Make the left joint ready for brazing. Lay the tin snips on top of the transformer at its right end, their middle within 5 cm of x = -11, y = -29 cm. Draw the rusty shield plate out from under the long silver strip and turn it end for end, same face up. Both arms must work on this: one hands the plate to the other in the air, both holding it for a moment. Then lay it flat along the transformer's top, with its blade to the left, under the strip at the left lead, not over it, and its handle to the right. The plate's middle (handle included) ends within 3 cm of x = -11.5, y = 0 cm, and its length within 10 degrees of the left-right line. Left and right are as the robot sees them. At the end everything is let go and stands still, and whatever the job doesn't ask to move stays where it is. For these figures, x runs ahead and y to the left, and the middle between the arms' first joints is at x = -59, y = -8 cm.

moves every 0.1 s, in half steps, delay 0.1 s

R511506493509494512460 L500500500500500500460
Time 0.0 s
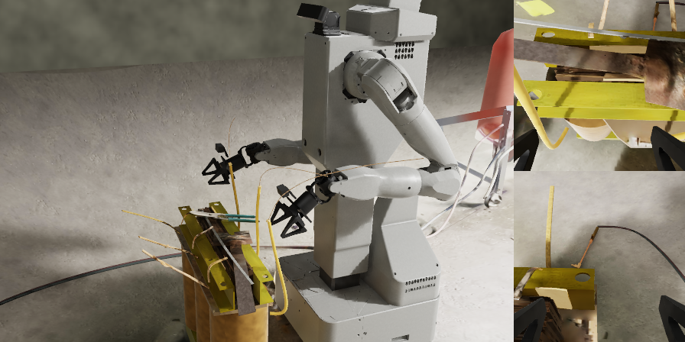C520 R447689753412537469466497594089e599678800 L512691643426562474466499594089e652670698

R523518489518488521460 L503504499500500500460
R534530489525486524464 L503504499500500500460
R535540498526488522485 L503504499501500498463
R534532493523486523500 L501502498500500500479
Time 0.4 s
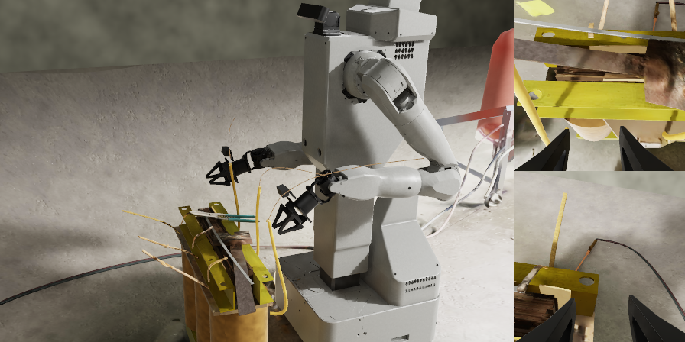C520 R451689749409526466461482590040e602676807 L512691643426562474466499594032e652670698

R533530491523486525500 L501502498500500500493
R532530493525486526500 L503504499e507498486
R533532491525486524500 L503504499e509498482
R533530491523486523500 L503504499
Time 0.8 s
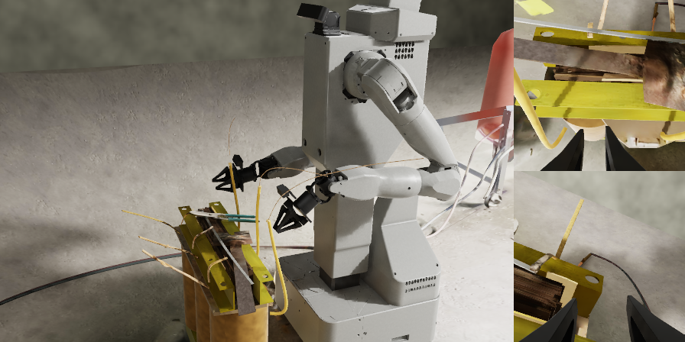C520 R457693747409513461459460582039e603672815 L512691644426562475466498594017e652670698

R533530491523486523500 L503502499
R533530491523486523500 L503502499
R533532491525486526500 L501504498
R534530489525484526500
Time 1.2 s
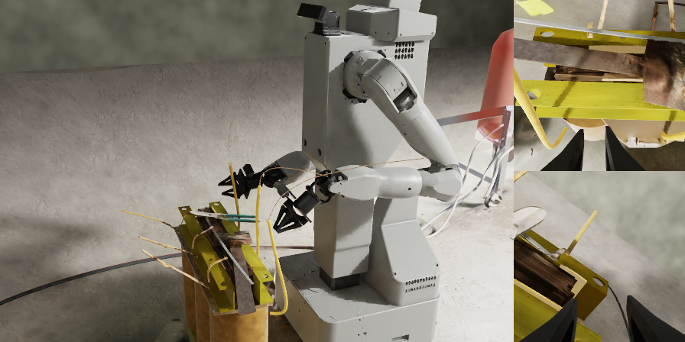C520 R463696744411503454462440571039e603670822 L512691644426562475466498594017e652670696

R534532489523484523500
R534530489523486523500
R534532489523486525500 Le509498482
R537532486523486525500 Le509498480
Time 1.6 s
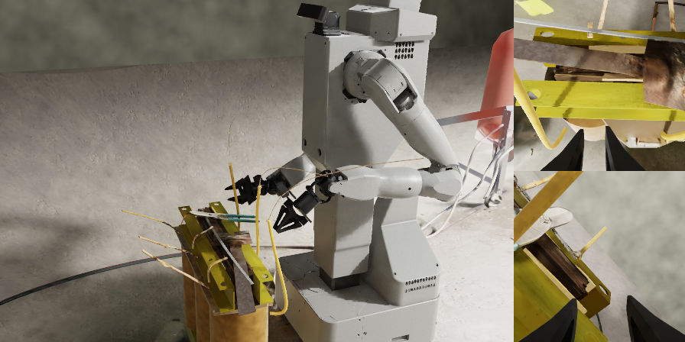C520 R469700740416494446469424557039e601669827 L512690644426562475466498594017e653670696

R536532488525486524500
R535530487525486526500
R533528486523486525500
R532530488523486525500
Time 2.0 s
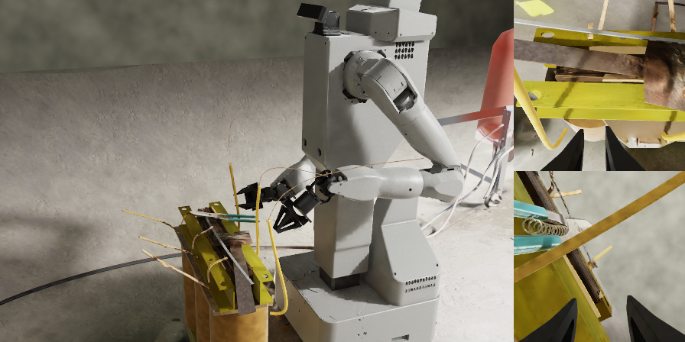C520 R477705737424488437480411541039e599668830 L512690643426562475467498594017e653670694

R532528488523486525500
R532530488525486526500 Le505498485
R530530488525486526500 Le507498481
R517520495513492516500
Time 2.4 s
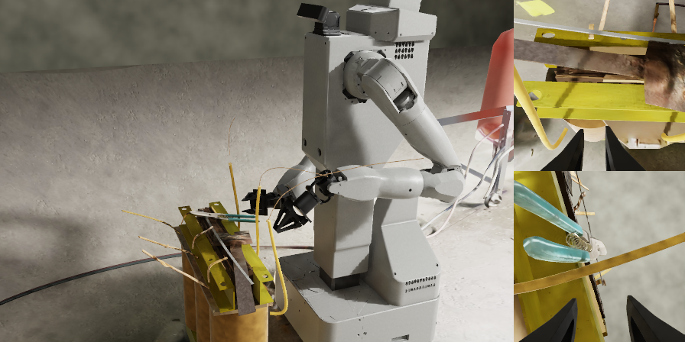C520 R484710733433485427495403525039e595667834 L511690644426562475466498594017e654670693

R514518497512494513500
R517518494515492516500
R520520492515490516500
R508516501509496510500
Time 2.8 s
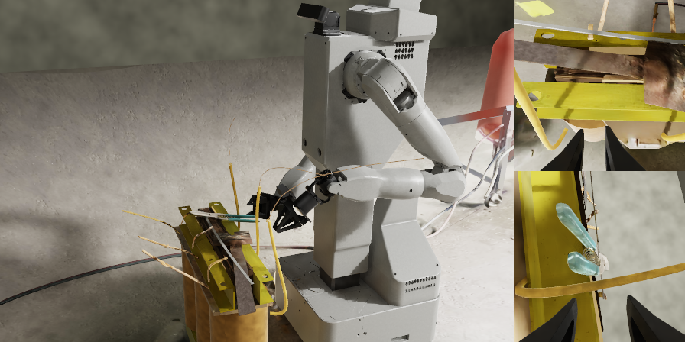C520 R488712731440484422505401516039e592667835 L511690643426562475466498594017e654670691

R506512502508498507500 Le507496481
R510512497509496510500 Le508496477
R514514497509494510500
R511514500509496510500
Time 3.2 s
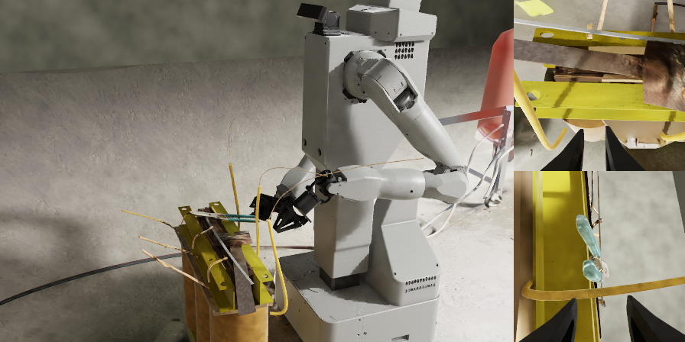C520 R491714730443485419511401512039e591667837 L511690643426562475467498594017e655669689

R509512499509496510500
R510512497508496507500
R504510501505498504500 Le505498487
R499506504 Le505498487
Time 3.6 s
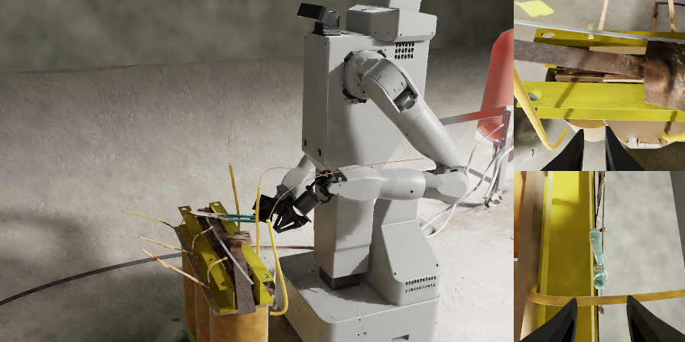C520 R493715729446485417516401507039e590667837 L511690643426562475466498594017e655669688

R499506504
R499504504
R501504503
R501506504
R501506504
R501506503
R499506504
R499504504
R501506503
R501506503
R499504504
R501506503 L498506506504500501500e499500502
R501506504 L493520519516504504500e499500504
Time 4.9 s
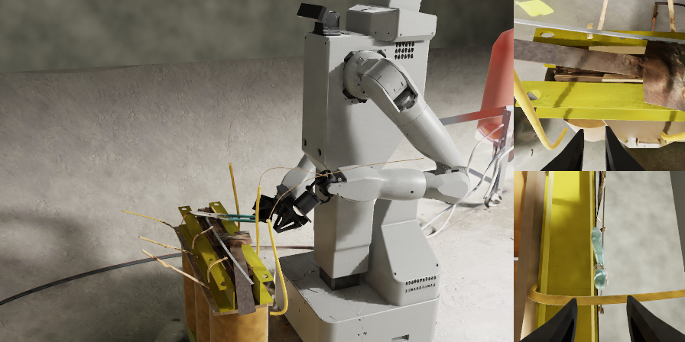C520 R492716729446485417516402507039e589667838 L511690644426562475466498594017e656669687

R501504504 L488542538531508507500e497502508
R501506503 L482556555545510510500e493504512
R499506504 L482562562555508514500e492504516
R499506504 L479556565563506521500e489506519
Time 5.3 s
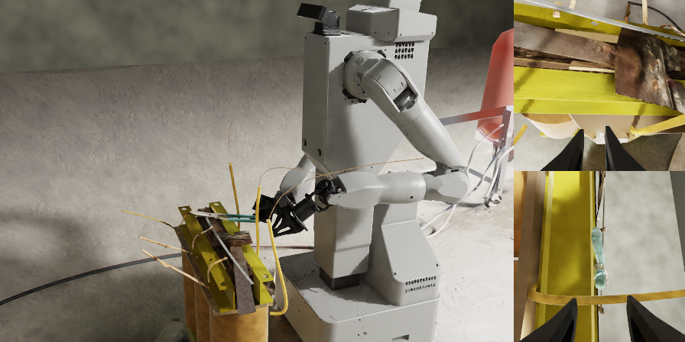C520 R492716729446485417516402507039e589667838 L509699653421561496474473593017e655669688

R499504502 L479546556568502525500e489506519
R501506503 L482534543571496528500e488506521
R501506503 L485520524569490534500e486506521
R501506504 L489512502565484537500e486506521
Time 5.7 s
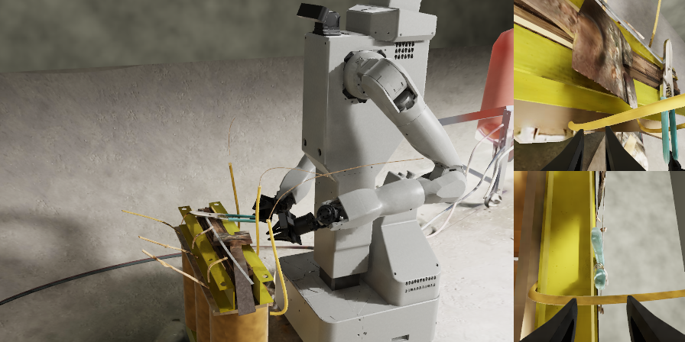C520 R492716729446485417516402507039e589667838 L505706665411539523485427567017e654670691

R499504504 L496508482560480535500e485506518
R501504503 L502508465554476532500e485506518
R499504502 L508506456545474529500e488506517
R499504502 L510508455534476523500e488504515
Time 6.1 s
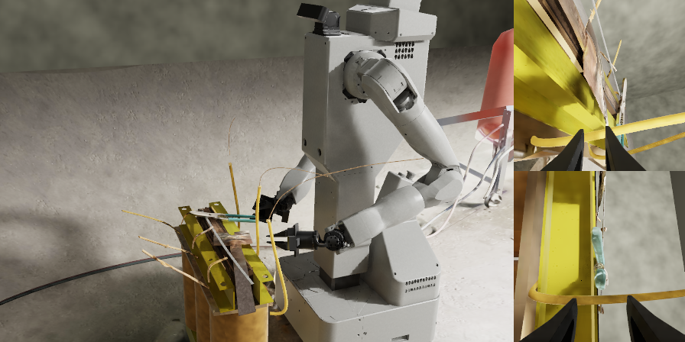C520 R492716729446485417516402507039e589667838 L505707661402505519500405530017e652670694

R501504503 L509506463525480518500e490504511
R499504502 L505504474515488512500e493504508
R499504502 L499500491507496505500e494502504
R501504503 L495496496
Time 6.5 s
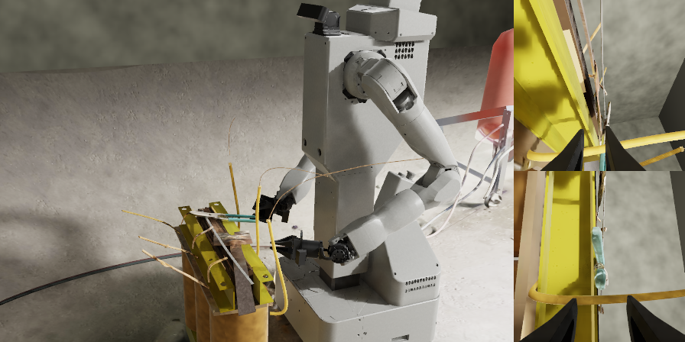C520 R492716729446485417516402507039e589667838 L508709655401493508508401515017e651671696

R501504503 L494494498
R499504502 L496494499
R499504502 L496494499
R501504503 L496496499
R499504502 L496496499
R499504502 L496496499
R501504503 L496496499
R501504503 L498496499
R499504502
R499504502
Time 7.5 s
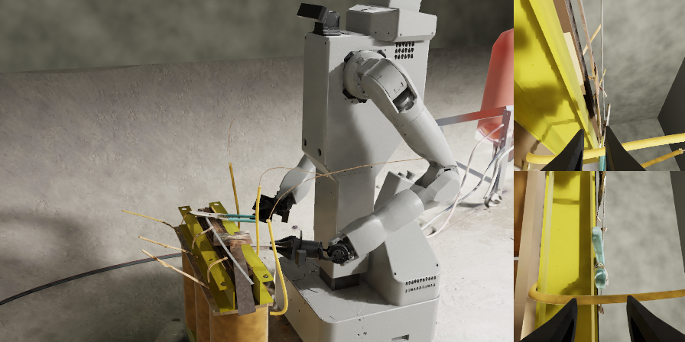C520 R492716729446485417516402507039e589667838 L507709654401492507508401515017e650671696

R499504502
R501504503
R495502492 L480498503
R490500481 L461496509
R487498476 L446492514
R485496477 L442492519
R488498481 L448496515
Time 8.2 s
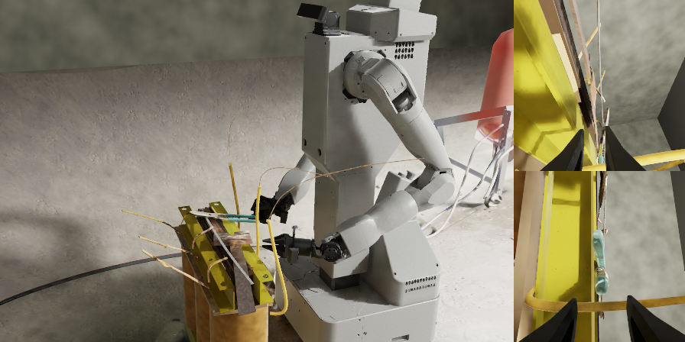C520 R491715726447486417516402507039e588668836 L500707656401492507509401514017e646674697

R489500483 L456498510
R493502489 L472498507e486510486
R493502489 L476498506e490508481
R496502488 L479500505
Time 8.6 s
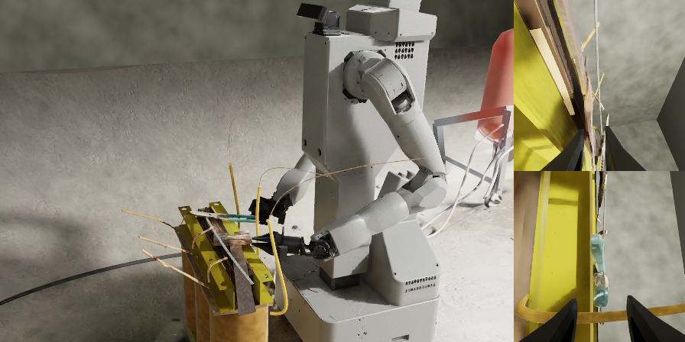C520 R489715724446485417517402507039e587670834 L492707658401492507509401514017e641676697

R494500487 L479500499
R496500492 L485498499
R496500494 L487500502
R496502492 L487502506
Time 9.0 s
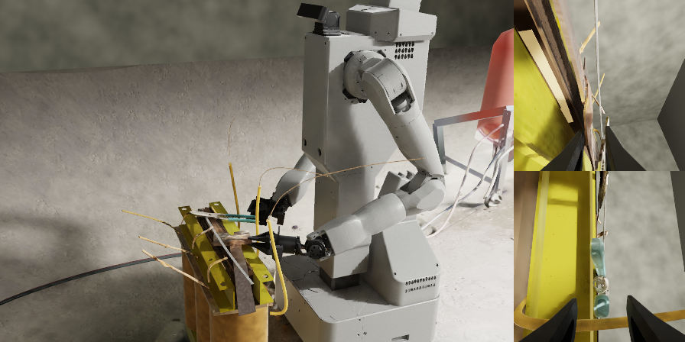C520 R488715722446485417517402507039e586671833 L489706658401492507509401514017e639678695

R495502490 L483500506
R495500490 L482500504e493506485
R496500492 L486500503e495504485
R499502496 L494500504
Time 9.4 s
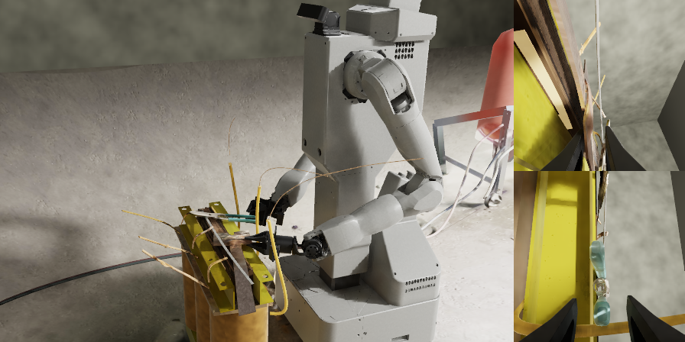C520 R487714721446485417517402507039e585671833 L486706658401492507509401514017e637678694

R501502496
R501504496
hold
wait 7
R500500500500500500461 L500500500500500500483
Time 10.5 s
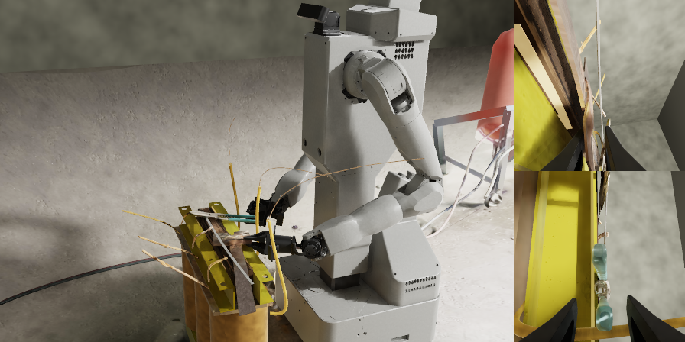C520 R487715720446486417516402506039e585672832 L486707659401492507509401514017e637679693

R500500500500500500461 L500500500500500500483
R500500500500500500475 L499498502499500502494
R500500500500500500490 L497490501
R500500500500500500490 L498490499
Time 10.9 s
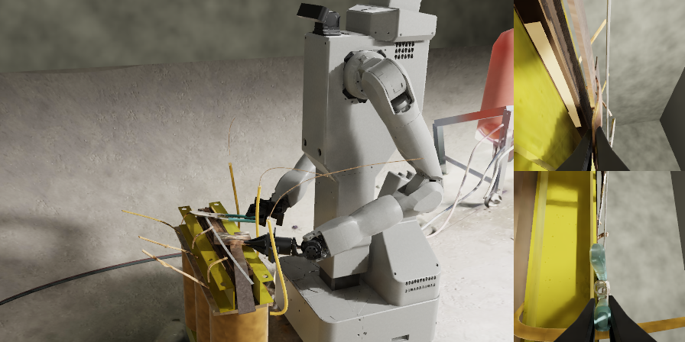C520 R487715720446485417517402507010e585672832 L486709659400494507507401514004e637679693

R499500502500500500490 L498490499
L498490499
L498490499
L498492499
L498492499
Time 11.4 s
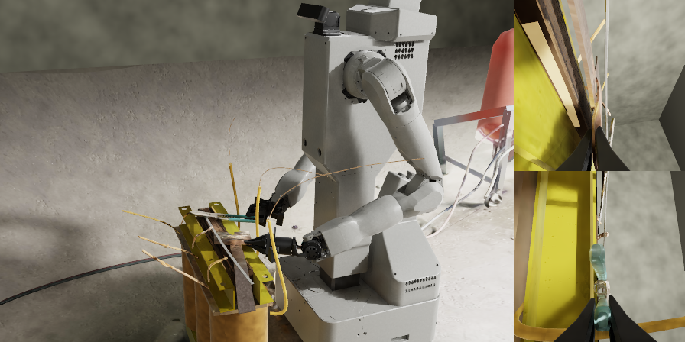C520 R487715720446485417517402507010e585672832 L486708658400493507508401514004e637679693

L498494499
L498494499
L498494499
L498494499
L497494501
L498496499
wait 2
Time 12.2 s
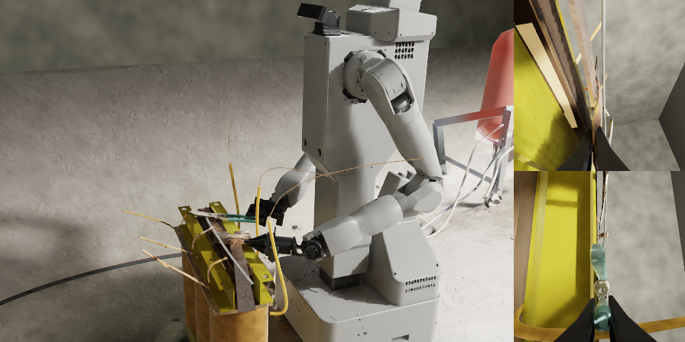C520 R487715720446485417517402507010e586671833 L486708658400493507508401514004e637678693

R521480508504496506490 L506490489498494499497
R541458517507492511490 L514480479496486499497
R541458517505492510490 L518482481496488499497
R544456520500490513490 L520492480498486499497
R544452520500490517490 L524496475496484499497
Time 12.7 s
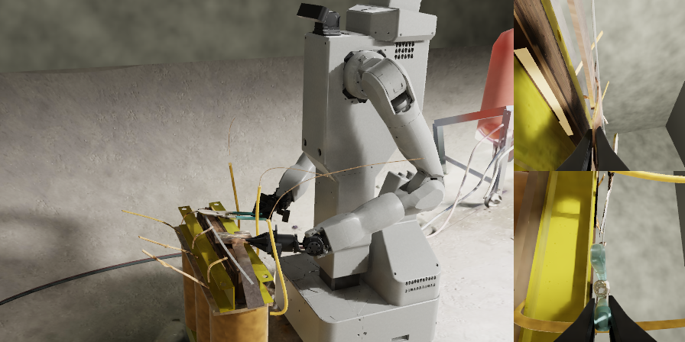C520 R494713723451490414519402500010e587666839 L488706655400495501505402518004e639677695

R551442523501488522490 L524496468495480496497e520490509
R556446527501488520490 L525498471497480497497e523488506
R536464517500492513490 L519500483498490499497
R531464514498492512490 L516502487496492499497
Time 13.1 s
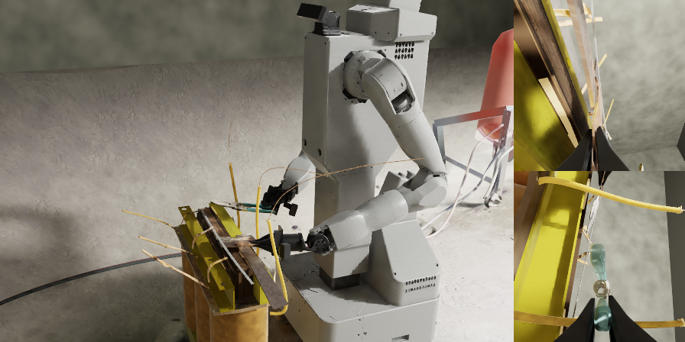C520 R503707727458490410528404498010e588660848 L492705650401496488502402520004e641676698

R529462513498494512490 L516502485497490497497
R532456512497492514490 L518500481497488497497
R522468510497494509490e485478531 L513502488499492497497e514494492
R519472507497496508490e482480527 L511504493499494497497e514496486
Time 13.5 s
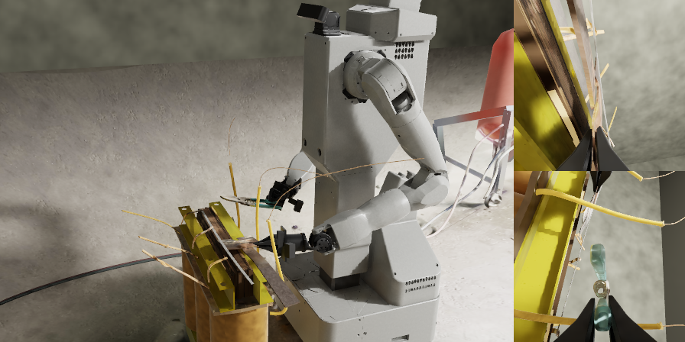C520 R509704729462490408533406497010e588655853 L494704646402496482499403522004e643675699

R514468507497496509490 L511504493
R513466505494496511490 L512504491497496497497
R516470504495496509490 L510504491499494497497
R514470503495496507490e484482522 L510504491498494499497
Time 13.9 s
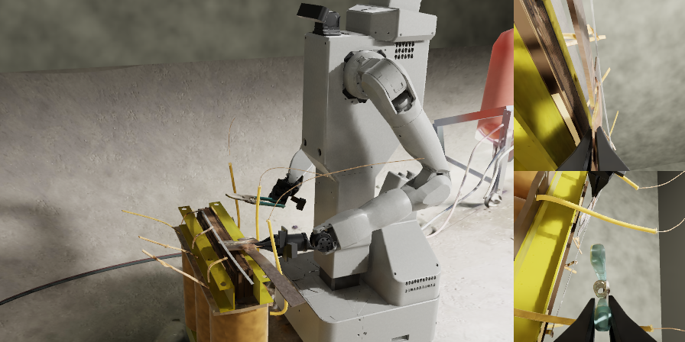C520 R512702731465491407536407496010e586652858 L495705645402497480498403523004e644674697

R514470503495496507490e476482525 L509504493e509496493
R512472507497496509490 L511504493499496497497e512496491
R505472504495498509490 L510506495
R503474499494498506490 L507504498
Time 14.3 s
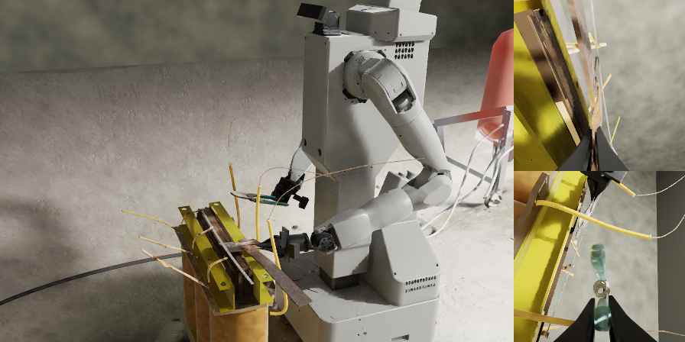C520 R515701733467491406538408495011e583649861 L497704643403497476497403523004e645674697

R505476498494498504490e489496507 L504504499
R503478497494498504490e491496507 L504504501
R501478496494498504490 L504504501
R498476495492500504490
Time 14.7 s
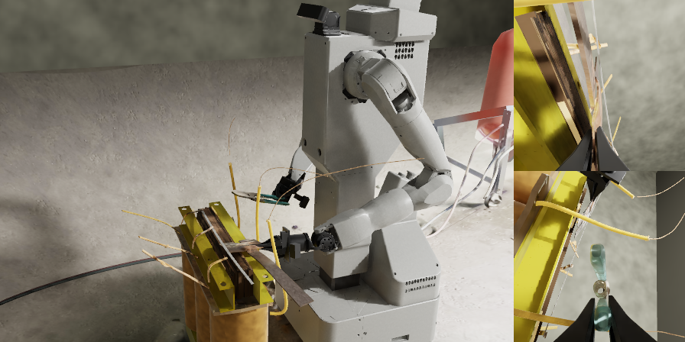C520 R516701733467492406539408495010e582648862 L497705643403497476497403524004e646674697

R498476495492500504490
R498476495492500504490
R498478495492500504490
R498478495492500504490
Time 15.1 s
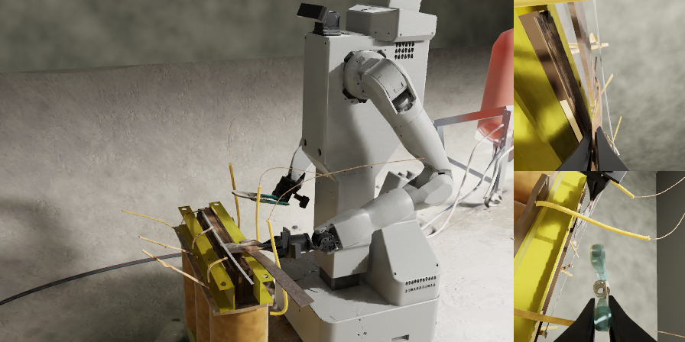C520 R516701733468491406539408495010e582648862 L497705643403498476497403524004e646674697

R497480497494500504490
R497482497494500504490
R497484497
R499484497
R499484497
R499486497
R499486497
R499484497
R499486497
R499486497
R499484497
R499486497
R514472520497506509490 L510490502488506498497
R530460541498512516490 L523480502478514496497
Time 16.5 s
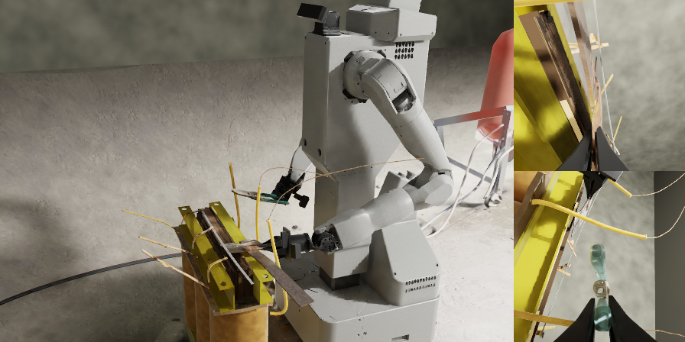C520 R515699733467490406540409495010e583647863 L497705644403498477496403525004e647673696

R535464538498510512490 L522480499482512498497
R546472538498508510490e486444544 L513486498481512499497
R540466547501512515490e473436552 L505488504477514500497
R527462542499508515490 L500484506480512501497
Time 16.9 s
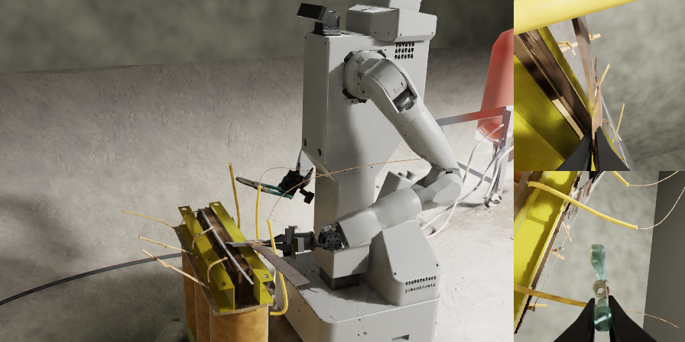C520 R521694741458487410547412491010e585639868 L501702644401497486498408539004e651671690

R500472547499510502490 L497484501480510501497
R477480551496516492490e453454536 L497482503478512503497
R472478547495516496490e433456537 L495482502480512501497
R459492525496502492490e418476527 L494480500482510502497
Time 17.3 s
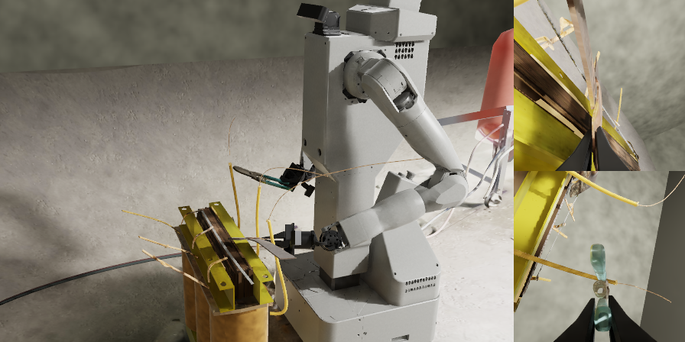C520 R519691750448488415544411486010e581631874 L501699647400495496502415552004e653671683

R438496505492496486490 L491480501480510503497
R424498498491496484490 L490480503480512503497
R427500497491496484490e440508502 L491478501480510503497
R431504496494496483490e435506502 L490474503479510505497
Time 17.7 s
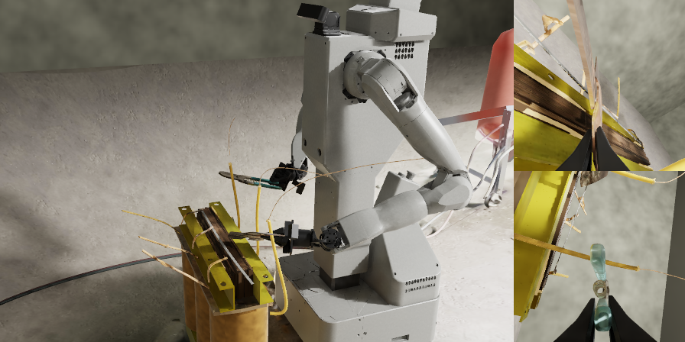C520 R507694753446493416529405489010e568629877 L500696648400495506508424564004e654670675

R425502496493496485490 L490474505479510505497
R418498496492498486490 L487474506480510508497
R423500495491496484490 L485472505479510510497
R429502496492496482490 L484474503480508508497
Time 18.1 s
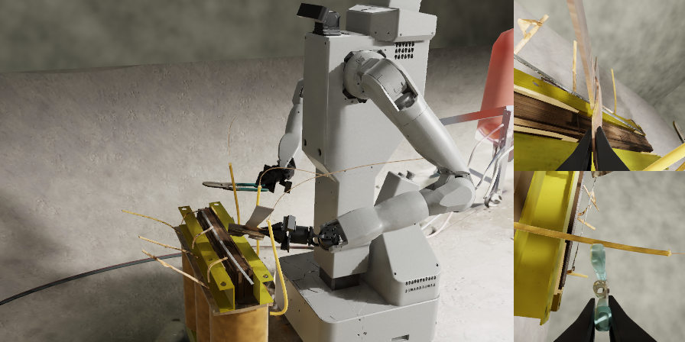C520 R494697753447499415515402492010e560631877 L498693650401493514515433572004e654670670

R425502496494498483490 L482470504478508507497
R423502495493498485490 L477466504478510509497
R425500496492498486490 L477466504479510510497
R427506497494496487490 L466458505478510509497
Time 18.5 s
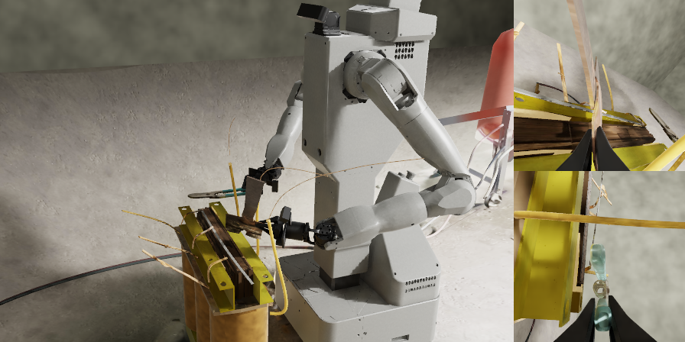C520 R481701753448505415499400495010e555634875 L496688653403493523524445580004e652670663

R429512497497492486490 L457452506476510508497
R445508499496494492490 L463456503480508508497
R465502498 L461456503482508508497
R484504492495500502490 L461462503481508506497
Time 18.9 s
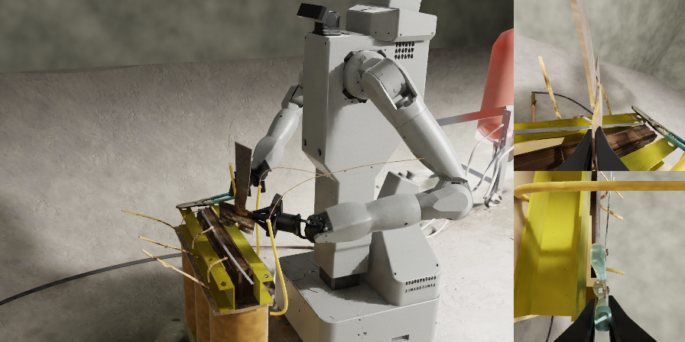C520 R470706754452510413490401494010e550638872 L489681655406492532532459585004e647671656

R493508491 L461462503481508506497
R496500494 L474468497490502505497
R492492497 L479474494492500504497
R491490497 L479480499492502504497
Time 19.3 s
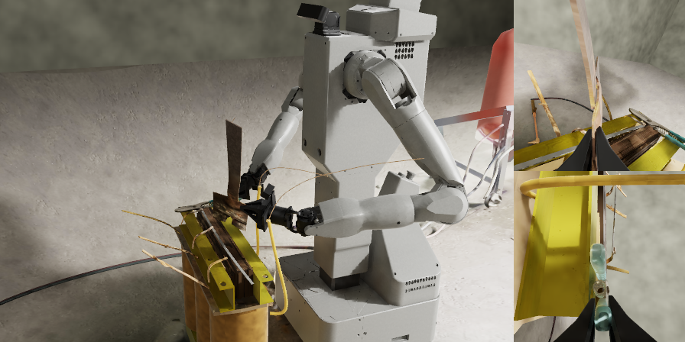C520 R469709753451510413489401494010e551641870 L484676657408494538538470587004e642672650

R493492495 L479478499490504503497
R496494494 L481476495492502504497
R498494495 L481480493494500504497
R497494497 L482482496496500505497
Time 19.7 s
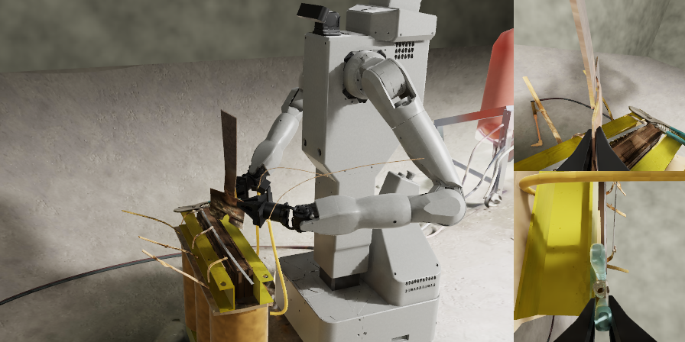C520 R468710753451509413490401495010e551642870 L481673658409496542541476588004e639672646

R497494497 L484484496497500503497
R497496497 L484484496495500502497
R497496497 L488486493
R497496497 L490488492
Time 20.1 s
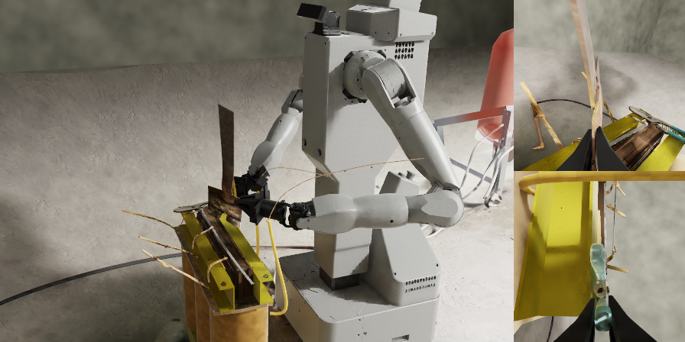C520 R468710753451509413490401495010e551642869 L479672659410497543543479588004e637672645

R499494497 L493492491
R499494497 L495494492
R499494497 L494494494
R499494497 L495494492
R499496497 L495494492
R499496497 L495494492
R499496497 L495494492
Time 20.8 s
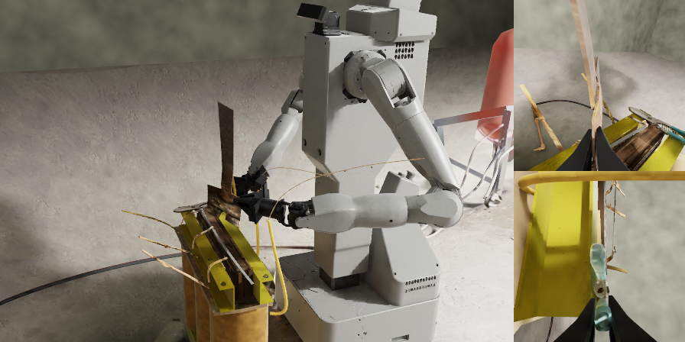C520 R468710753451508413491401496010e551643869 L479671659410497544543480588004e636672644

R499496497 L495494492
R499494497 L496494494
R500496500 L498496495
R500496500 L499498497
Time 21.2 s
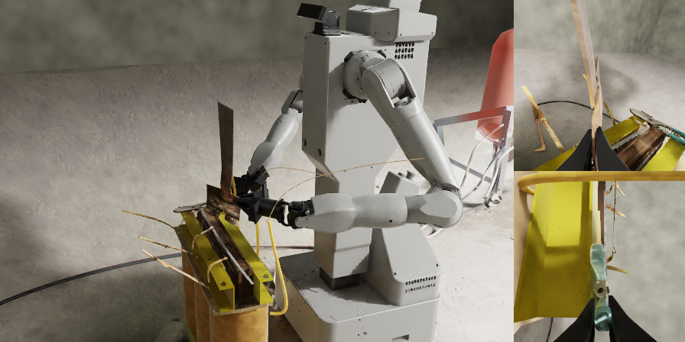C520 R468710753452508413491401496010e551643869 L478671658410496543543479588004e636672644

R500496500
R500496500
R500496500
R500502500498498499522
R500510500498498499522
R498514499501500498518
R500524500506502496500
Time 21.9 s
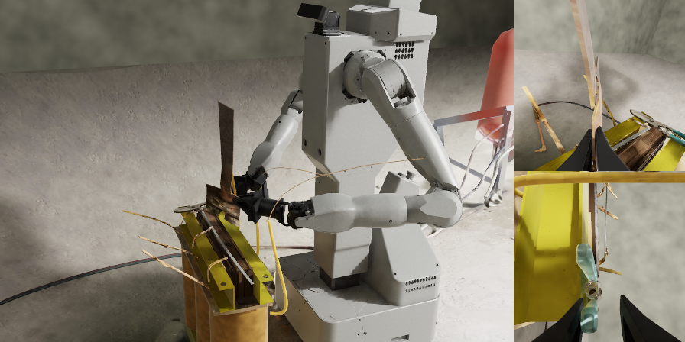C520 R467708752452504412493400500030e551643869 L478670658410496543542480588004e636672644

R516522525506500496500
R530520547506500496500
R554516528503498486500
R571512498497494478500
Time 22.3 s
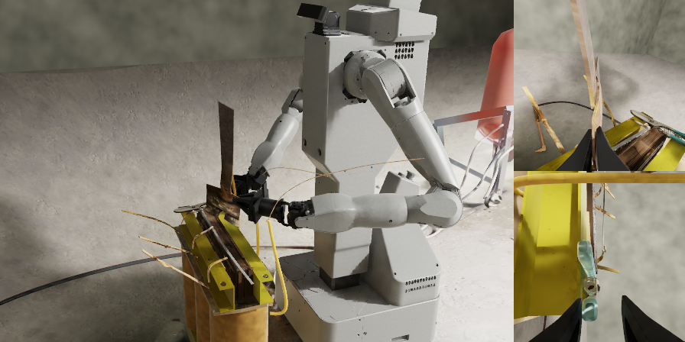C520 R470708755452503412492400501031e551642870 L478670658410496543542480588004e636672644

R559508483497496480500
R558508474495496479500
R562504465494494476500
R560504462494494476500
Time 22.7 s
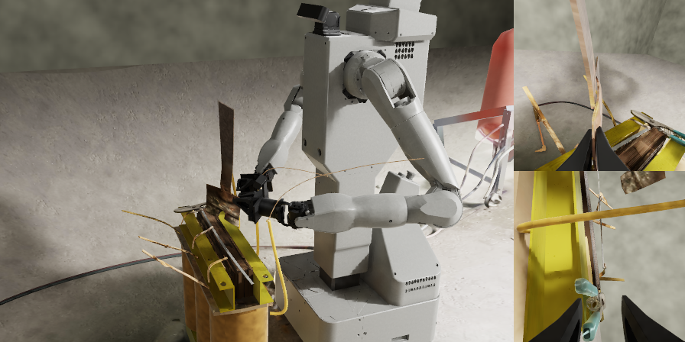C520 R480705751455502411481402507031e553639872 L478670658410496543542480588004e636672644

R543484446492494469500
R529462427488494462500
R519438413484492462500
R508430409485494465500
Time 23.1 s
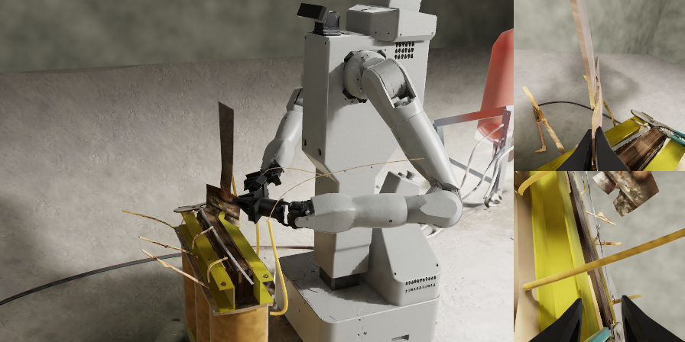C520 R487698739460503409460409515031e555641870 L478670658410496542542480588004e636672644

R504430408487494465500
R506430407485492465500
R506430407486492463500
R504430408486494463500e503562446
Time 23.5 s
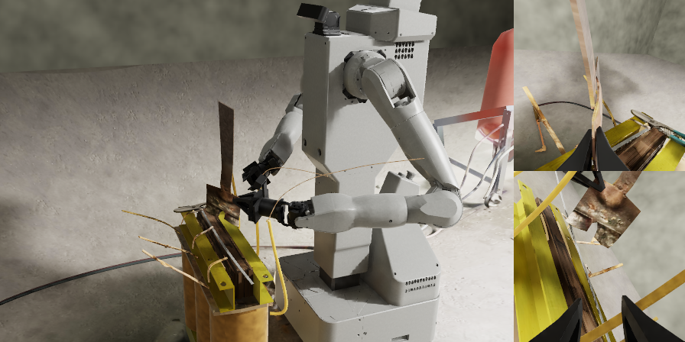C520 R488682721464501407439424523031e553648865 L478670658410496542542480588004e636672644

R504428406483494464500e504568436
R507430405483494464500
R507430405483492464500
R505428404483492464500
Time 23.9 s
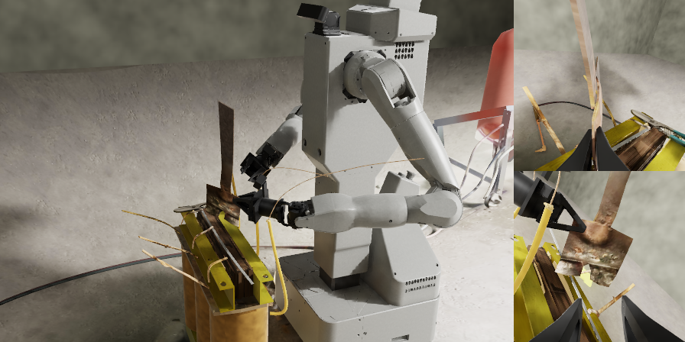C520 R487667704466498406422445529031e553661852 L478670658410496542542480588004e636672644

R506428402483492464500
R508426403483490464500
R509454440490492479500
R509486476498494495500
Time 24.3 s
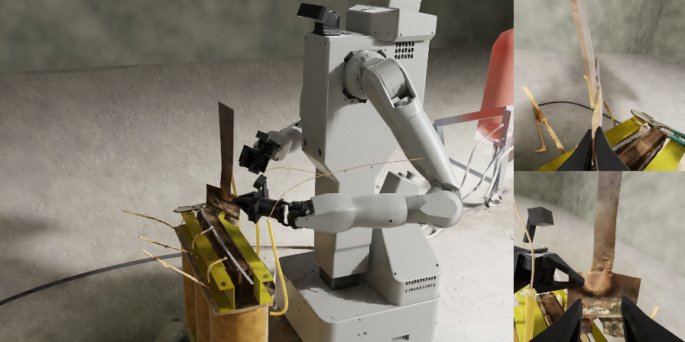C520 R487651686468494405411469532031e551673836 L478670658410496542542480588004e636672644

R512516496503496497500e509502499
R511522498505496498500e512500502
R512520496503494497500
R510516497503494497500
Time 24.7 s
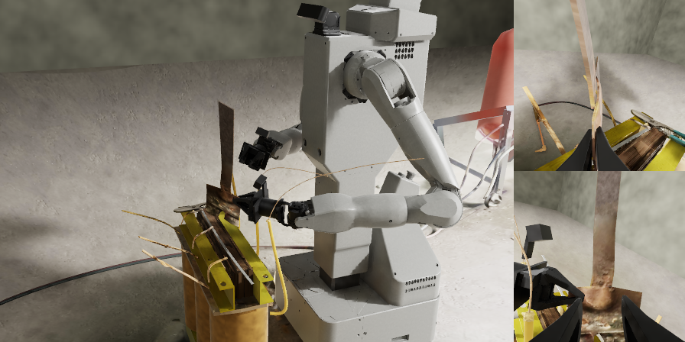C520 R487649685468493406411469533031e551674833 L478670658410496542542480588004e636672644

R510516497503494497500
R512516496503494497500
R512516496503494497500
R512516496503494497500
R512516496503496497500
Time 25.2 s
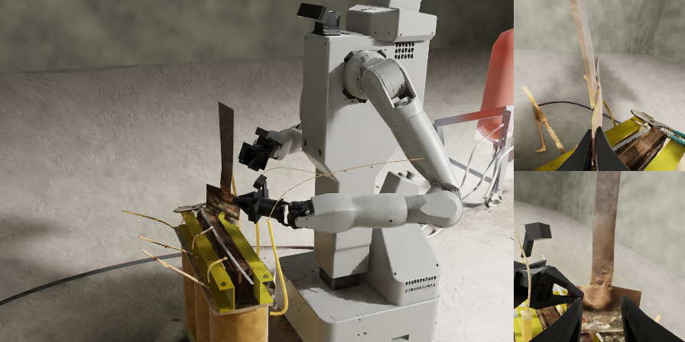C520 R487650685469493405410469532031e551675833 L478670658410496542542480588004e636672644

R507512498
R506508500
R505506498
R505506498
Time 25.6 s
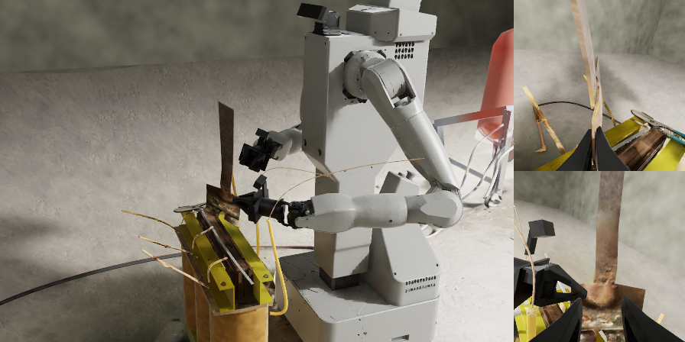C520 R487651685469494405410470531031e551675833 L478670658410496542542480588004e636672644

R504504499
R504504499
R505506498
R505506498
R505506498
R504504499
R504504499
R504504499
R503504497e498500499
R502502494e494500498
R496498492499500496500e488502493
R490492488498502493500e480504491
R485488484498504493500e473504486
R484486479498504493500e468506482
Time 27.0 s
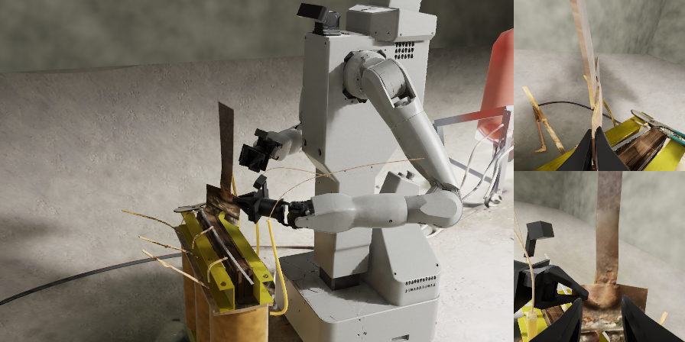C520 R487650683468495405409473532031e549675832 L478670658410496542542480588004e636672644

R481484476498504493500e463506480
R480482474501506492500e457504478
R478482473502506490500e454504475
R481480470501506492500e450502473
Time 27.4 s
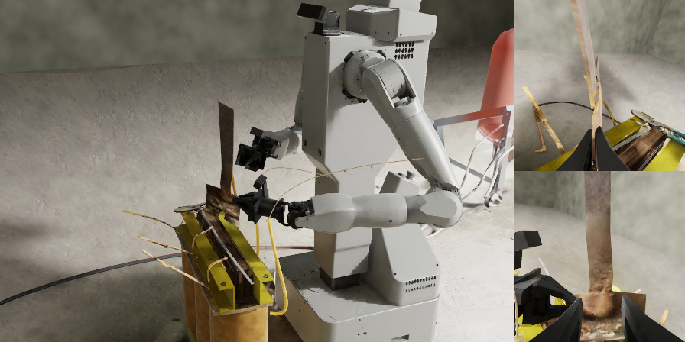C520 R484648679464497407409479536031e542676828 L478670658410496542542480588004e636672644

R481482470501506492500e446500472
R483484466503504491500e444498471
R480484467505504491500e441496468
R483484466505504491500e440494467
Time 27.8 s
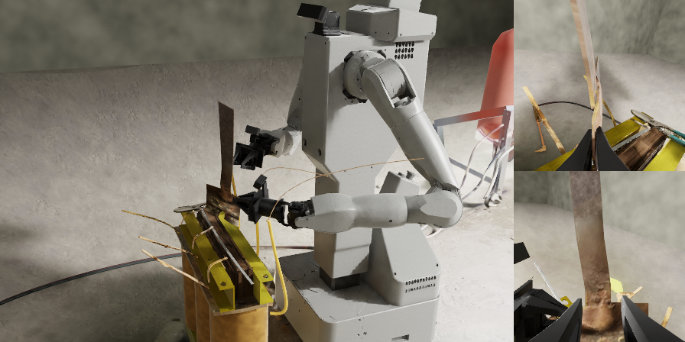C520 R480646673460502408409486540031e532676823 L478670658410496542542480588004e636672644

R486486467507504492500e439492469
R488488468509504493500e439490469
R489488471510502495500e441488470
R491490471510502495500e441486470
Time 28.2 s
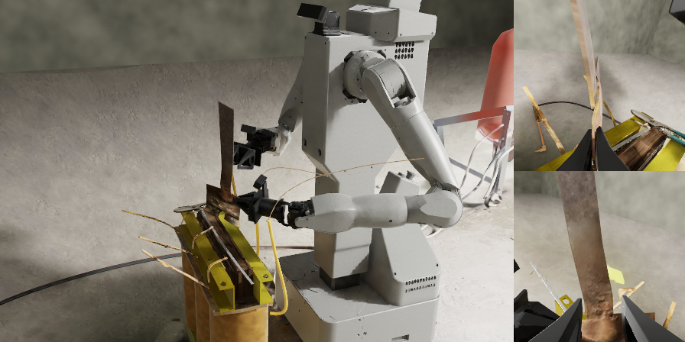C520 R478645667457510410410490542031e521674817 L478670658410496542542480588004e636672644

R492492474512502496500e443484471
R494494475513502498500e443482471
R496492477513502500500e446480472
R497494480513500500500e450480473
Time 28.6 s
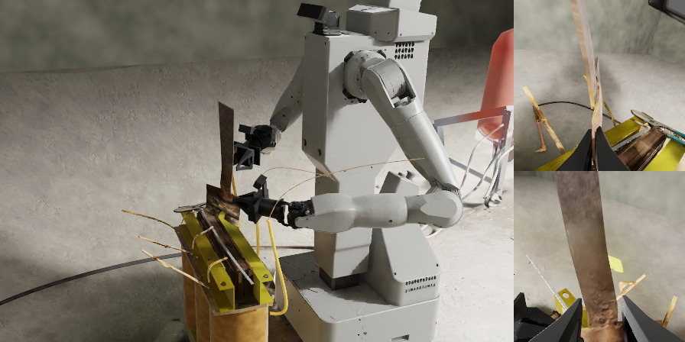C520 R477645662456520412410489543031e511671812 L478670658410496542542480588004e636672644

R496494482513500500500e454480475
R495496485513502500500e457480478
R498496487512502502500e461480479
R500496489509500503500e466482483
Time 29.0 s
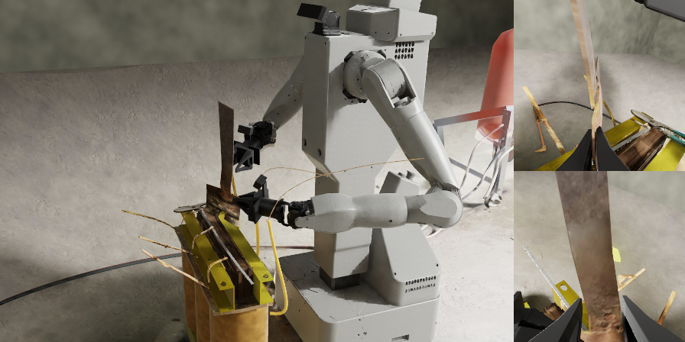C520 R477645659454529416411485543031e502667807 L478670658410496542542480588004e636672644

R499498491509500503500e471484485
R496500494508500501500e477486487
R498498495506500500500e483490489
R499498497e489494494
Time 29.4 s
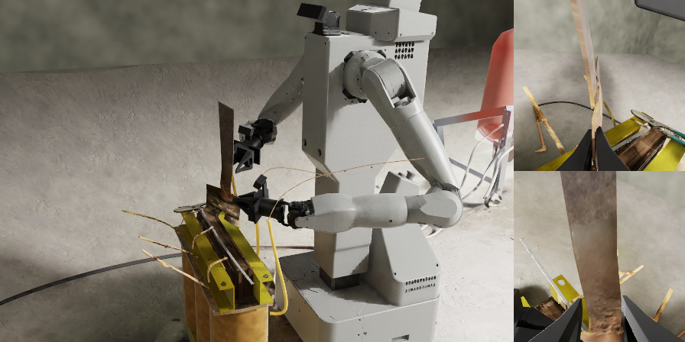C520 R477645658454532417411482542031e498665805 L478670658410496542542480588004e636672644

Re494496498
hold
hold
hold
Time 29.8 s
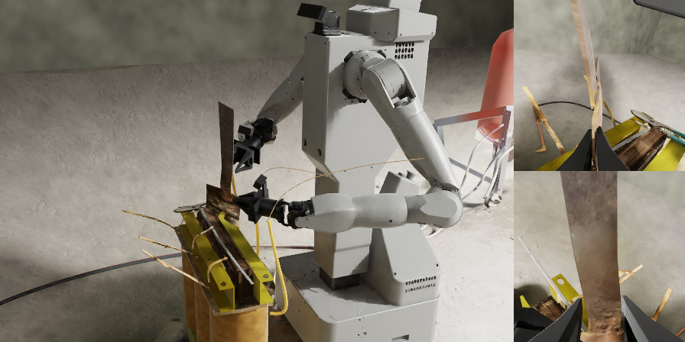C520 R477645658454533418411481542031e497664805 L478670658410496542542480588004e636672644

hold
R498500499500500500533
R500500500500500500533
R500502500500500500520
hold
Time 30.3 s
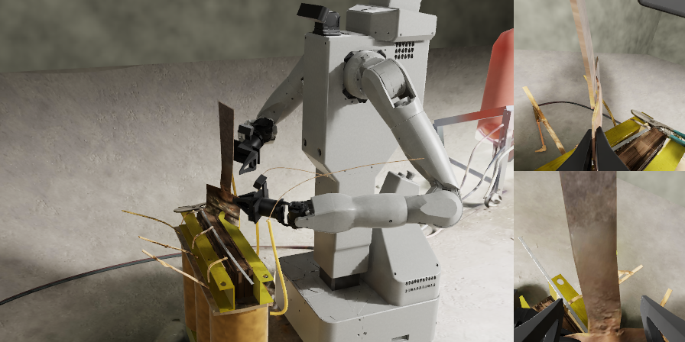C520 R477645658454533418411481542061e496664805 L478670658410496542542480588004e636672644

hold
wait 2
R493510489
R488518481499500502500
R492514482
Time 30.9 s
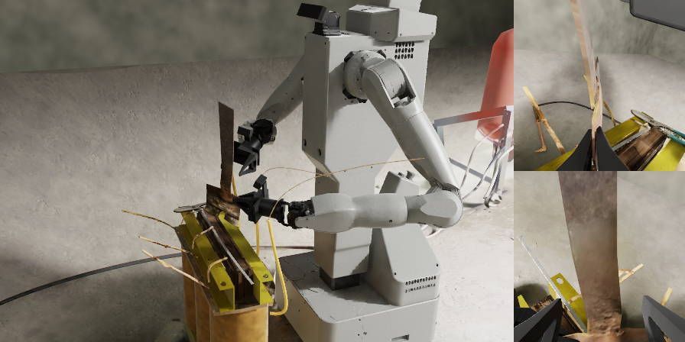C520 R476647657454534418411481542063e496664804 L478670658410496542542480588004e636672644

R494506483e479486492
R492502482e474482490
R485500482
R484498490
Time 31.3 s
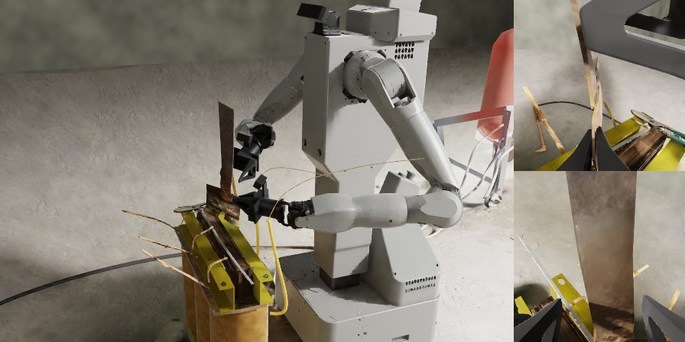C520 R475650653454534418411481541063e494662802 L478670658410496542542480588004e636672644

R493500489
R496500488
R495500485e484488492
R495500483e482486491
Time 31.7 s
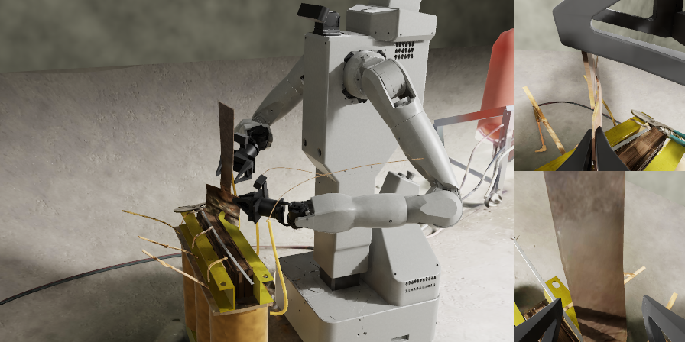C520 R473651652454533418411481542063e492662801 L478670658410496542542480588004e636672644

R490498486
R492494493
R499496497
hold
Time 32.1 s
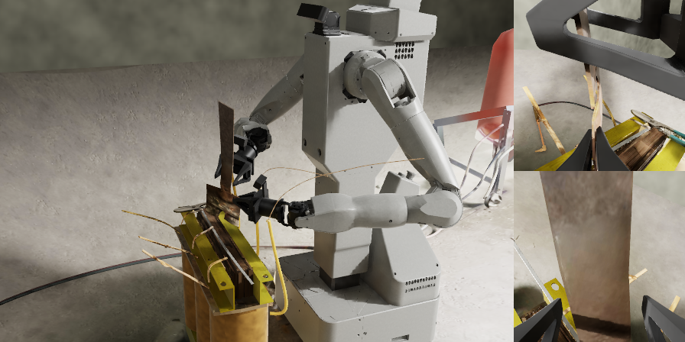C520 R472651650454533418411480542063e490660799 L478670658410496542542480588004e636672644

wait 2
R501496498
hold
R500498500498500499460
R501498498498500499460
R500498500500500500460
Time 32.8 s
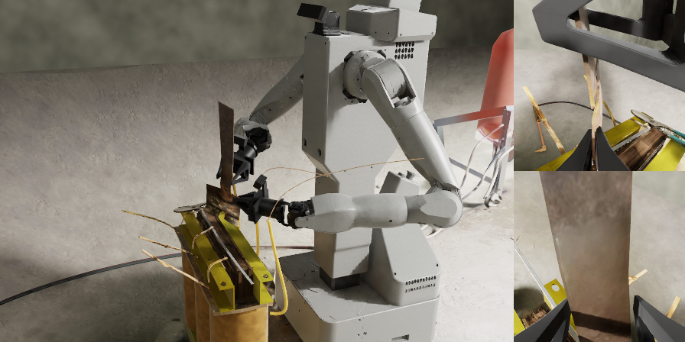C520 R472651650454533418411481542046e490660799 L478670658410496542542480588004e636672644

R500498500500500500460
R500500500500500500460
R500500500500500500460
hold
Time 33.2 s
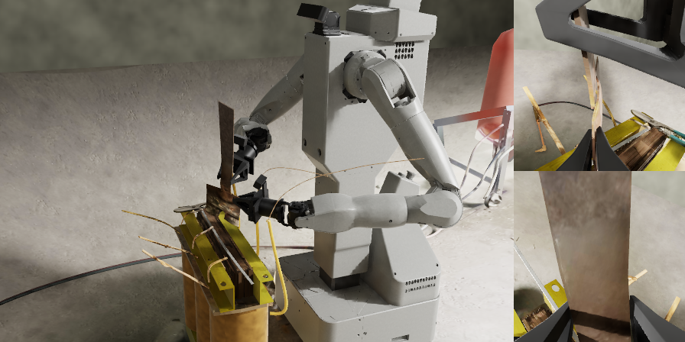C520 R472651650454533418411481542043e490660799 L478670658410496542542480588004e636672644

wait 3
R500496500 L500504500500500500523
R500494500 L500508500500500500523
R499488504494500500490 L524524487494500498518
R497476508487500500490 L549542477489500496500
R497476508487502500490 L552548479489500494500
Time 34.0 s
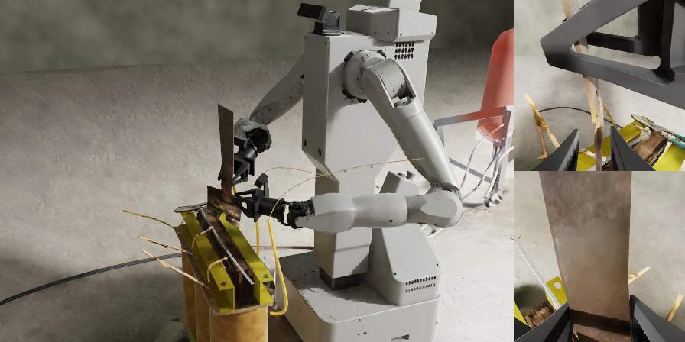C520 R473652650455533417411483542043e491660800 L480668656410493542543483589025e637672644

R491470518480504497490 L539568491483500489500
R490464526470504493490e515502540 L527576495472498490500
R492458533463504491490 L517582494465496491500
R490466539464504489490 L515584495463496491500
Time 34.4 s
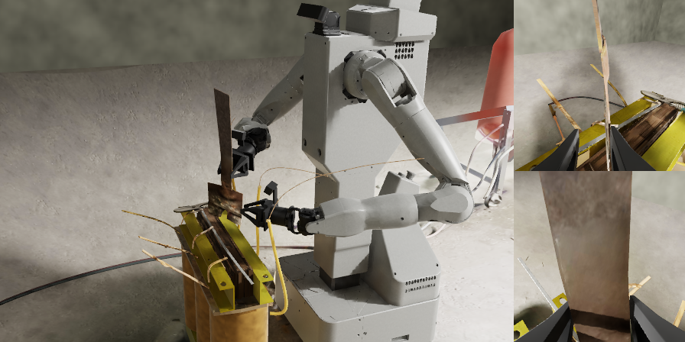C520 R472647653455522414411493545043e493661805 L486678653409501542541498591025e643668641

R490462539464506489490 L513590498463496491500
R497466537464504489490 L513586498463496491500
R500464534464502489490 L514580497462496493500
R496462535464504489490 L516574497462496493500
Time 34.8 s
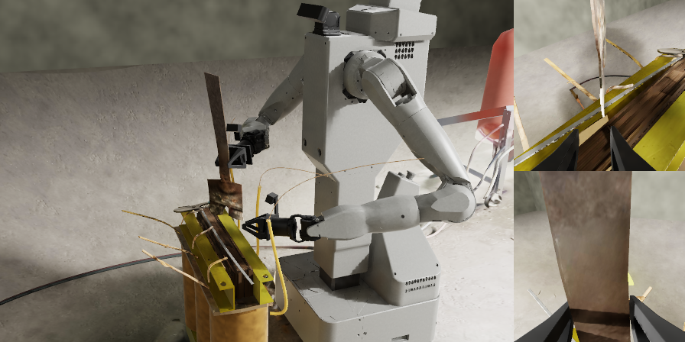C520 R470641660453505412413512548043e499663813 L487691652408514536538522590025e645666640

R495466530467504490490 L522556499463494497500
R499470527471502492490 L525542503463494502500
R502472524475500493490 L530528507464494504500
R499470525476502496490 L532516512466494507500
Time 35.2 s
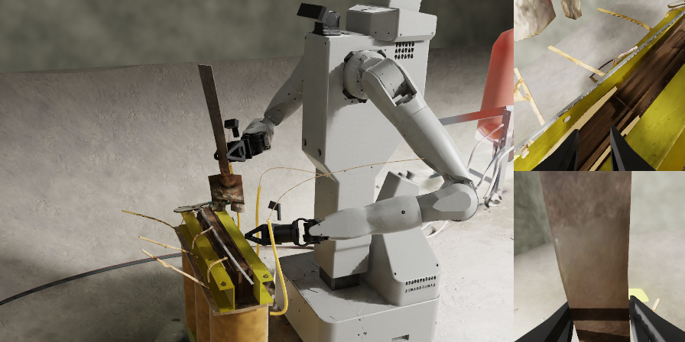C520 R469636665450491414416529546043e505665818 L489699651406520527533547582025e647665640

R498470523476502496490 L532512512465494509500
R498470523474502495490 L532514512466494507500
R501472522475502493490 L532516512466494507500
R501474522477502494490 L533512510465494509500
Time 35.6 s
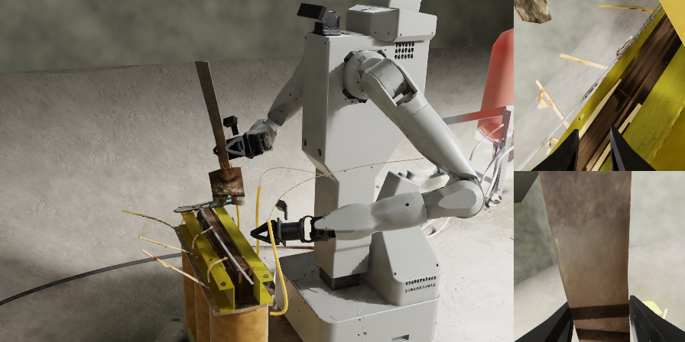C520 R467633670448481417419540542043e509667820 L493698652403517518525569568025e652663642

R503480514479500488490 L531514509466494507500
R504486508481500482490 L531516509466492507500
R505498498484500473490 L531514509463492508500
R510506491487498465490 L531512507463492508500
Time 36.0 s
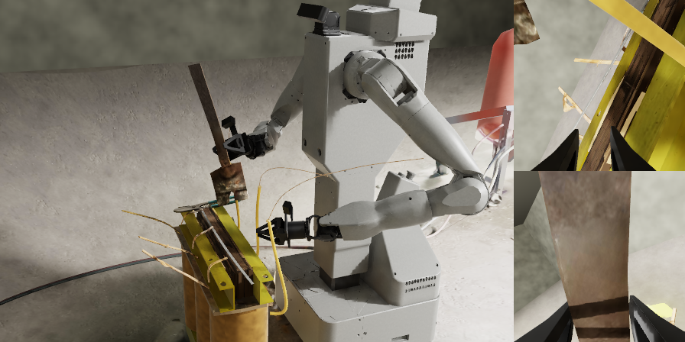C520 R467633672444478420425554538043e513669820 L498697653401512510515587548025e656661644

R511510487488498464490 L531512507465492509500
R509508486489498466490 L531510507465492509500
R509508486489498466490 L531512509465492509500
R509506486489498466490 L531512509465492509500
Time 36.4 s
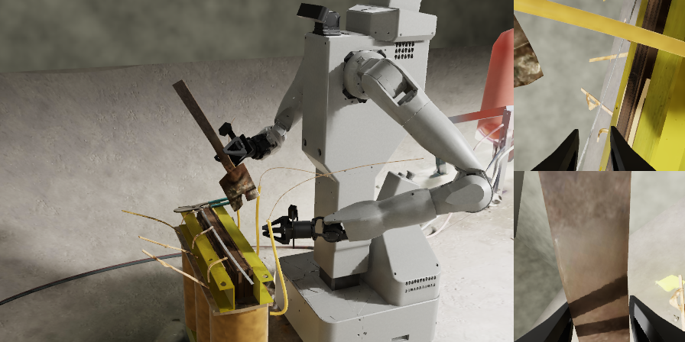C520 R468638670439490421443574535043e518673816 L502696654400504504505597523025e659659645

R509506486489498466490 L528508506467492509500
R510506484489498466490 L523506502466492511500
R507506486489498466490 L514494497465494515500
R507506486488498468490 L508486495467496516500
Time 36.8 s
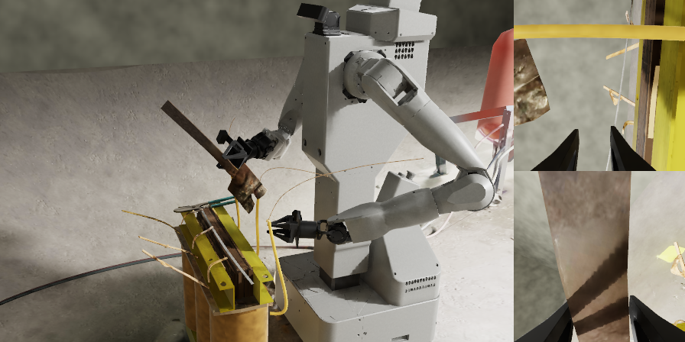C520 R468643668439503421465588531043e523677811 L505694655400494500494600499025e661658646

R507506486489498471490 L503478491468496518500
R507508486490498469490 L499476491467496520500
R505508487490500469490 L498474489465496519500
R505506487489500471490 L498472489465496519500
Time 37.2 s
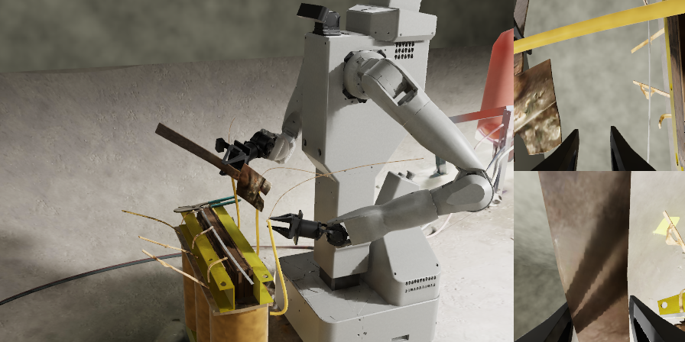C520 R470648665442515420487595527043e528680807 L506688654402480501480595476025e660659646

R505506485488500470490 L498472489467496520500
R505508487488500468490 L496472488467496520500
R503508486490500469490 L496470488465496521500
R503506486490498469490 L496470488465496521500
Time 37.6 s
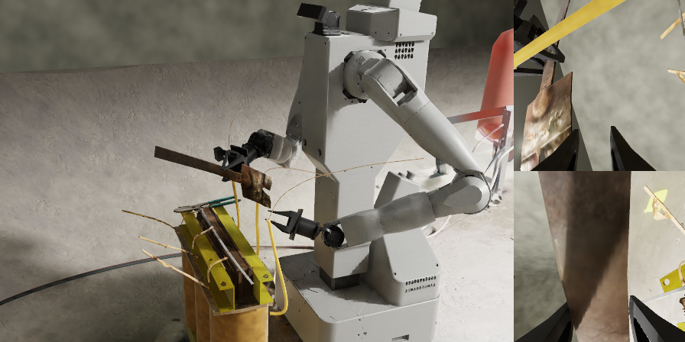C520 R471653663447525419511597523043e532682801 L505680653406466506468583455025e657660643

R503506486490500469490 L497470486465496521500
R503506486489500471490 L497470486467496522500e481500472
R504498489491500484490 L499484491481498512500
R503498491493500485490 L498488493481498510500
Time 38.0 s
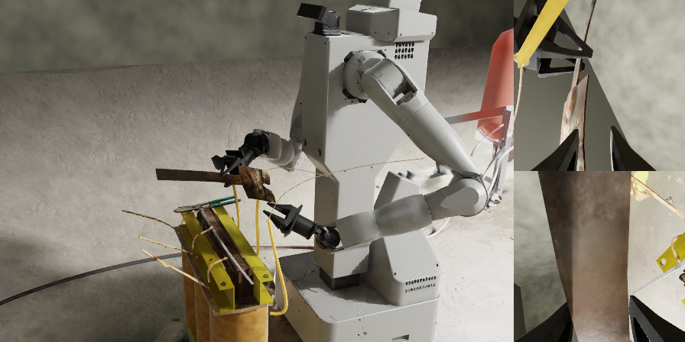C520 R471657661453533418532593519043e536684796 L503673651412455513458566438025e654661640

R501500492494500483490 L501488496478498513500
R500500489492500482490 L501488496478498513500
R501494492493500491490e499500491 L500492494487496506500
R500492494495500492490e498500493 L502492494489498507500
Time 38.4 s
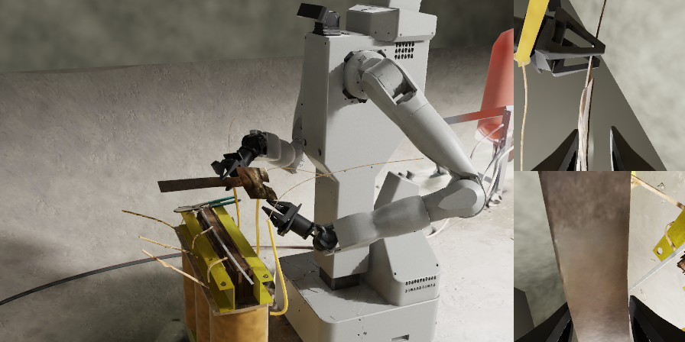C520 R472659660458536417543589517043e538685793 L503670650415450518453554430025e651661637

R499492496495500492490 L503494497486498508500
R496494494493500489490 L501492496484498509500
R499492491493502489490 L500490494484498509500
R502496490494500487490 L502492494486498510500
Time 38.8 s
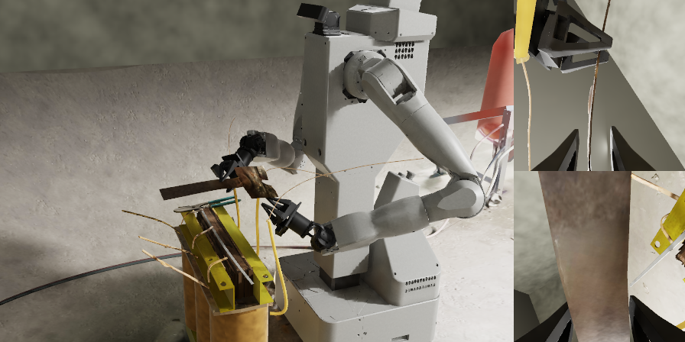C520 R472661659461539417551585515043e539685792 L502667650418448522451546426025e650661636

R503492492494500494490 L503498497492498505500
R499488497 L503504499
R498486499 L504508499
R496484499 L504508499
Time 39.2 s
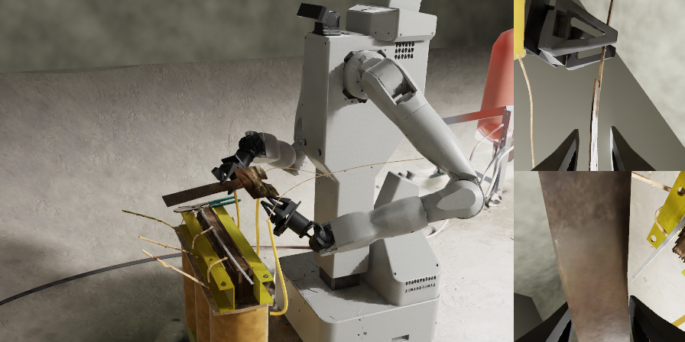C520 R472662658463540416556582515043e540685791 L502666650419446524450541424025e649661636

R497482497 L504506499
R499486497 L504506499
R499488497 L504508499
R499488497 L504508499
R499488497 L504506499
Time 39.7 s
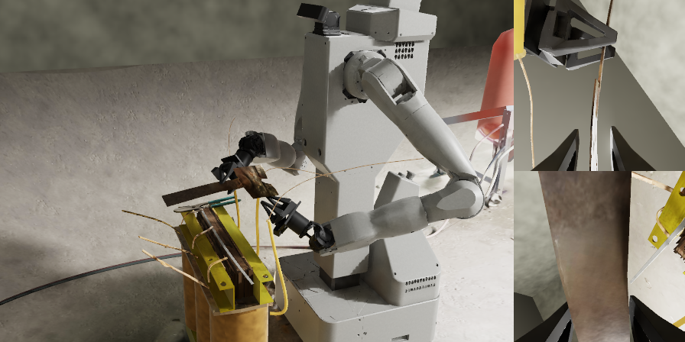C520 R472661658463539416555582514043e540685791 L502666650419446524450541424025e649661636

R499490497 L504506499
R501492498 L504506499
R498494499 L504508499
L504508499
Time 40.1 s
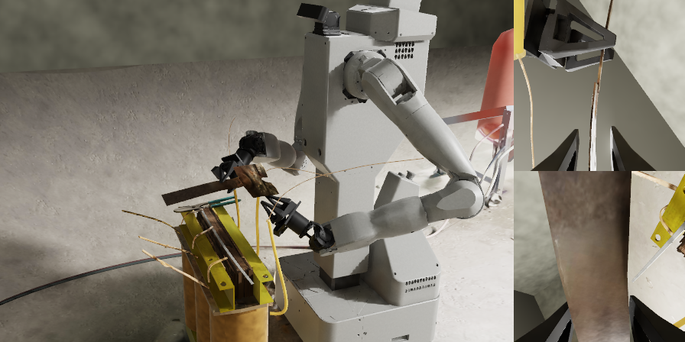C520 R472660658463538416555583513043e540685790 L502666649419446524450541424025e649661635

L504506501
L504506501
L504506501
L494496506
L483488511
L476482513
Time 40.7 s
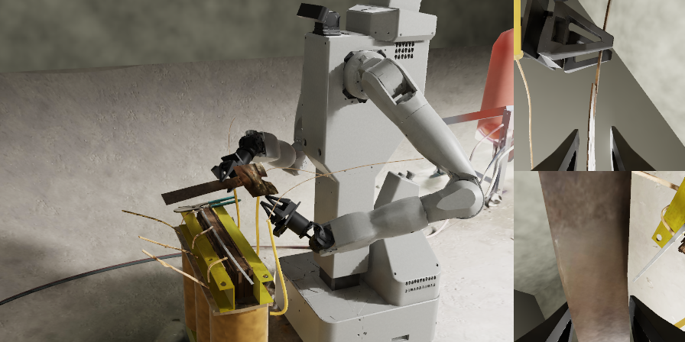C520 R472660658462538415554583513043e540685790 L501666649419447524451541423025e649661635

L476480515
L474484512
L474484512
L486490510
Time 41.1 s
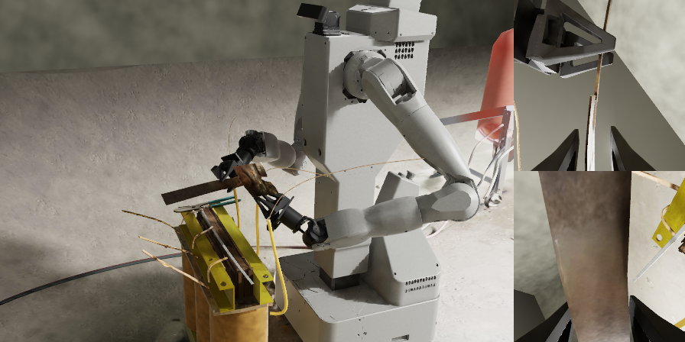C520 R472660658462538415554583513043e540685790 L496662651419447524451540423025e646663635

L496498505
L501506503
L503506503
L502504505
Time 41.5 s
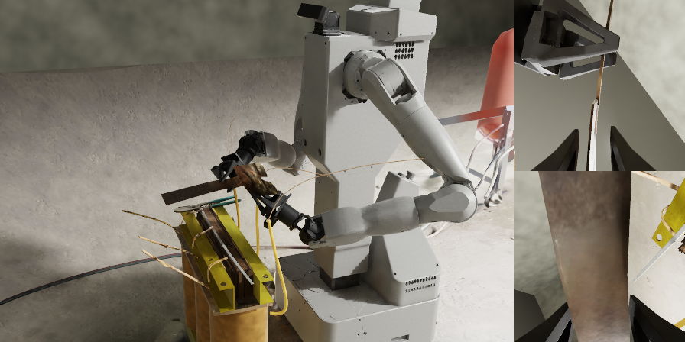C520 R472660658462538415554583513043e540685790 L495660652419446524450540423025e644664635

L502506505
L503506503
L503506503
L503506503
L503508503
L503508503
L501504503
L501504503
L503504503
L501504503498500499475
L499502502498500499475
L500502500500500500488
hold
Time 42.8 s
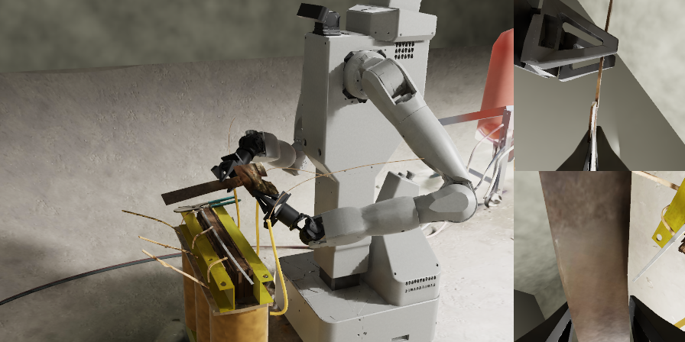C520 R472660658463538415554583513043e540685790 L495660652419447524451540423004e644664635

hold
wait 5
R500506500500500500520 L501496503
R500512500500500500520 L502490501
R511502528500500500518 L500488500
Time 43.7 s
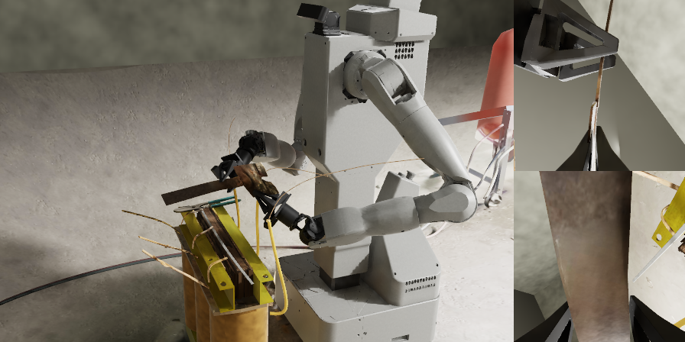C520 R472659658462537415554583512050e540685791 L495661652419447524451540423004e644664635

R530500553 L500484500
R525502548e532502535 L501486498
R526506550505498498500e533500538 L500492494
R535506555508498496500 L501488496
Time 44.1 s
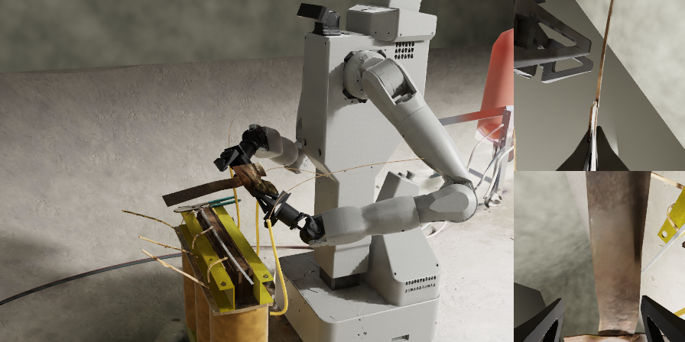C520 R474654665461534415552585510061e543685796 L495661653418448524451541423004e644664635

R536508543508496496500 L501486496
R539536533510490508500 L501482496
R550554527511484521500 L499482496
R566570530511480523500 L498488499512502496497
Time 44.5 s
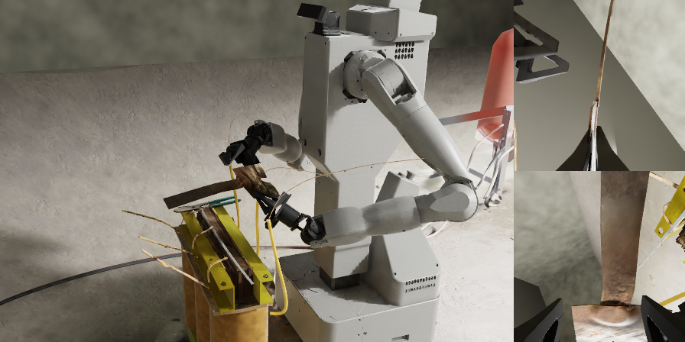C520 R479652672461531413545588511061e547684804 L495662653418449524451542423004e645663635

R571582528510480519500 L497494501526504486497
R564580530501484509500 L501496504531504484497
R565578532494486500500e567480567 L504496508531506486497
R545566523500492494500e558488540 L502492505518504492497
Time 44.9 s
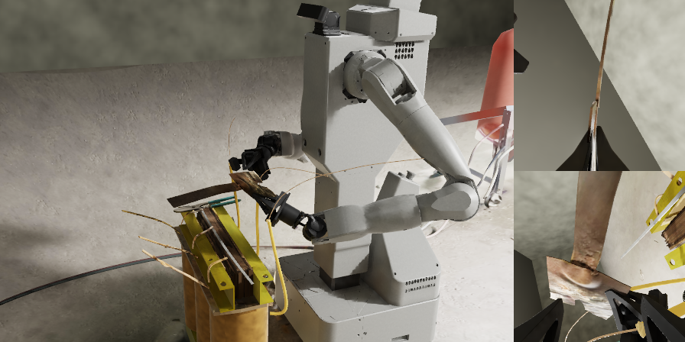C520 R491660676467522408530595512061e553681819 L494664653413455518455560433004e647663635

R547570523498494489500 L501492504518504492497
R551562525489492490500 L499488502525504490497
R542558524495492490500 L501486503519502494497
R548576526500492489500 L502490505517504494497
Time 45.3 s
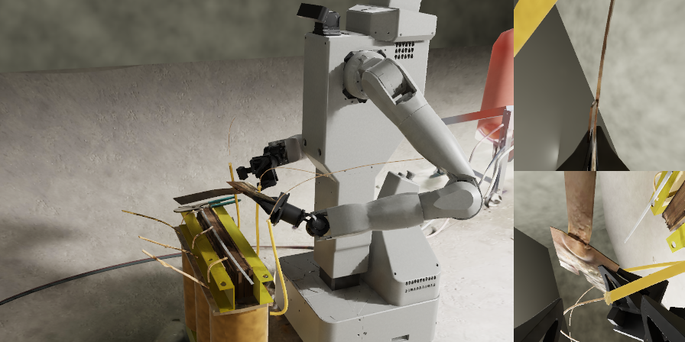C520 R499666679472513405532595504061e563678826 L494666653409461513461574445004e649662636

R552568525489492490500e559480530 L499494504524504487497
R546560521495492490500e557486519 L499488504520502492497
R531556514508496490500 L502486507519504494497
R512528502506498496500 L500490506528506489497
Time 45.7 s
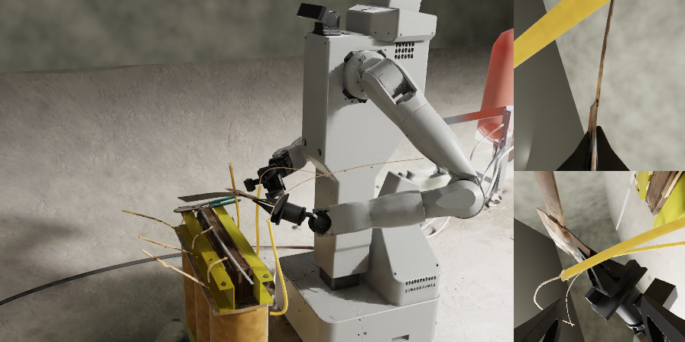C520 R505675683476508403536593499061e571675831 L494668654405469510468584457004e651661637

R506514502 L500494506531506486497
R506518502505498498500 L500494506531506486497
R506520502507498498500e520502492 L499492504531506486497
R506520502507498498500e523502489 L499490504531506486497
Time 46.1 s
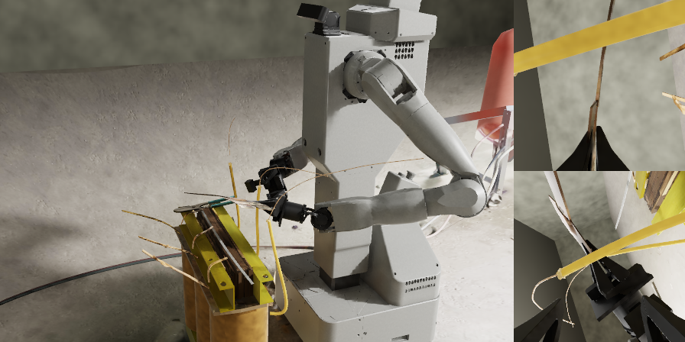C520 R506674683477507403536593498061e572675830 L494672656402481508480596479004e652660637

R508522501506500496500 L498488506530506488497
R515526501506498494500 L498490506530504488497
R512524502508498496500 L498490506531504486497
R512524502508498496500 L498490506533506486497
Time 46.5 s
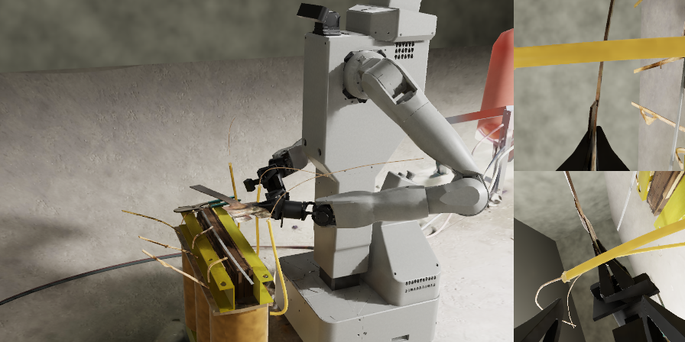C520 R505674683476507403536593498061e574676829 L494675657400494508494600501004e654659637

R512524502506498496500 L498488506532506488497
R512522502506498496500e519500494 L496488505530506488497
R510524502506498496500e522500491 L496490505531506486497
R510522502506498496500 L496488505533506486497
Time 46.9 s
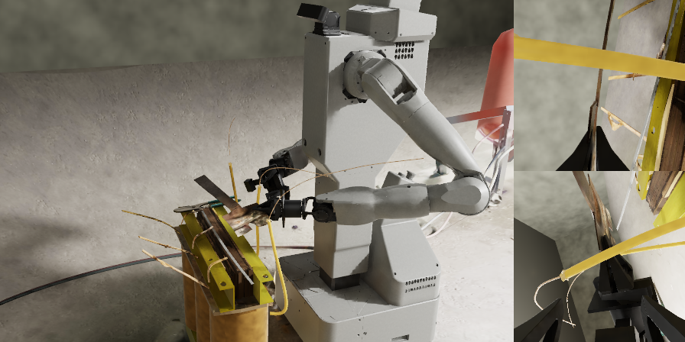C520 R505674683476507403536593498061e575676828 L494679658401507511509597524004e654659637

R510522502508498496500 L496492505531506486497
R509524503508498496500 L499496504531506486497
R509524503507498498500 L501512492512510491497
R509524503507498498500 L502518482496512501497
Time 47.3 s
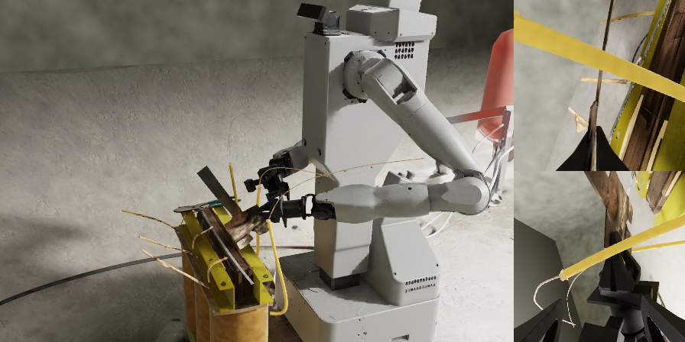C520 R505674683476507403536593498061e577676827 L494683659403518518524587543004e654658637

R509524503508498496500e519500494 L504524476489510502497
R509522503506498496500e522500493 L498506482492504504497
R510522502506498496500 L496494488496504505497
R513522500506498496500 L495494492495506507497
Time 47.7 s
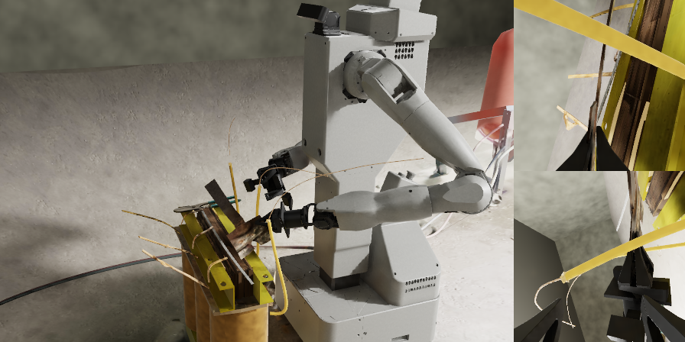C520 R505674683476507403536593498061e578676826 L496690656405522522529588537004e654656632

R510524502508498496500 L495498490496506505497
R510524502508498496500 L493498489496504505497
R509522503505498498500 L494492494496504505497
R510522502505498498500 L493490495496504505497
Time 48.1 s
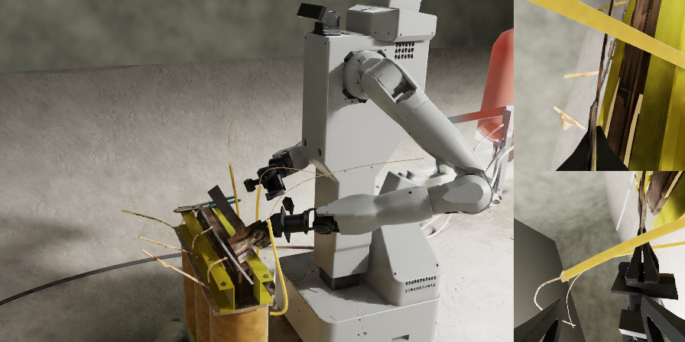C520 R505674683476507403536593498061e579676826 L496694654406523524530589533004e653656631

R510522502508498496500e517498495 L494490494498504506497
R510524502508498496500e519498494 L495492492498504506497
R512522502506498496500 L493486495498504506497
R512522502506498496500 L492480499500502506497
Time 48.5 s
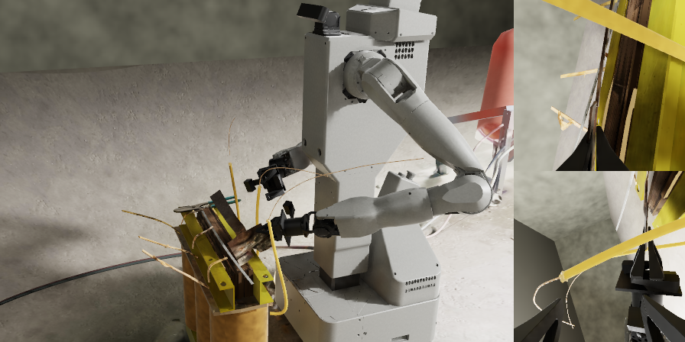C520 R505674683476507403536593498061e580676825 L497696653406524525531590531004e653655630

R509522503506498496500 L492478499502502507497
R509522503506498496500 L494478500502502507497
R509522503507498498500 L492478499
R509522503507498498500 L492476499
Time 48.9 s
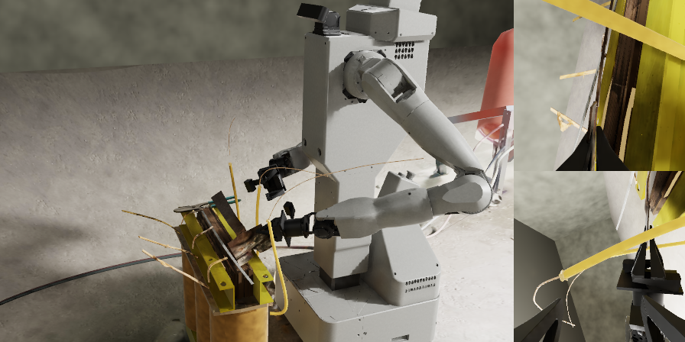C520 R505674683476507403536593498061e580676825 L497696653407524526531590530004e652655629

R509522503506498496500 L492478499
R509522503506498496500 L492478499
R509522503506498496500 L491478501
R509522503506498496500 L492476499
R509522503505498498500 L492476499
R510522502505498498500 L492476499
R510522502508498496500 L492476499
R510524502508498496500 L492478499
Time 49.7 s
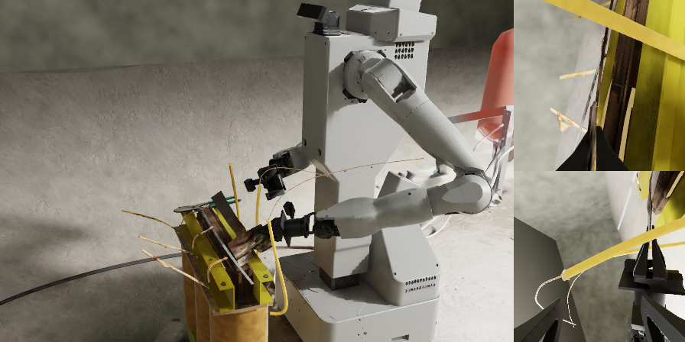C520 R505674683476507403536593498061e580676825 L497696653406524526531590530004e652655629

R509524503508498496500 L494480500
R509522503506498496500 L494486498
R510522502506498496500 L496490499
R509522503508498496500 L496492499
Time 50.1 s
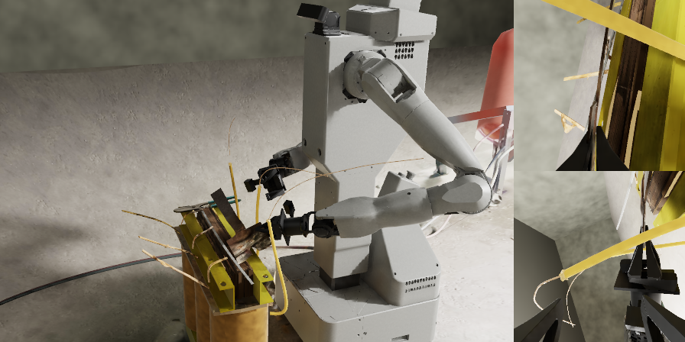C520 R505674683476507403536593498061e580676825 L496694653406522527530591530004e652655629

R509524503508498496500 L496492499
R509522503506498496500 L496492499
R509522503506498496500 L498492499
R509524503508498496500 L498492499
R509524503508498496500 L498492499
R508522503505498498500 L498492499
R509522503505498498500 L498494499
R509522503506498496500 L498496499
R509524503508498496500
R509524503508498496500
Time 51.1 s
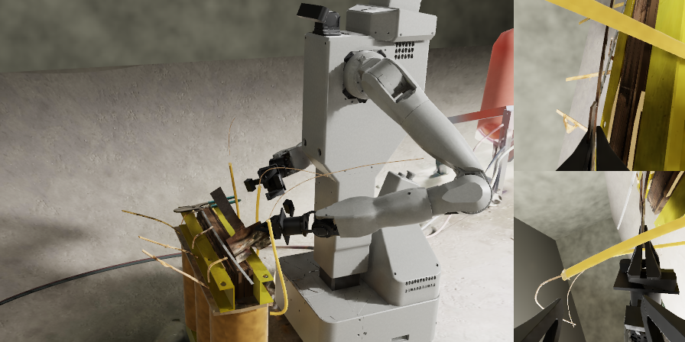C520 R505674683476507403535593498061e580676825 L496694653406521527529591530004e652655629

R509524503508498496500 L494506494497500503497
R510524502508498496500 L490514486494498506497
R509524503506498496500 L489522479494498506497
R509524503506498496500 L490526481494498506497
R509524503508498496500 L488526485495500507497
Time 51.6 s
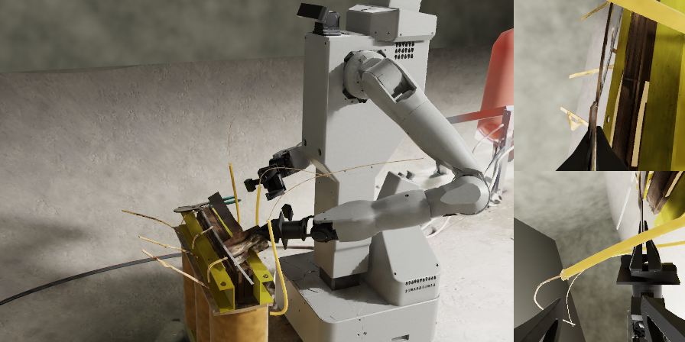C520 R505674683476507403536593498061e580676825 L494696650405519525525593526004e650656629

R509522503508498496500 L488524485495498507497
R509522503506498496500 L491514490
R510524502506498496500 L493512491497498503497
R508524503508498496500 L493512491496500505497
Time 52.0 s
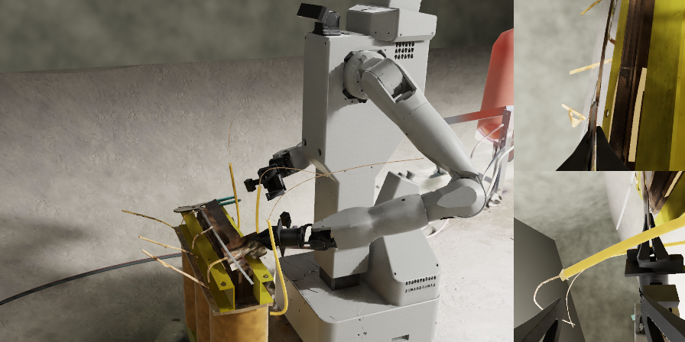C520 R505674683476507403536593498061e580676825 L492699647404516524521595523004e648658630

R508522503508498496500 L493516489496500505497
R509522503505498498500 L496512494
R509522503505498498500 L495510496499498502497
R508522503506498496500 L495510496499500504497
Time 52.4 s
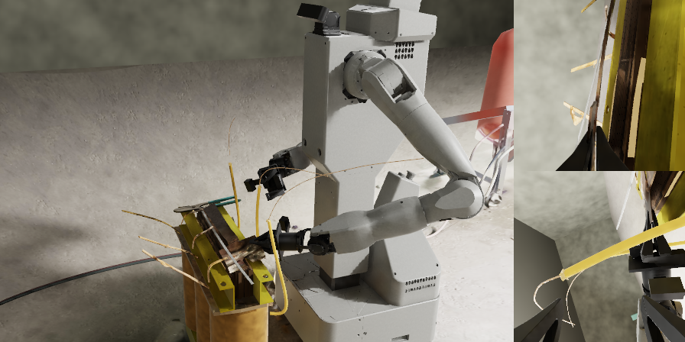C520 R505674683476507403536593498061e580676825 L491701645404514524519596521004e647659630

R510524502508498496500 L494512494496498505497
R509524503508498496500 L493514491
R509522503506498496500 L495508496
R509524503508498496500 L498504499
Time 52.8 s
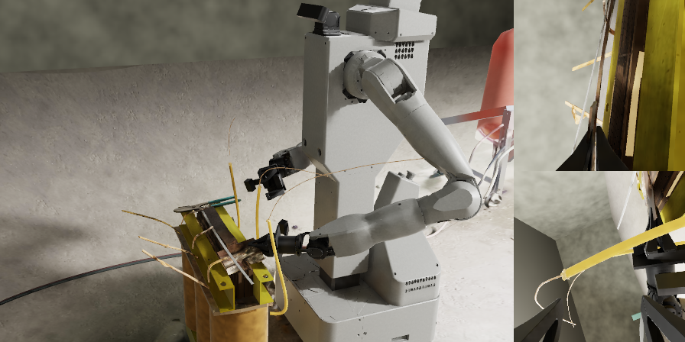C520 R505674683476507403536593498061e580676825 L490703644404512523517597519004e646660630

R509524503508498496500
R509524503506498496500 L500504500
R509524503506498496500
R509524503508498496500
R509524503508498496500
R509524503508498496500
R509524503506498496500
R509524503506498496500
R509524503508498496500
R509522503508498496500
R508522503506498496500
R509524503506498496500 L500506500500500500527
R508522503505498498500 L500512500500500500527
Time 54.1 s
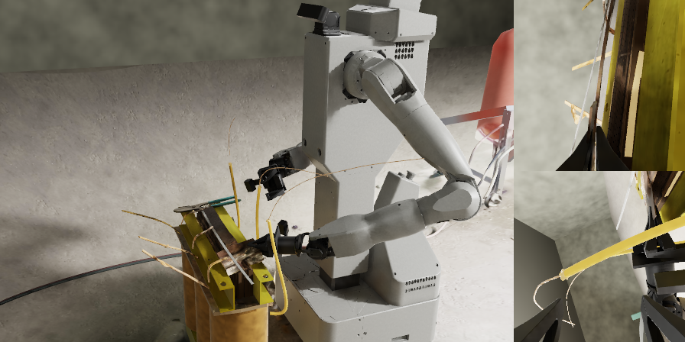C520 R505674683476507403536593498061e580676825 L490703644403511523516597520006e645661631

R508522503507498498500 L502516501499502497521
R509522503508498496500 L504520501
R509522503508498496500 L524518504
R508524503506498496500 L543516505
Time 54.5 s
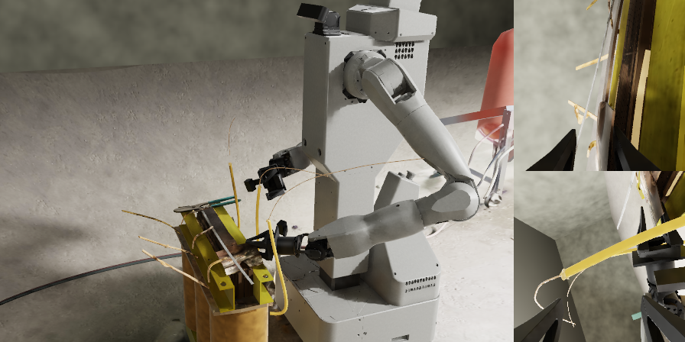C520 R505674683476507403536593498061e580676825 L489703643403509523514597520029e645661631

R509524503506498496500 L557516506
R508524503508498496500 L566520505498502493500
R508522503507498498500 L563492508498502495500
R508522503507498498500 L560466511498502495500
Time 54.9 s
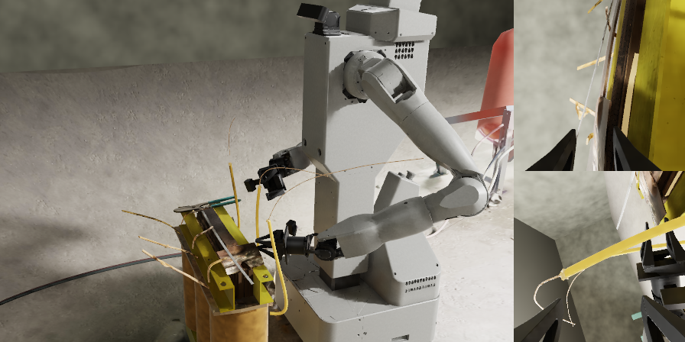C520 R505674683476507403536593498061e580676825 L498702644403508523513597521029e652656630

R509522503506498496500 L558452515498502493500
R509522503506498496500 L558454515498502493500
R509524503508498496500 L542484513498502493500
R508524503508498496500 L524512511499502491500
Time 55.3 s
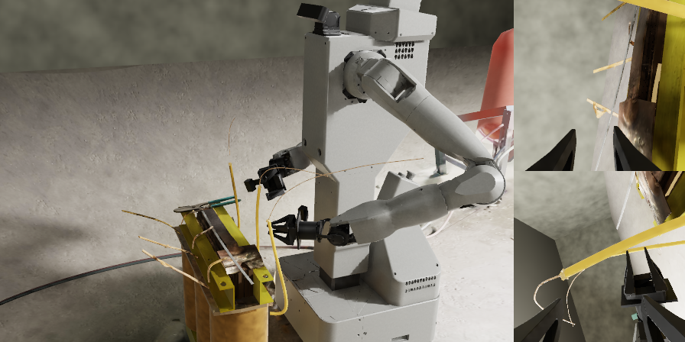C520 R505674683476507403536593498061e580676825 L507689646403506523511597521029e660647627

R508522503506498496500 L511524504499500491500
R508524503506498496500 L508520501498500493500
R508522503507498498500 L506518502498502493500
R509522503507498498500 L506518502498502493500
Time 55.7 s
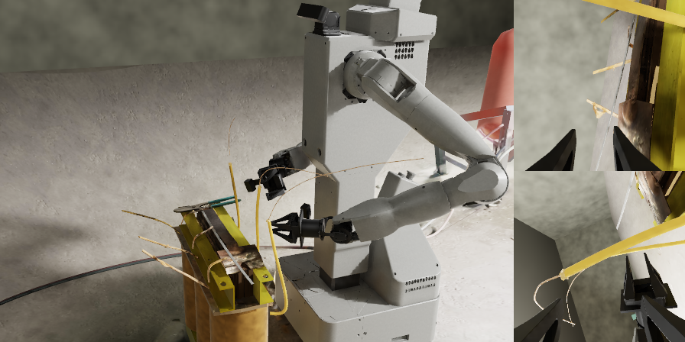C520 R505674683476507403536593498061e580676825 L508689646403507523512597521029e662645627

R509522503506498496500 L508518503498502493500
R509522503506498496500 L508518503498500495500
R508522503508498496500 L508518503498500495500
R508522503507498498500 L508518503498502493500
R508524503507498498500 L508518503500502494500
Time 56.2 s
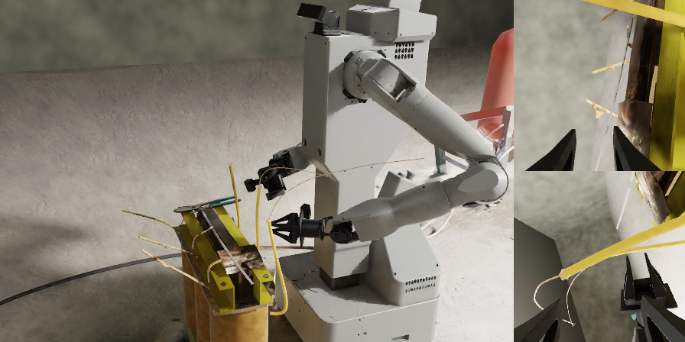C520 R505674683476507403536593498061e580676825 L508689646403508523512597520029e662645627

R508524503506498496500 L508518503500502494500
R509522503506498496500 L508518503498500493500
R509522503506498496500 L508518503498502493500
R508522503507498498500 L508518503498502495500
R508522503507498498500 L508518501498502495500
R508522503506498496500 L508518503498500493500
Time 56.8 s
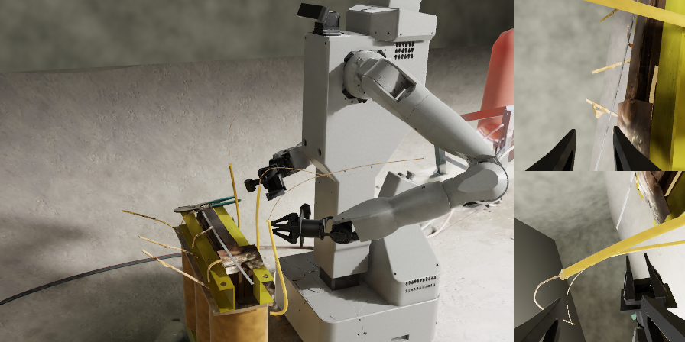C520 R505674683476507403536593498061e580676825 L508689646403508523512597520029e662645627

R509522503506498496500 L508520501498500493500
R509522503508498496500 L508518503498502493500
R508522503507498498500 L508518503498502493500
R508522503505498498500 L508518503498502493500
R508522503506498496500 L506518502
R509522503508498496500 L506518500
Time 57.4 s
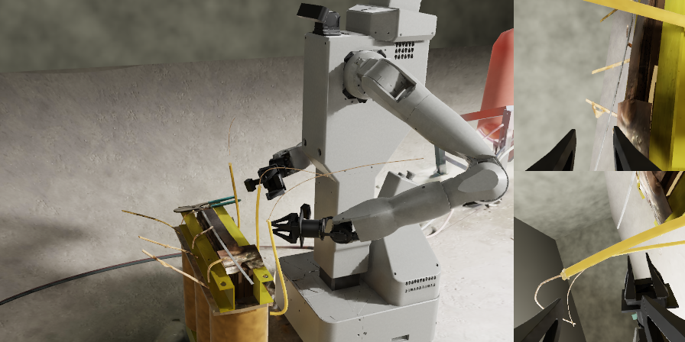C520 R505674683476507403536593498061e580676825 L508689646403508523513597520029e662645627

done
